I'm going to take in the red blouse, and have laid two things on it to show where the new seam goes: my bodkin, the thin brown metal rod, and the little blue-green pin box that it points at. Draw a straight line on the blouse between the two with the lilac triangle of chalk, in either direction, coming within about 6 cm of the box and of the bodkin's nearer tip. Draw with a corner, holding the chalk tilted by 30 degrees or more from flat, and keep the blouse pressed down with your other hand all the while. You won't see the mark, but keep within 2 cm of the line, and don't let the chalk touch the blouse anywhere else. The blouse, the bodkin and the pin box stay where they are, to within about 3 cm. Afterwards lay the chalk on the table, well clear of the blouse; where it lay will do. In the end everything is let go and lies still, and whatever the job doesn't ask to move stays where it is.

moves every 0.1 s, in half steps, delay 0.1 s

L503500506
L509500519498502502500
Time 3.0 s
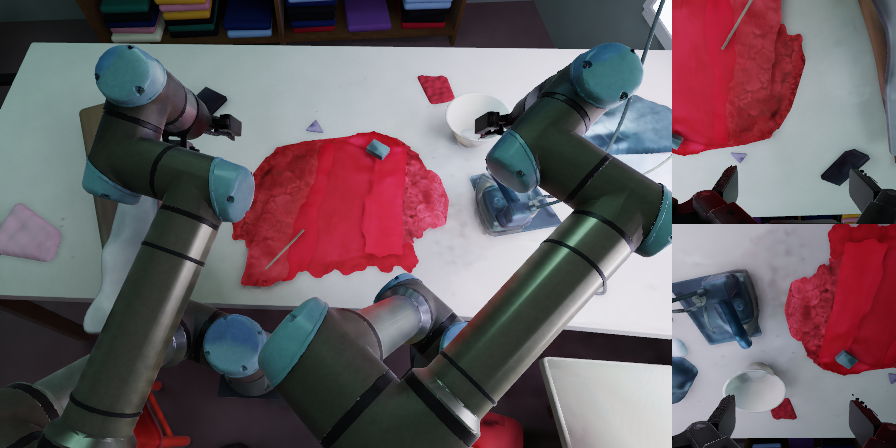C562 R584662386501588547400499503087 L438665389500588547400498504087

L520502542494506503500
L531504566491510505500
L542510589489512506500
L549520608487514506500
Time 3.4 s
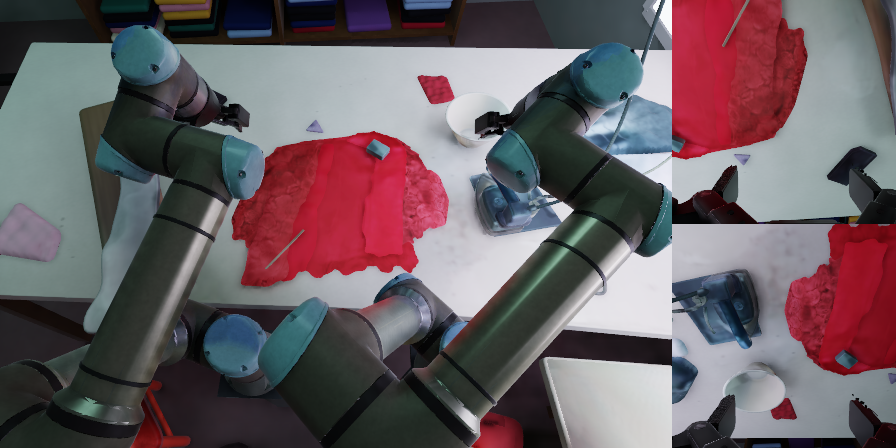C562 R584662386501588547400499503087 L442666397500590543400496508087

L559534625485518506500
L565550639483520506500
L569570650483522508500
L574590658481522507500
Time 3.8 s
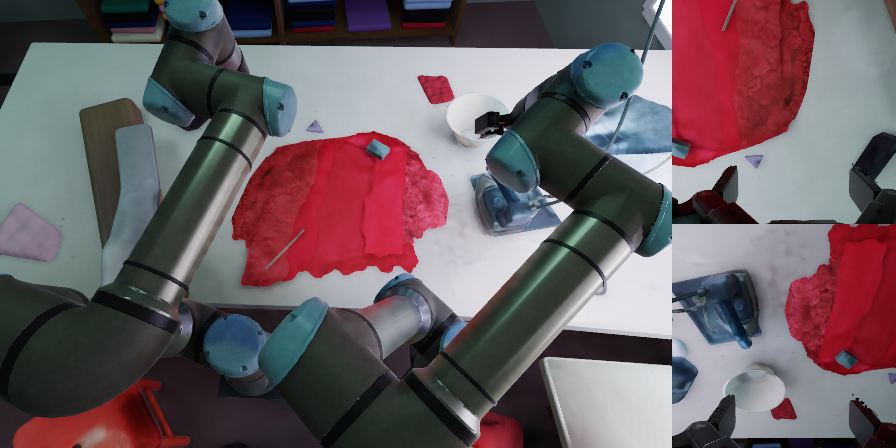C562 R584662386501588547400499503087 L453672420500594534402493520087

L574614660481522507500
L575634655478522505500
L570654648480522505500
L569666638480522505500
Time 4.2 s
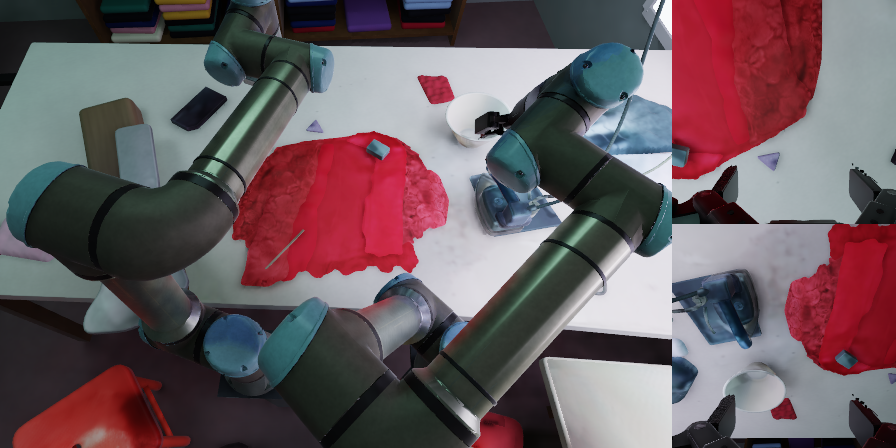C562 R584662386501588547400499503087 L466694449500598522406493534087

L561678625480522505500
L557682609480520503500
L549682592482518502500
L540670573486516502500
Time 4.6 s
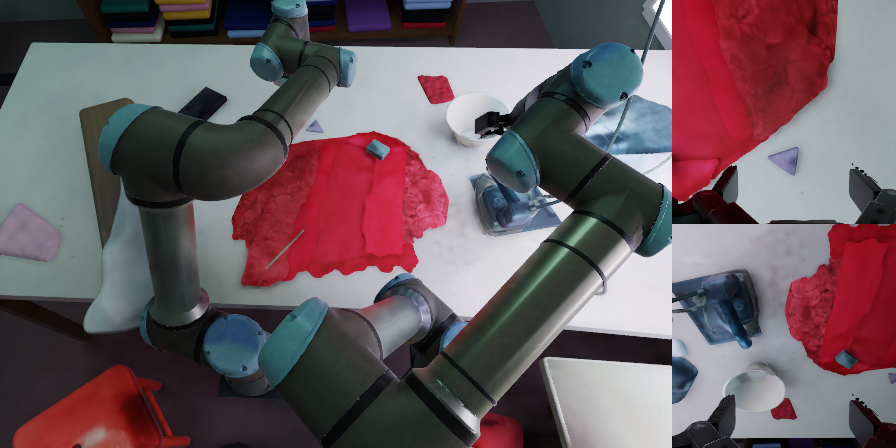C562 R584662386501588547400499503087 L477726471500600509412496547087

L532654556488516502500
L526630541490512499500
L518600528492508499500
L510560517494504501500
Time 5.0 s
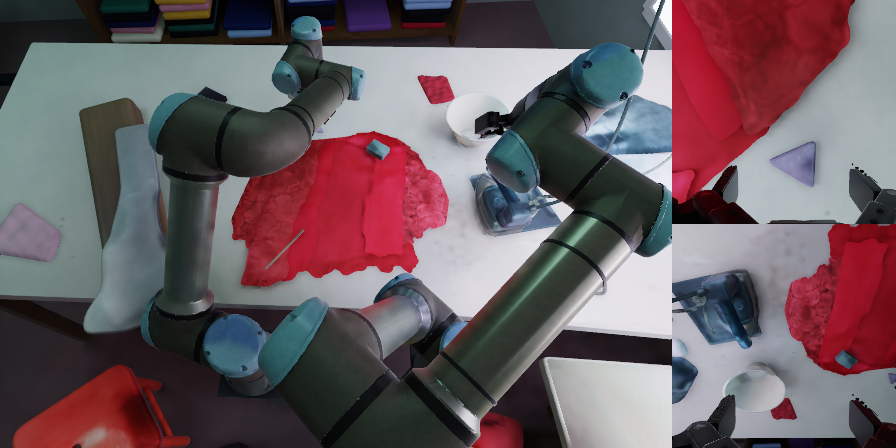C562 R584662386501588547400499503087 L482753481500600502416499555087

L503526508
L500506502
hold
hold
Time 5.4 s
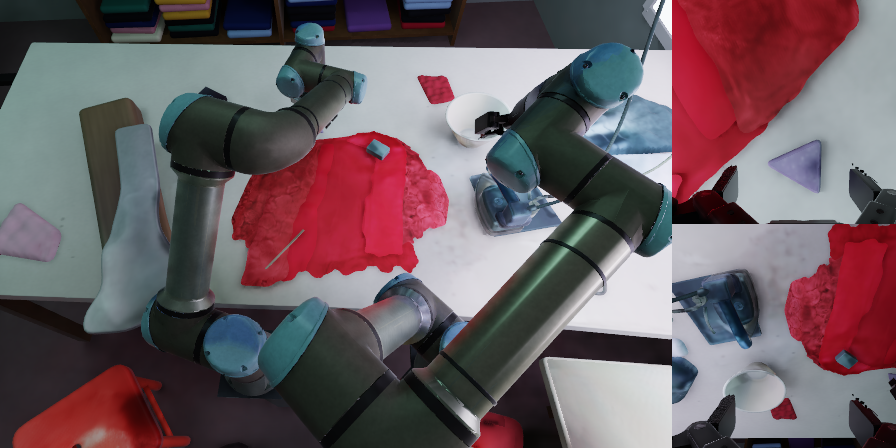C562 R584662386501588547400499503087 L483758482500600500417500556087

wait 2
L500512502500502500483
L499524504500502500483
L497534506500500500484
L497534504
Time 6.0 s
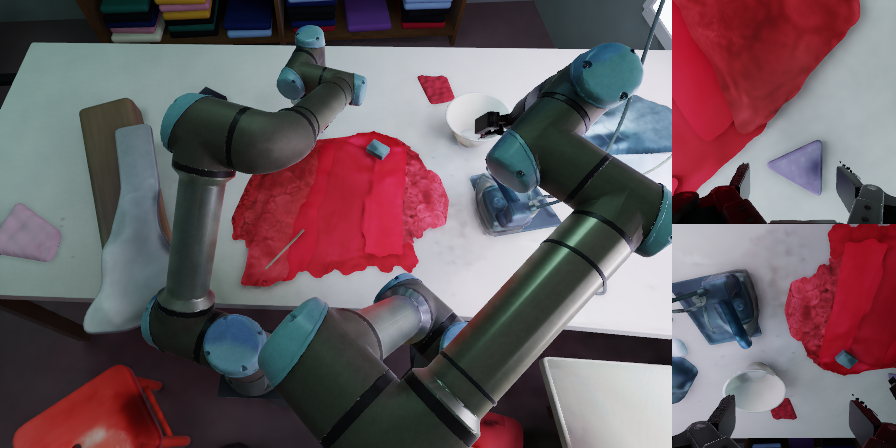C562 R584662386501588547400499503087 L483761483500600500417500556071

L495528505
L496528503
L496530503
L498522500
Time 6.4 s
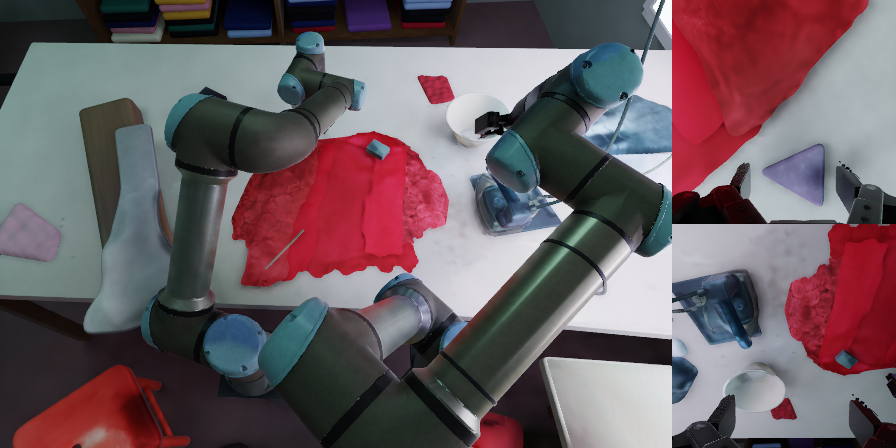C562 R584662386501588547400499503087 L483766483500600500417500556070

L498512500500500500460
L498502500500500500460
L498500500500500500460
L498500500500500500460
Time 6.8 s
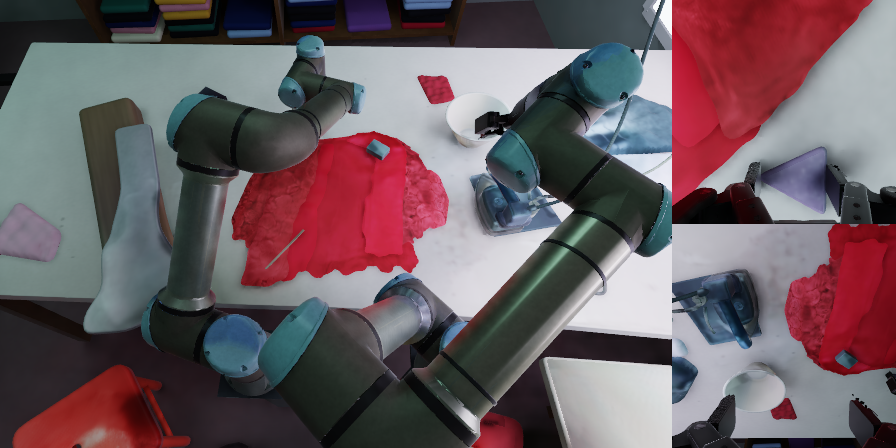C562 R584662386501588547400499503087 L483768483500600500417500556054

L498498500500500500460
L498498500500500500460
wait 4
L500476500
L500454500
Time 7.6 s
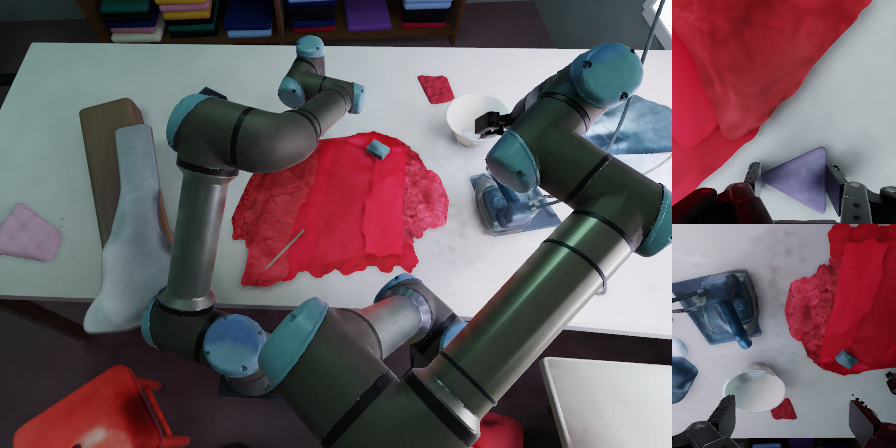C562 R584662386501588547400499503087 L483768483499600499417500556054

L518428483515502490490
L538420467528504480490
L562418439535506473490
L573422430535506473490
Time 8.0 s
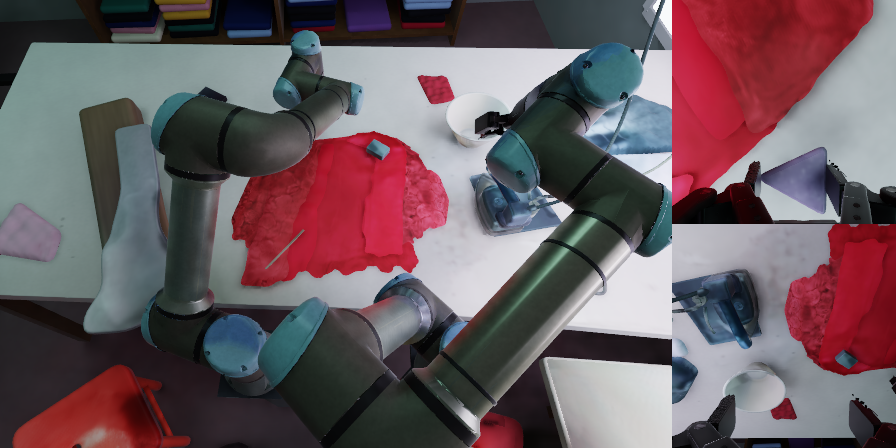C562 R584662386501588547400499503087 L486756479507599510418500557054

L580426421535506473490
L580424423535506473490
L580424423535506475490
L580424421535506475490
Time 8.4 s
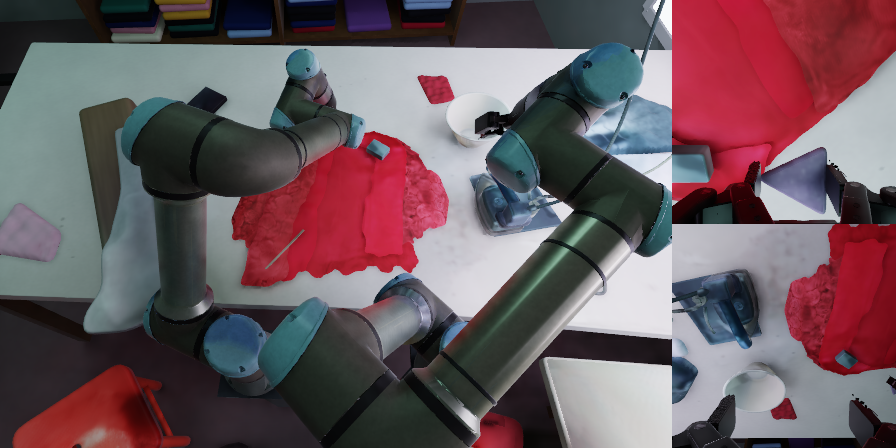C562 R584662386501588547400499503087 L500742466524592531420500560054

L552452449522504483490
L523480479509502493490
hold
hold
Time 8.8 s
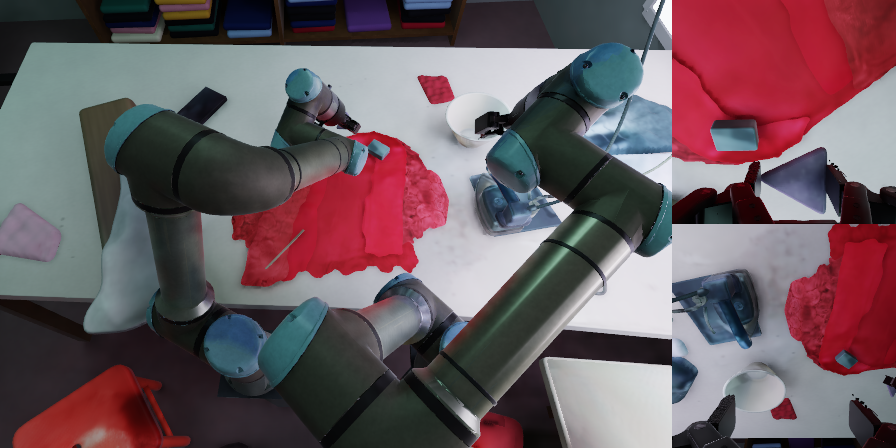C562 R584662386501588547400499503087 L508734457533585541422500562054

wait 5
L504504501
L514514502503496496490
L531530504507494491490
L543548502510490487490
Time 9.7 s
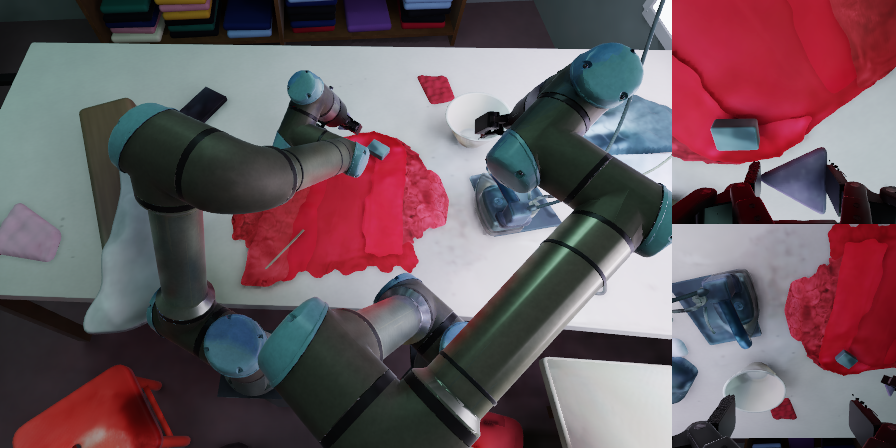C562 R584662386501588547400499503087 L510736458533584543421500561054

L552558499512490482490
L557564492511486480490
L558562484513486478490
L555560474511486476490
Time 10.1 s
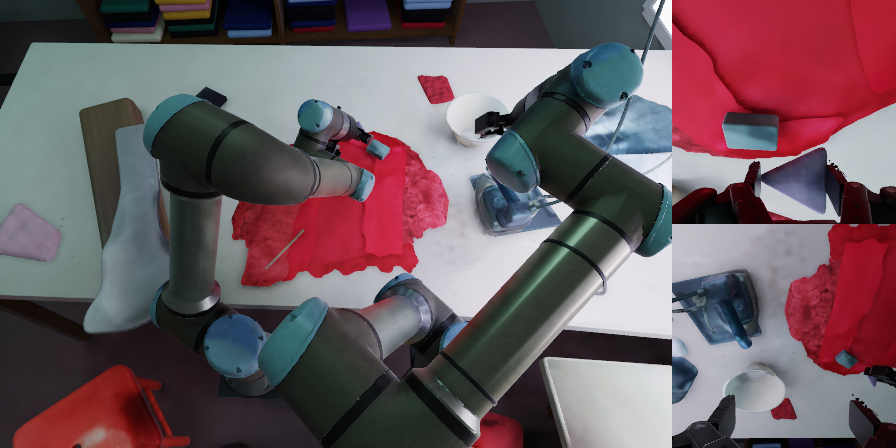C562 R584662386501588547400499503087 L520746457539576551417505556054

L548552467511488474490
L540544466509490475490
L532534467509492479490
L520524471506494483490
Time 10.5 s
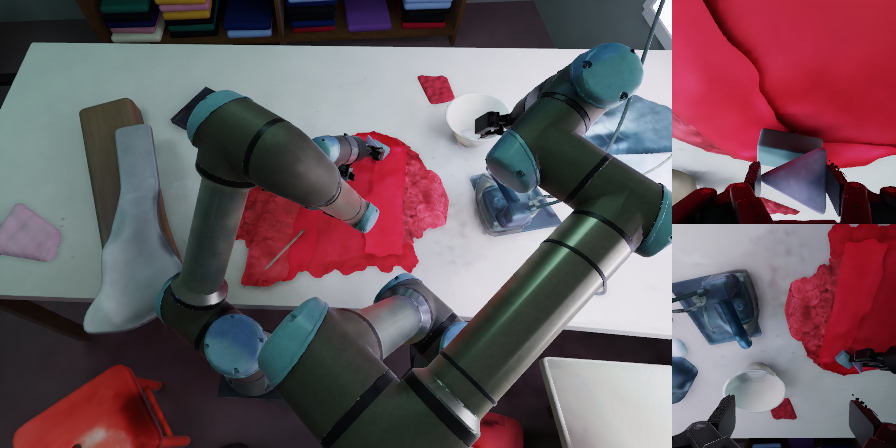C562 R584662386501588547400499503087 L529755452546566559415515550054

L511516480503496490490
L503506492
hold
hold
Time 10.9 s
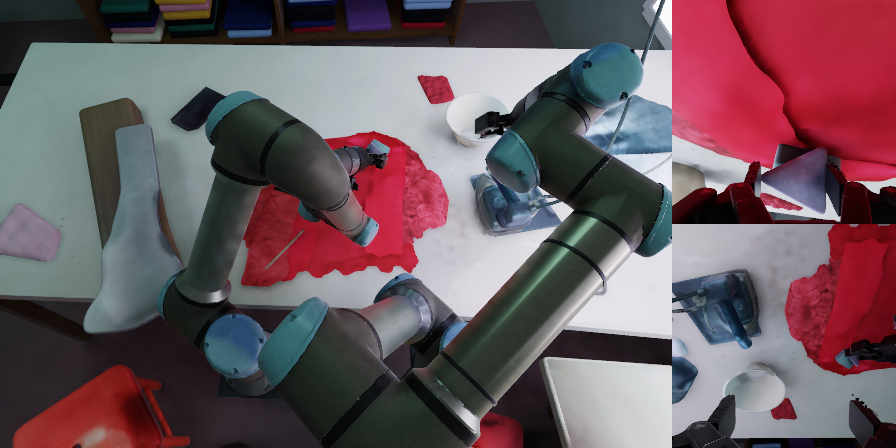C562 R584662386501588547400499503087 L531758449549562562415519549054

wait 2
R501506506
R505520520500494500500
R510546543498488500500
R513574565498480500500
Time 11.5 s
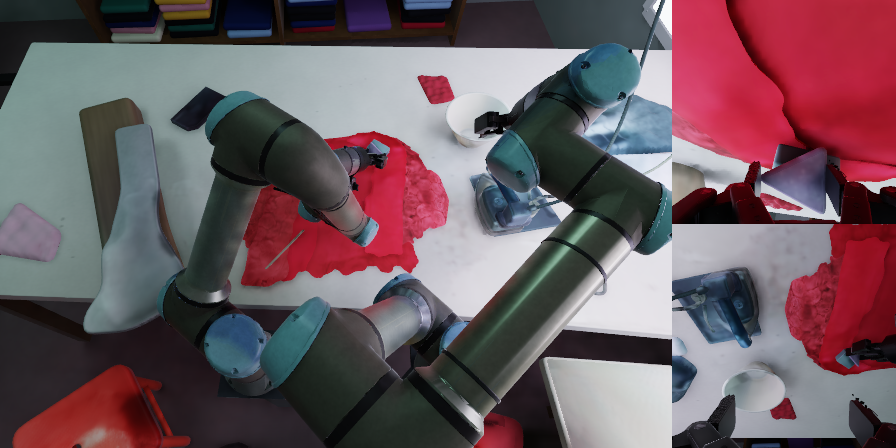C562 R585664388500588547400499501087 L531758449549562562415519548054

R507600582498474498500
R498624589498468498500
R482646593496466499500
R466666591496464501500
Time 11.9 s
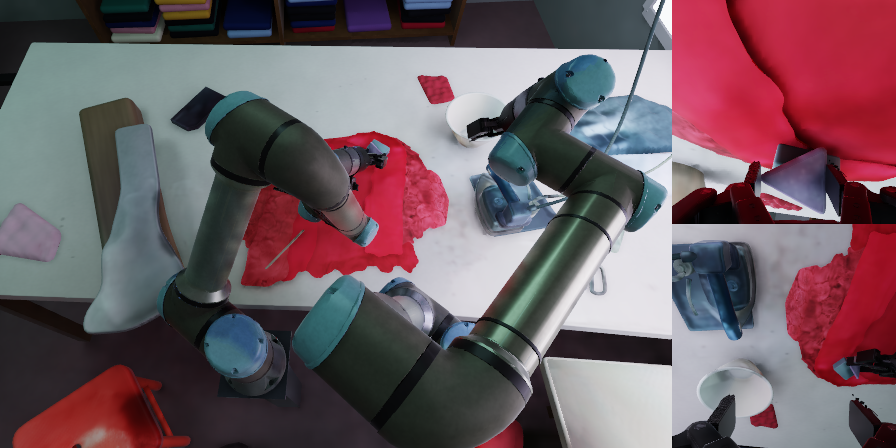C562 R585683403493589546401500485087 L531757449549562562415519548054

R444680582496460499500
R426690568498458498500
R410694548498458498500
R399690528498460500500
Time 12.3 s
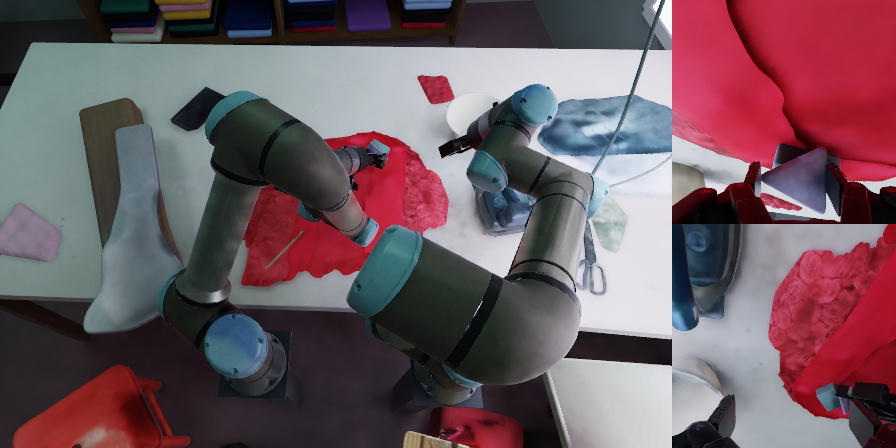C562 R575715417483590541408500461087 L531757449549562562415519548054

R392680506498460500500
R393664488498464500500
R398646473498466498500
R409622466498472498500
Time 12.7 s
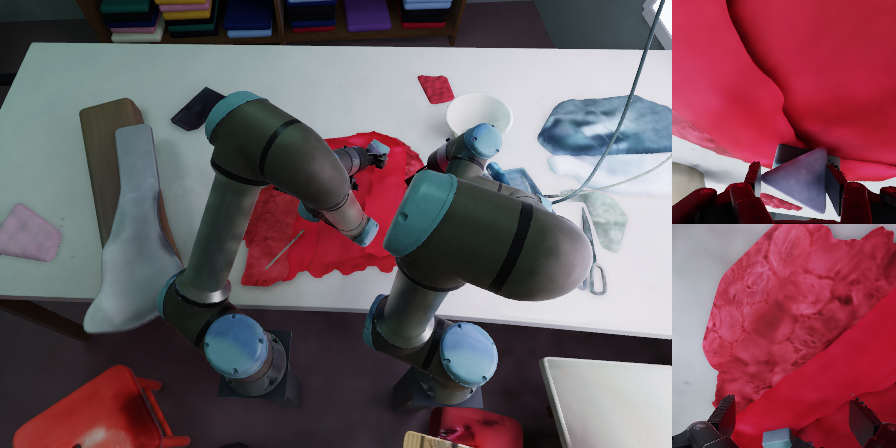C562 R556747418474590535420500440087 L531757449549562562415519548054

R423598464498476498500
R443570467498482500500
R465542478500488500500
R485518490
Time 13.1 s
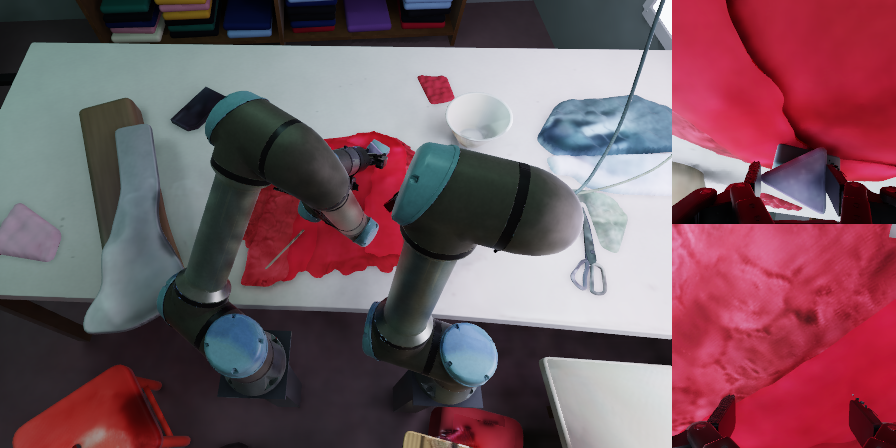C562 R543764412470591530430500429087 L531757449549562562415519548054

R496506497
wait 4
R500504500
R500504500
R500506500
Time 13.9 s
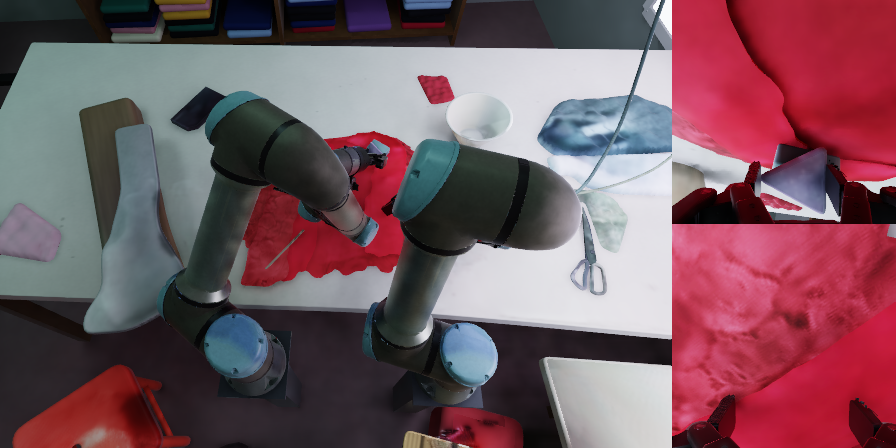C562 R542766412470591529431500428087 L531757449549562562415519548054

R500506500
R500506500
R500506500
R500506500
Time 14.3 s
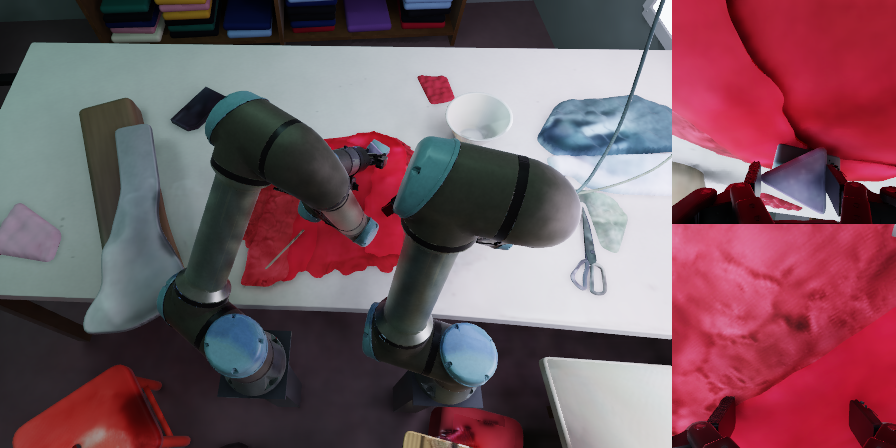C562 R542767412470591529431500428087 L531757449549562562415519548054

R500506500
R500506500
R500506498
R500506498
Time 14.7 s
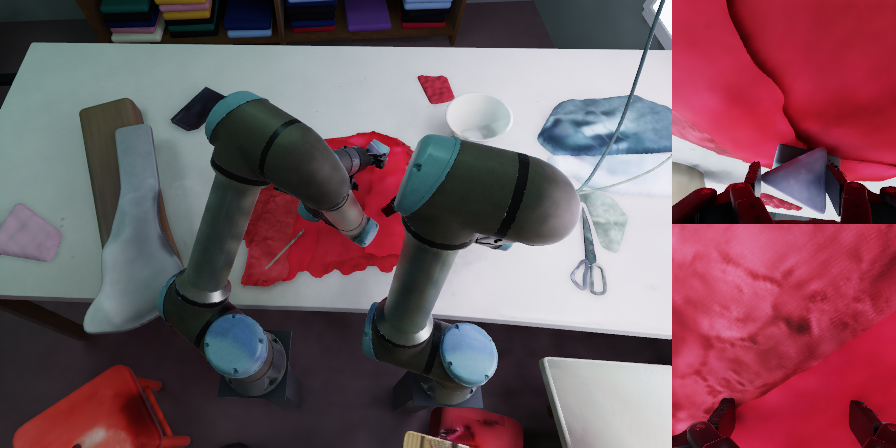C562 R542767412470591530431500428087 L531757449549562562415519548054

R500506498
R500506498
R500504498
hold
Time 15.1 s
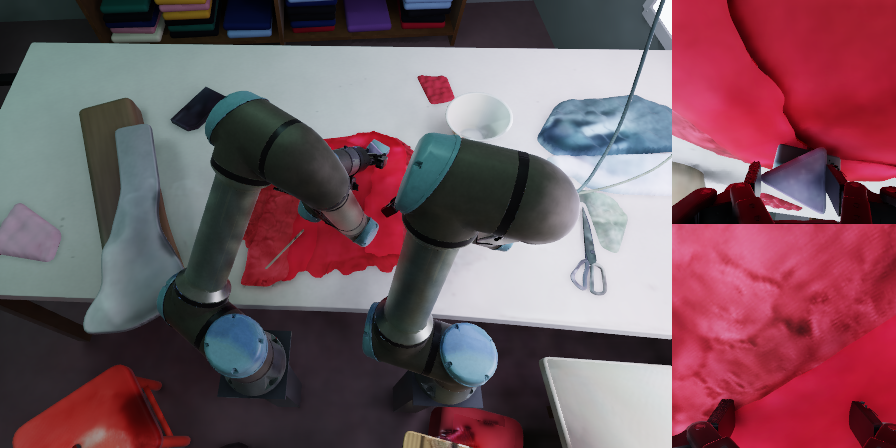C562 R542768412470590530431501428088 L531757449549562562415519548054

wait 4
L500504500
L500506500
L500506500
L500506500
R500504498 L502508500
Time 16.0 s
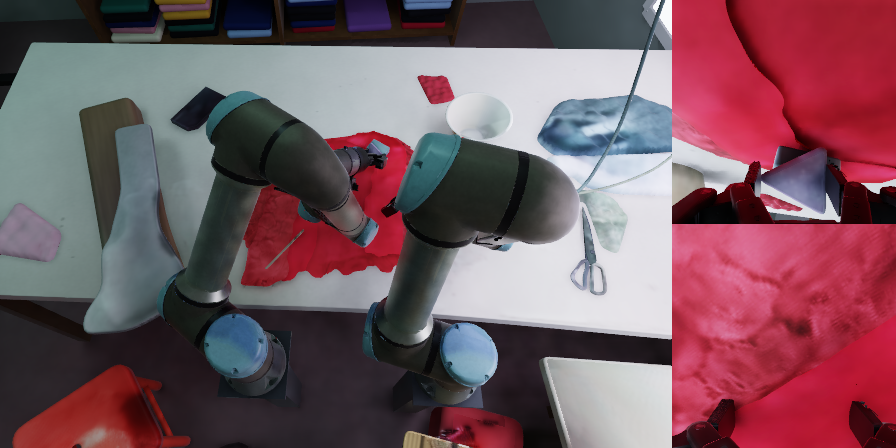C562 R542768412470590530431501428088 L531758449549562562415519548054

R500504498 L502508500
R500504498 L500508500
L500508500
R500504498 L500508500
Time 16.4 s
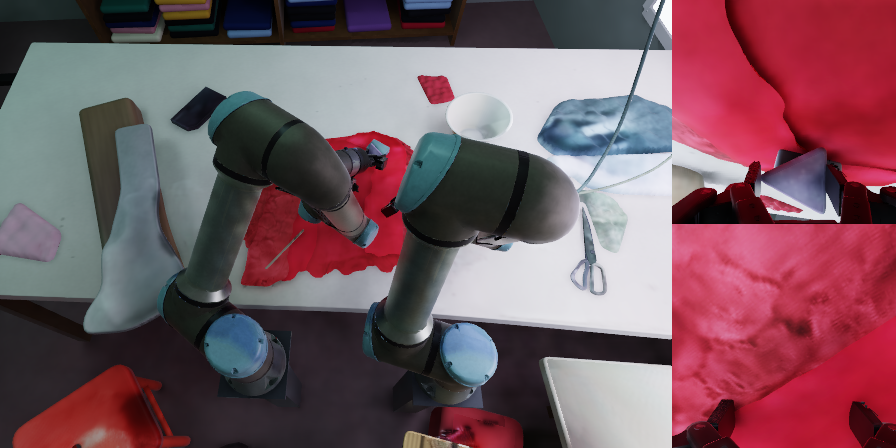C562 R542768412470590530431501428088 L531759449549562562415519548054

R500504498 L500508502
R500504498 L500506502
R499502496 L500506502
L498504500
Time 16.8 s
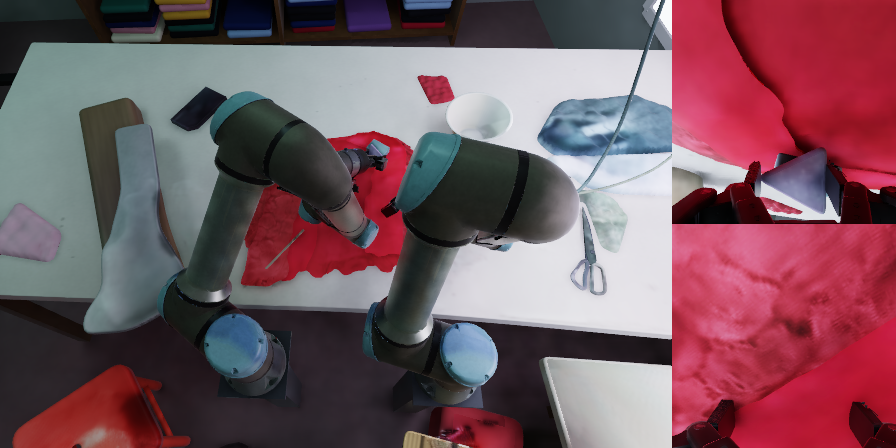C562 R542768412470590530431501428088 L531760449549562562415519548054

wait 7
L493500491
L485500480
L480500472498500502490
L480500474
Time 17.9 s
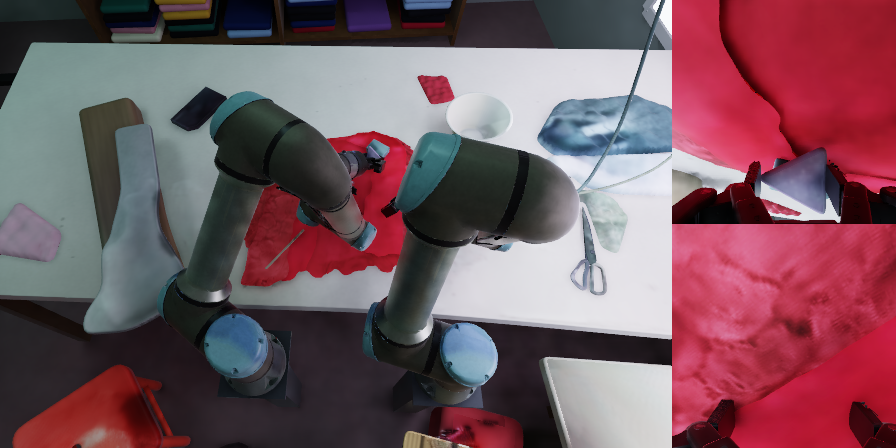C562 R542768412470590530431501428088 L529760447549562562415519548054

L480500474
L480500474498500502490
L480500472
L485500478
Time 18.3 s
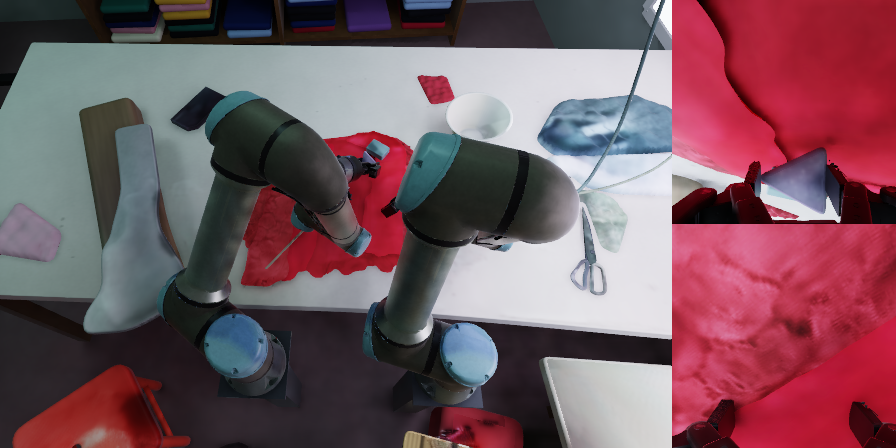C562 R542768412470590530431501428088 L525761442548563561414519548054

L485500478
L483498476498500500490
L480498472
L480500472496500503490
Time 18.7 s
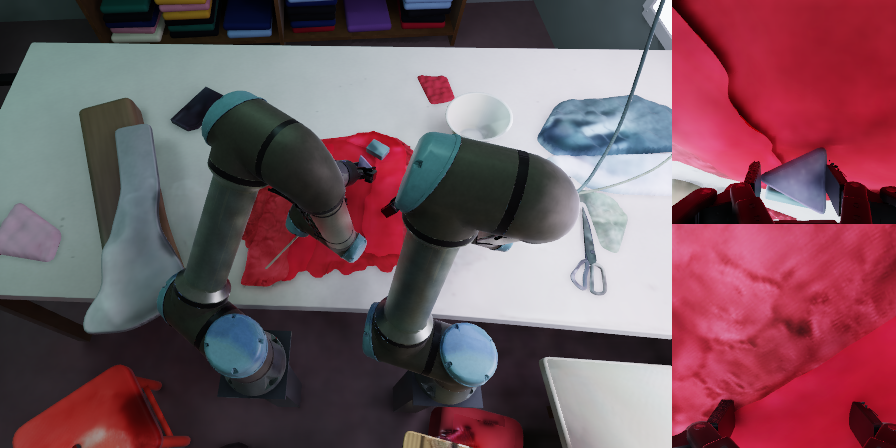C562 R542768412470590530431501428088 L522761438548564561414518548054

L480500474
L478500475
L480500474
L483500478498500502490
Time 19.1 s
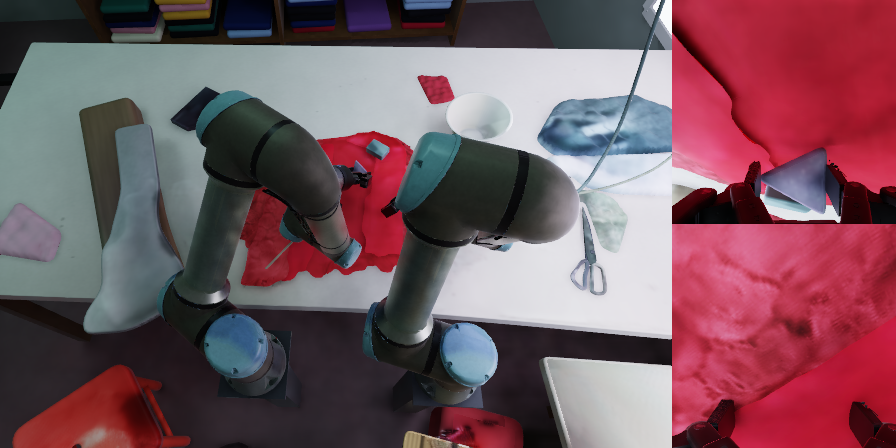C562 R542768412470590530431501428088 L518761433547565560414518548054

L483500478
L483498476
L480500474498500500490
L480500474
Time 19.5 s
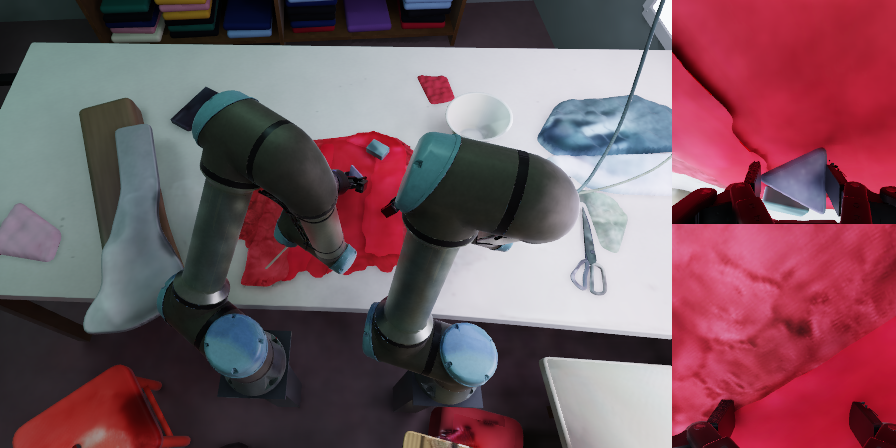C562 R542768412470590530431501428088 L515761429546566559414518548054

L480500474496500503490
L478498473
L480500472
L483500478
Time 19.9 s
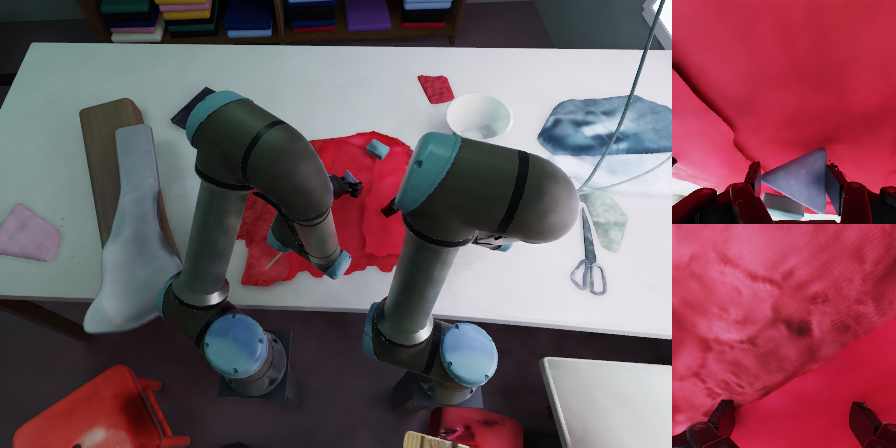C562 R542768412470590530431501428088 L511761424546567558414518547054

L485500478
L483500478498500502490
L480500474
L478500475
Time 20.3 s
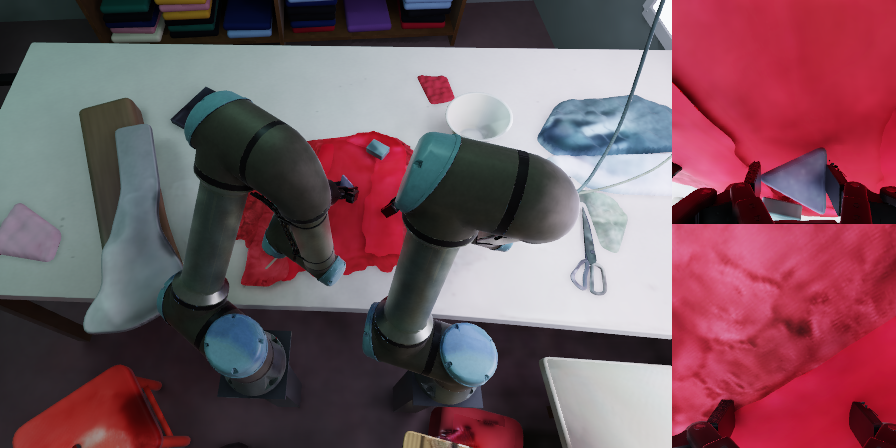C562 R542768412470590530431501428088 L508761420545568558414518547054

L478500473498500500490
L478500473
L480500474496500503490
L483500478
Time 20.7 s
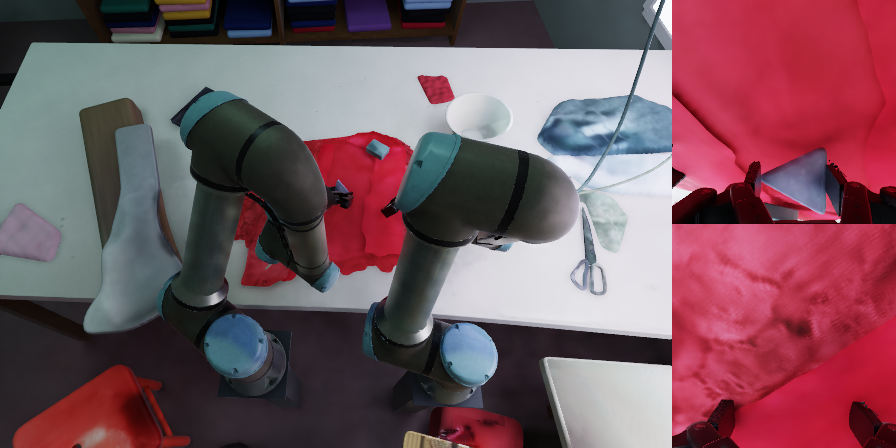C562 R542768412469590530431501428088 L504761415545569557414518547054

L483500478
L483500476
L480500472498500500490
L480500474
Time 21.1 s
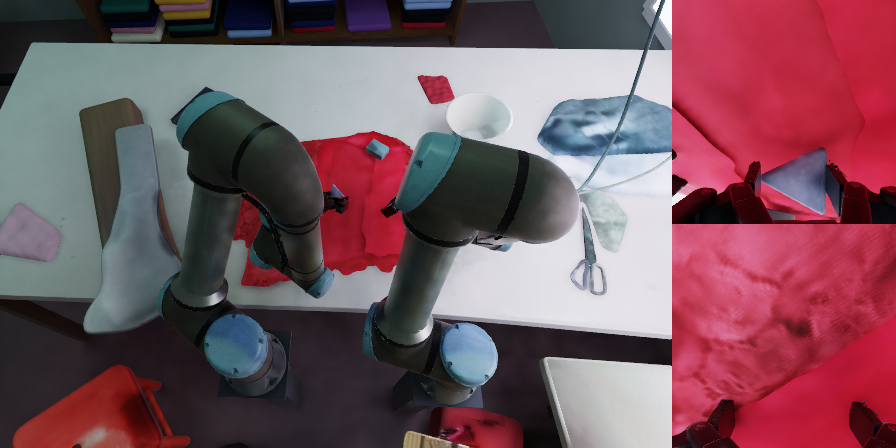C562 R542768412469590530431501428088 L501761411544570556413517547054

L480500472496500503490
L478500475
L480500474
L483500478
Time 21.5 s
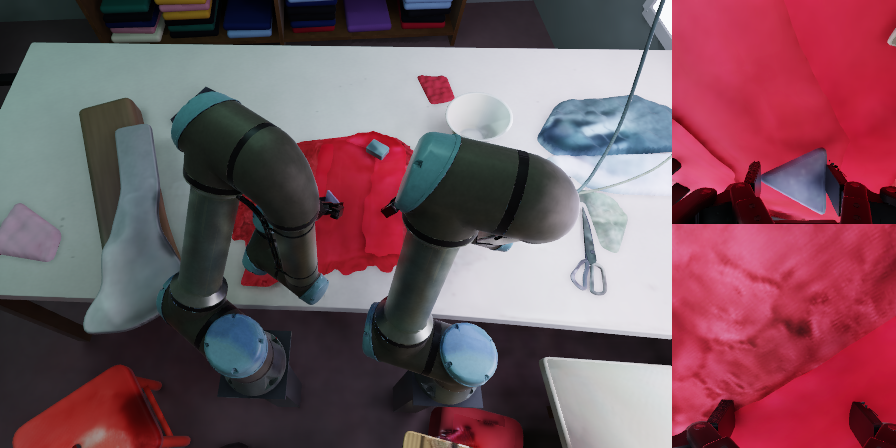C562 R542768412469590530431501428088 L497761406544571555413517547054

L485502480
L485502482498500502490
L485502482
L488500483
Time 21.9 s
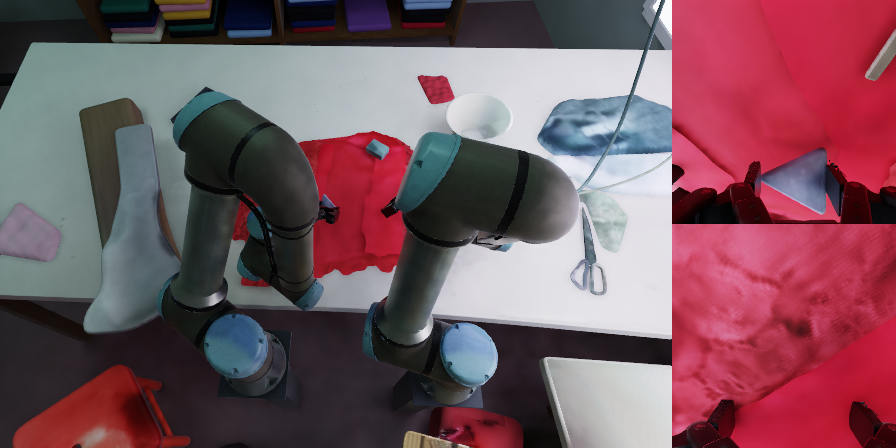C562 R542768412469590530431501428088 L494761403543571555413517547054

L490500485
L490500487
L490500487
L492500489498500500490
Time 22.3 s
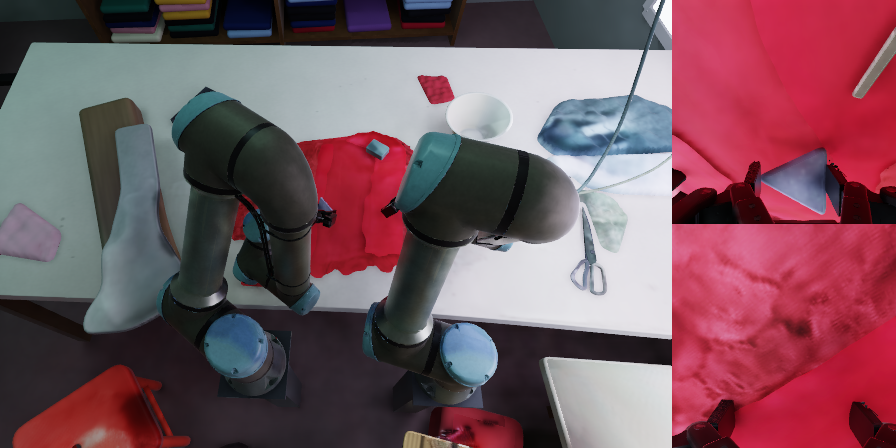C562 R542768412469590530431501428088 L492761400543572555413517547054

L493502491
L493502493
L493500493
L495500493
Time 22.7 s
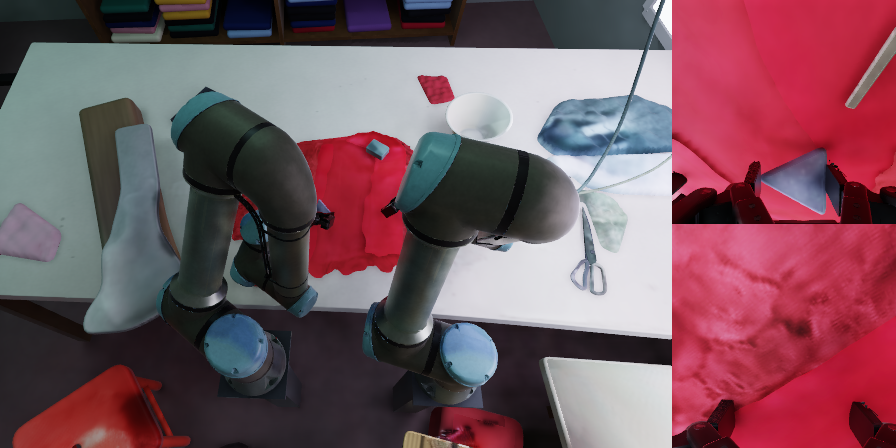C562 R542768412469590530431501428088 L491761399543572554413517546054

L495500493
L495500493
L497500494498500502490
L497500494
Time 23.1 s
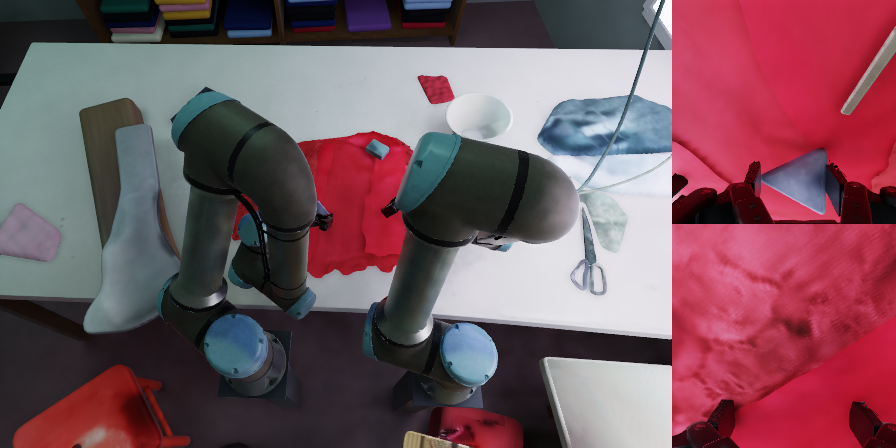C562 R542768412469590530431501428088 L490761398543572554413517546054

L497500496
L495500495
L497500496
L495500495
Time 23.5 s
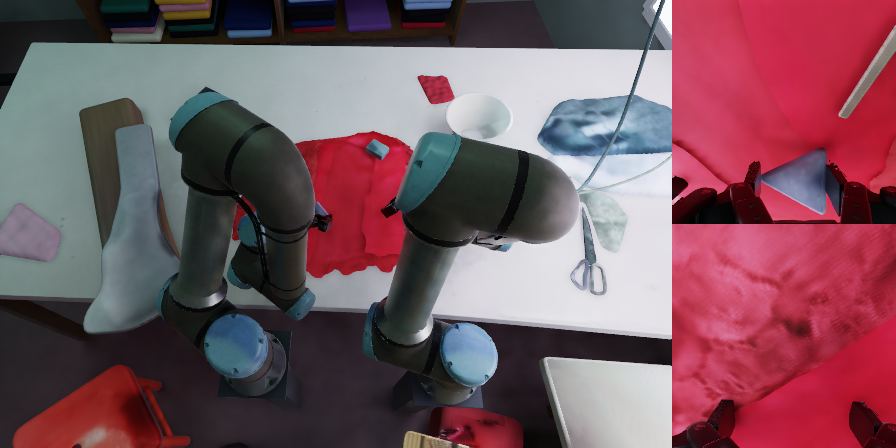C562 R542768412469590530431501428088 L490761397542573554413516546054

L497500496
L495500495
L497500496
L495502495
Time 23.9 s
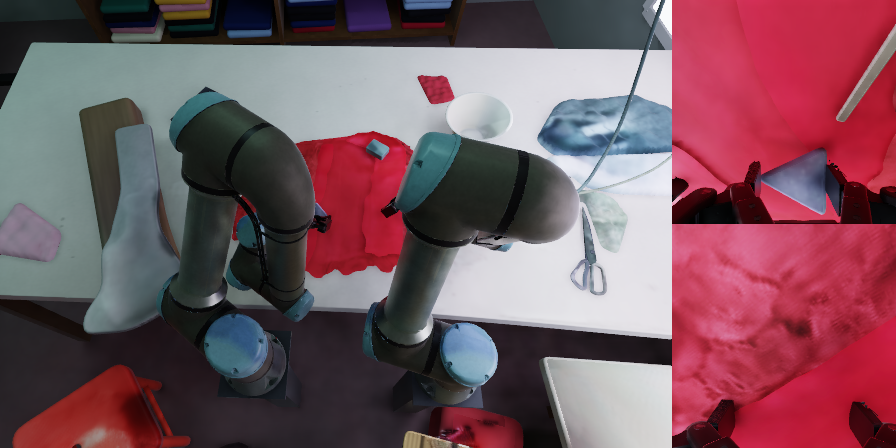C562 R542768412469590530431501428088 L489761396542573554413516546054

L497502496
hold
hold
hold
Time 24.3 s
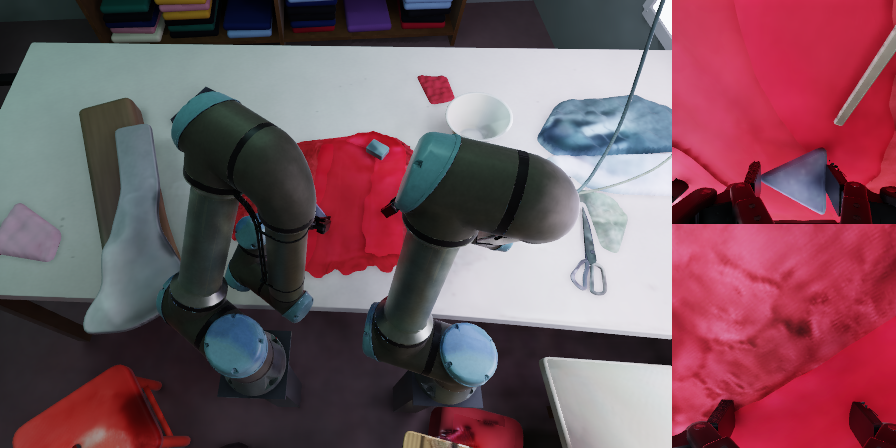C562 R542768412469590530431501428088 L489761395542573554413516546054

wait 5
L500486500
L500474500
L500464500
L500470502
R502478498 L501462520493502507490
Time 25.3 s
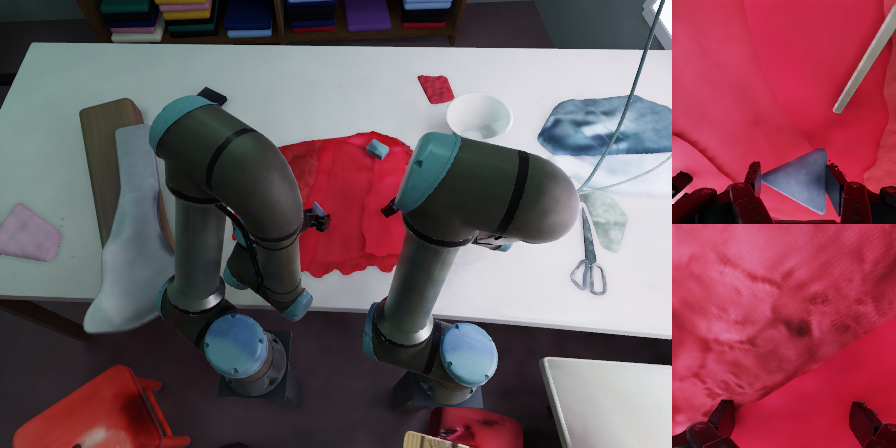C562 R542768412469590530431501428088 L488757395542573553413516546054

R502478498 L499462526489504510490
R502458500 L500440546482506517490
R502474502 L498460531485504512490
R510434497 L496440563482506519490
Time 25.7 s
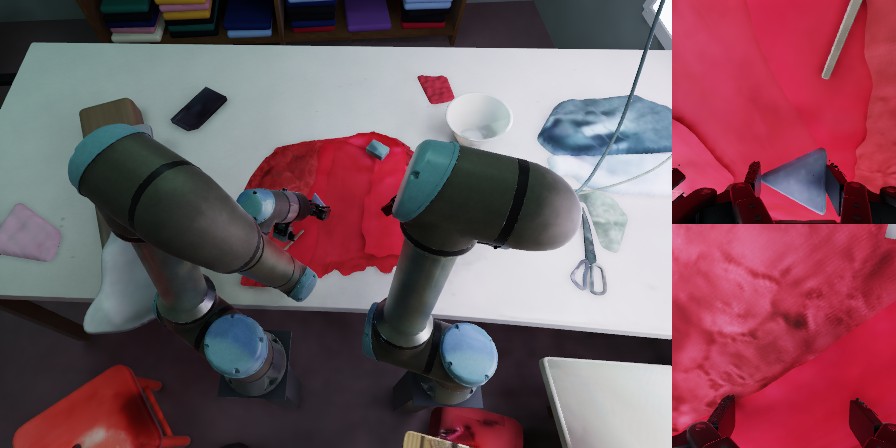C562 R542764411469591529431500428088 L488751400538580546413514547054

R515410490 L493442582477508523490
R520374485 L493420612471510528490
R520376485 L490426608469508528490
R515420492 L493452570482506517490
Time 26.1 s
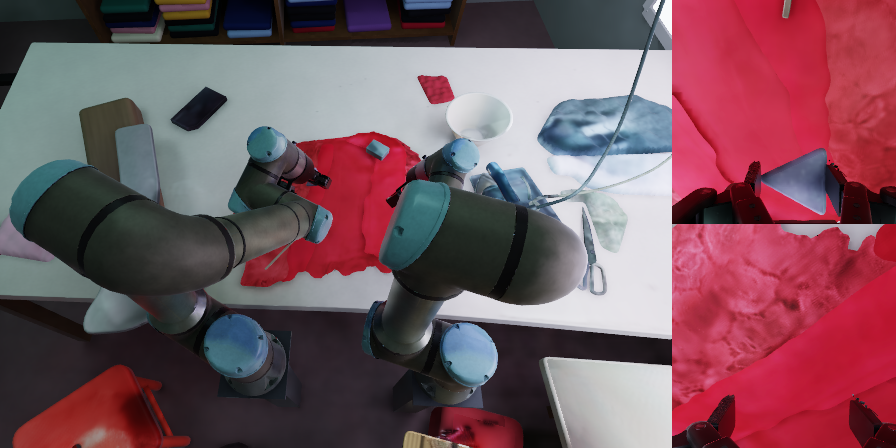C562 R544748409469591529431500428088 L487740415526592531414508550054

R508464499 L498478531493502507490
hold
hold
L501496504
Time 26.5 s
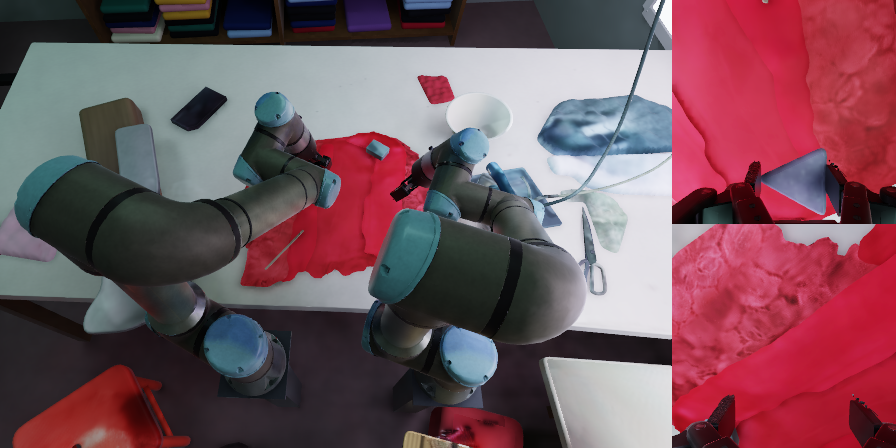C562 R545741408470591529431500428088 L486736421522594525414507550054

L501496504
hold
hold
hold
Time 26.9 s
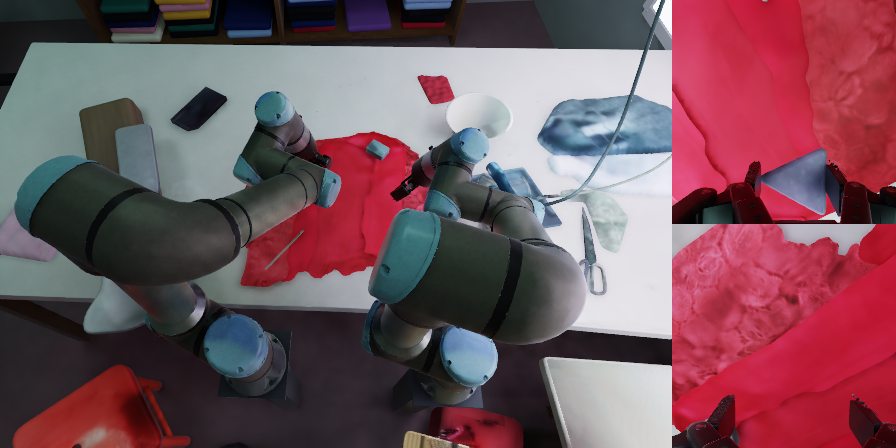C562 R546741408470591529431500428088 L487736421522594525414507551054

L501500508
L504502528498500502490
L508504559497502506490
L510510589493502509490
L511516614491502511490
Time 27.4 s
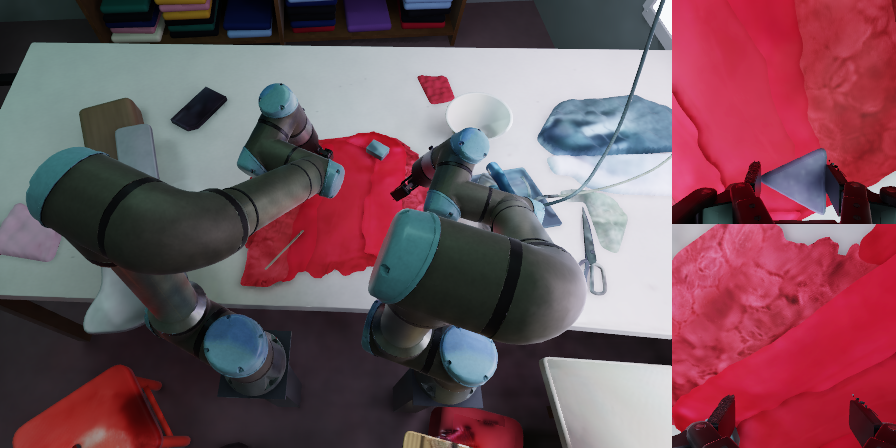C562 R546741408470591529431500428088 L488735428520595524414505551054

L510528632487502512490
L505538645486504514490
L500552649486504514490
L491562646486504514490
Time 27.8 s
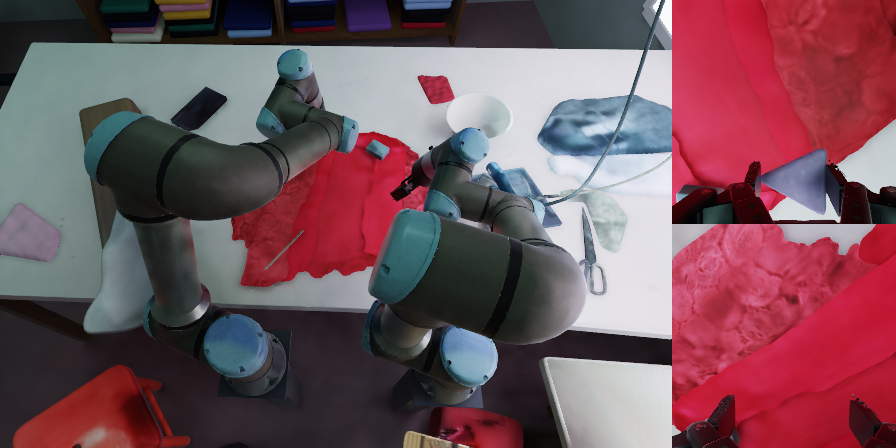C562 R546741408470591529431500428088 L489740453513598517415502552054

L484572639486504514490
L477578628483504512490
L474582610485504512490
L472578591485504510490
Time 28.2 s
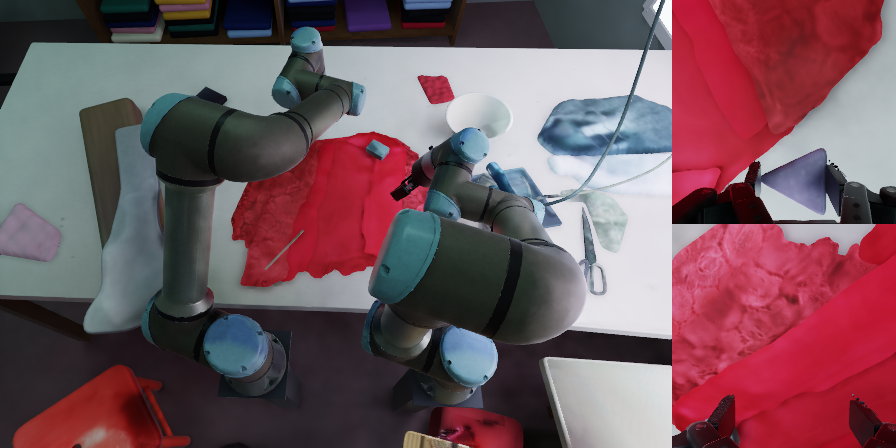C562 R546741408470591529431500428088 L486752478505600508416500554054

L473570570489504508490
L477556552491502505490
L486538528494502503490
L493518511
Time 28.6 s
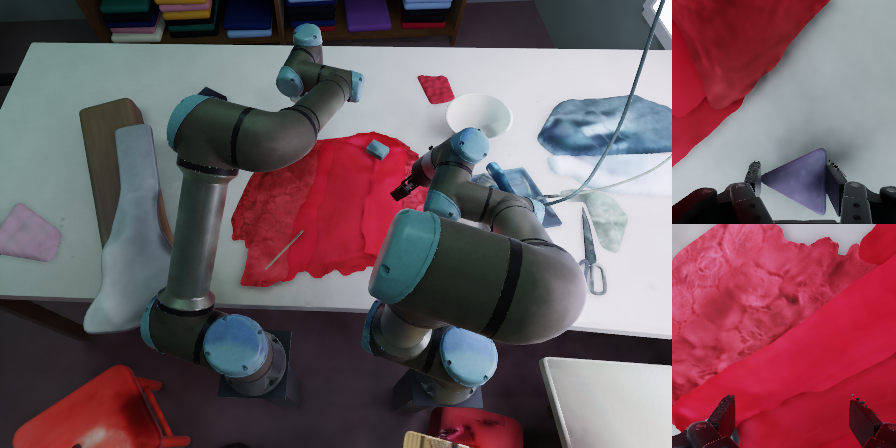C562 R546741408470591529431500428088 L482764490501600501417500556054

L498508500
L500504498
L500504498
L500504498
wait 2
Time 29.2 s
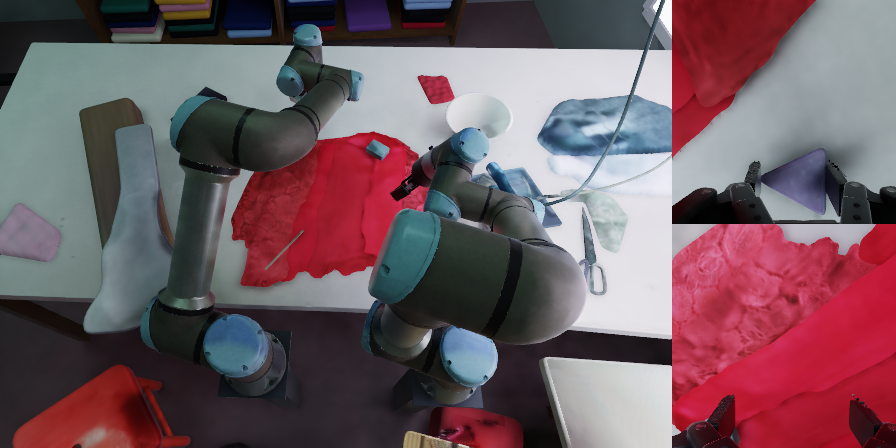C562 R546741408470591529431500428088 L481765491500600500417500556054

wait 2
L500510500
L500518500
L500516500500500500516
L500508500500500500516
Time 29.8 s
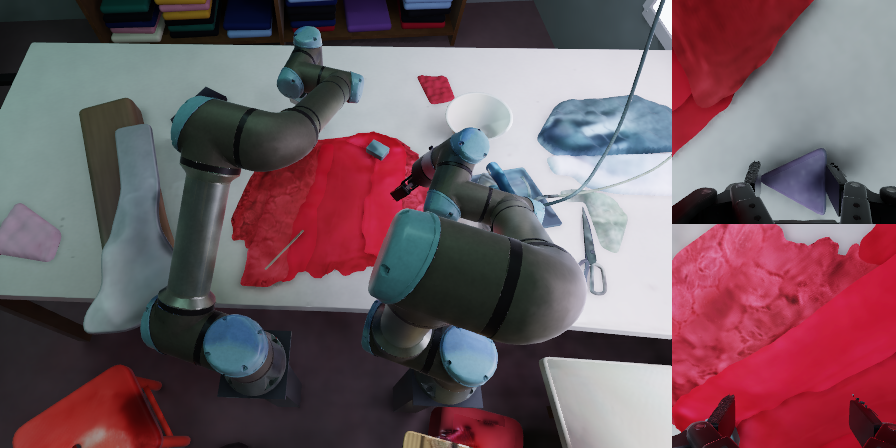C562 R546741408470591529431500428088 L481767491500600500417500556054

L500500500500500500516
L500500500500500500510
hold
hold
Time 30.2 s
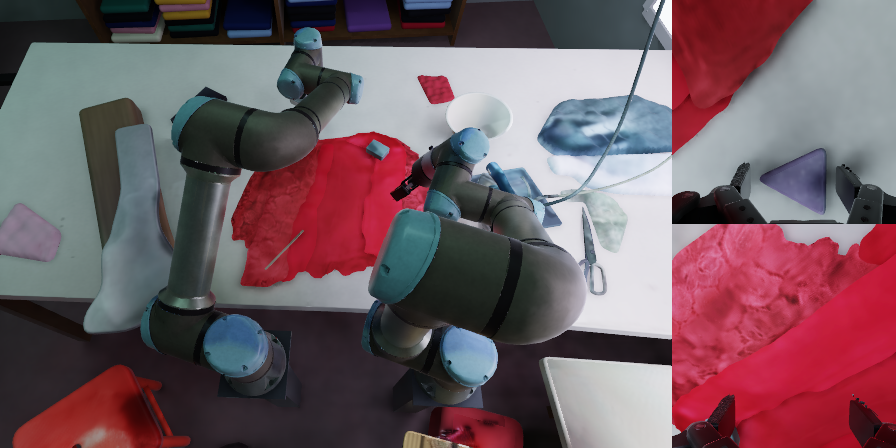C562 R546741408470591529431500428088 L481768491500600500417500556070

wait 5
L500470502500500500517
L500440502500500500517
L500400502500500500516
L500384500
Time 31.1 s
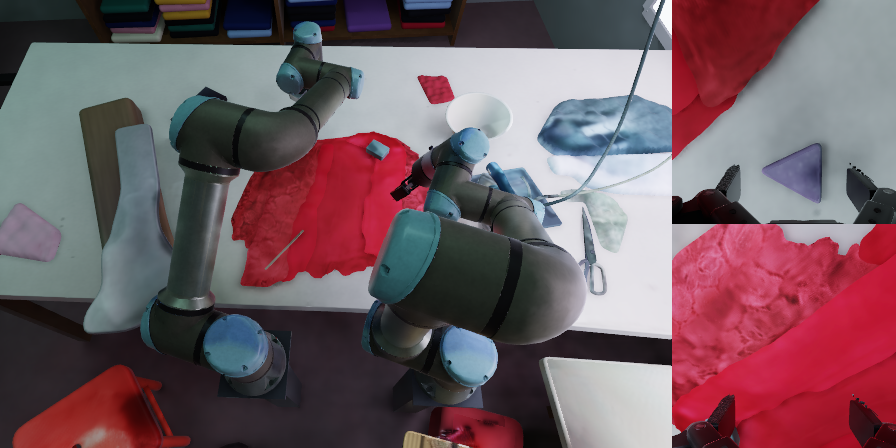C562 R546741408470591529431500428088 L481761491500600499417500556086

L500372500
L500372502
L500418502
L500464502
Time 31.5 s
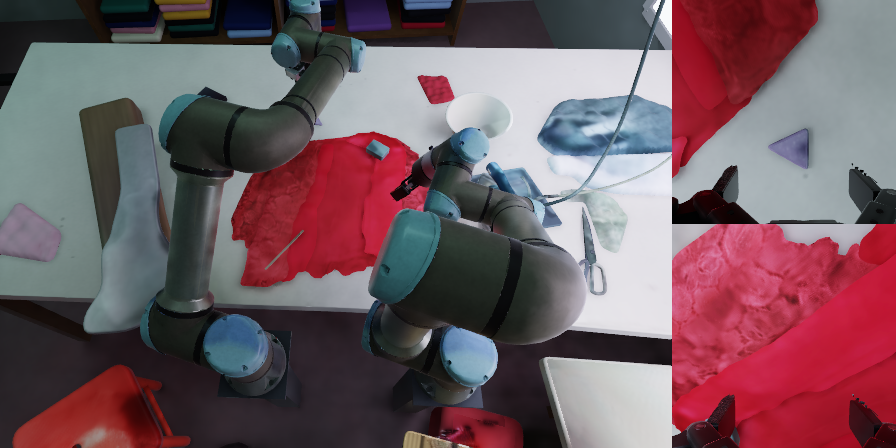C562 R546741408470591529431500428088 L481740491500600499417500556087

hold
hold
hold
hold
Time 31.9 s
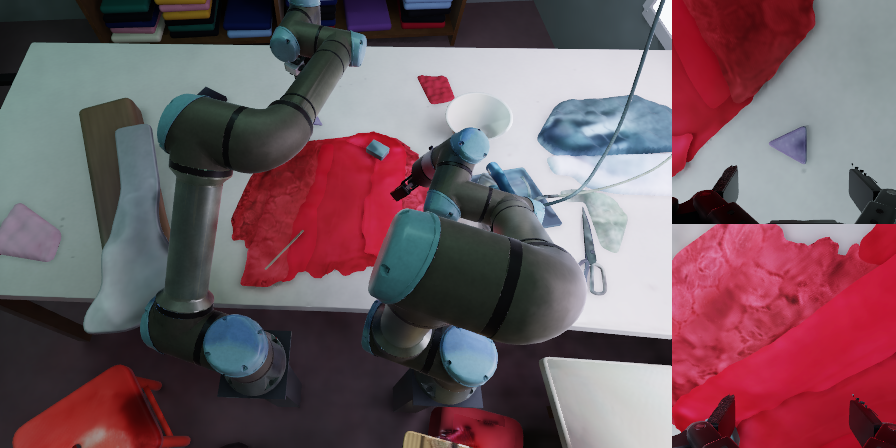C562 R546741408470591529431500428088 L481738491500600499417500556087

hold
hold
hold
hold
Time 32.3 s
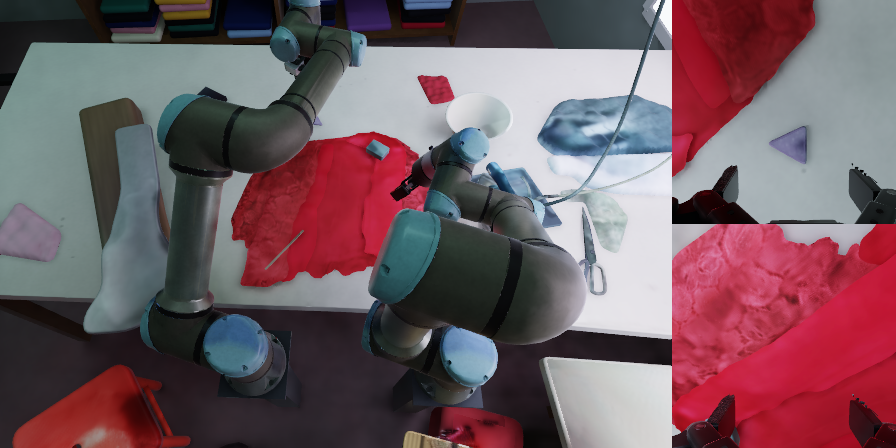C562 R546741408470591529431500428088 L481738491500600499417500556087

hold
hold
hold
hold
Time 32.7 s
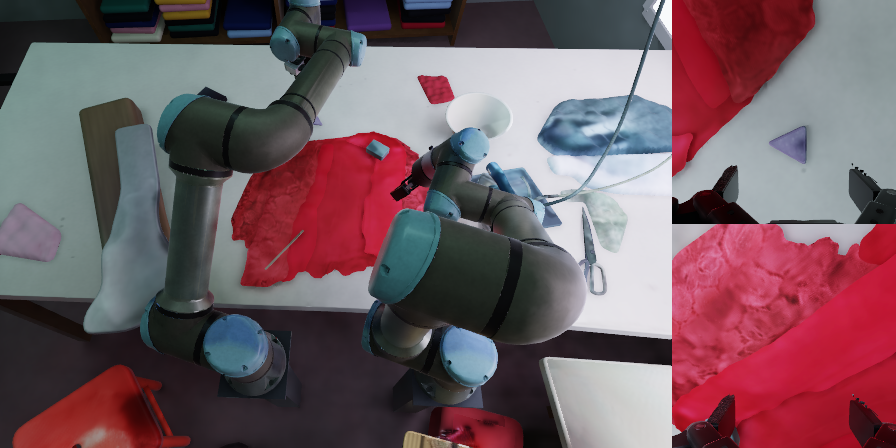C562 R546741408470591529431500428088 L481738491500600500417500556087

done
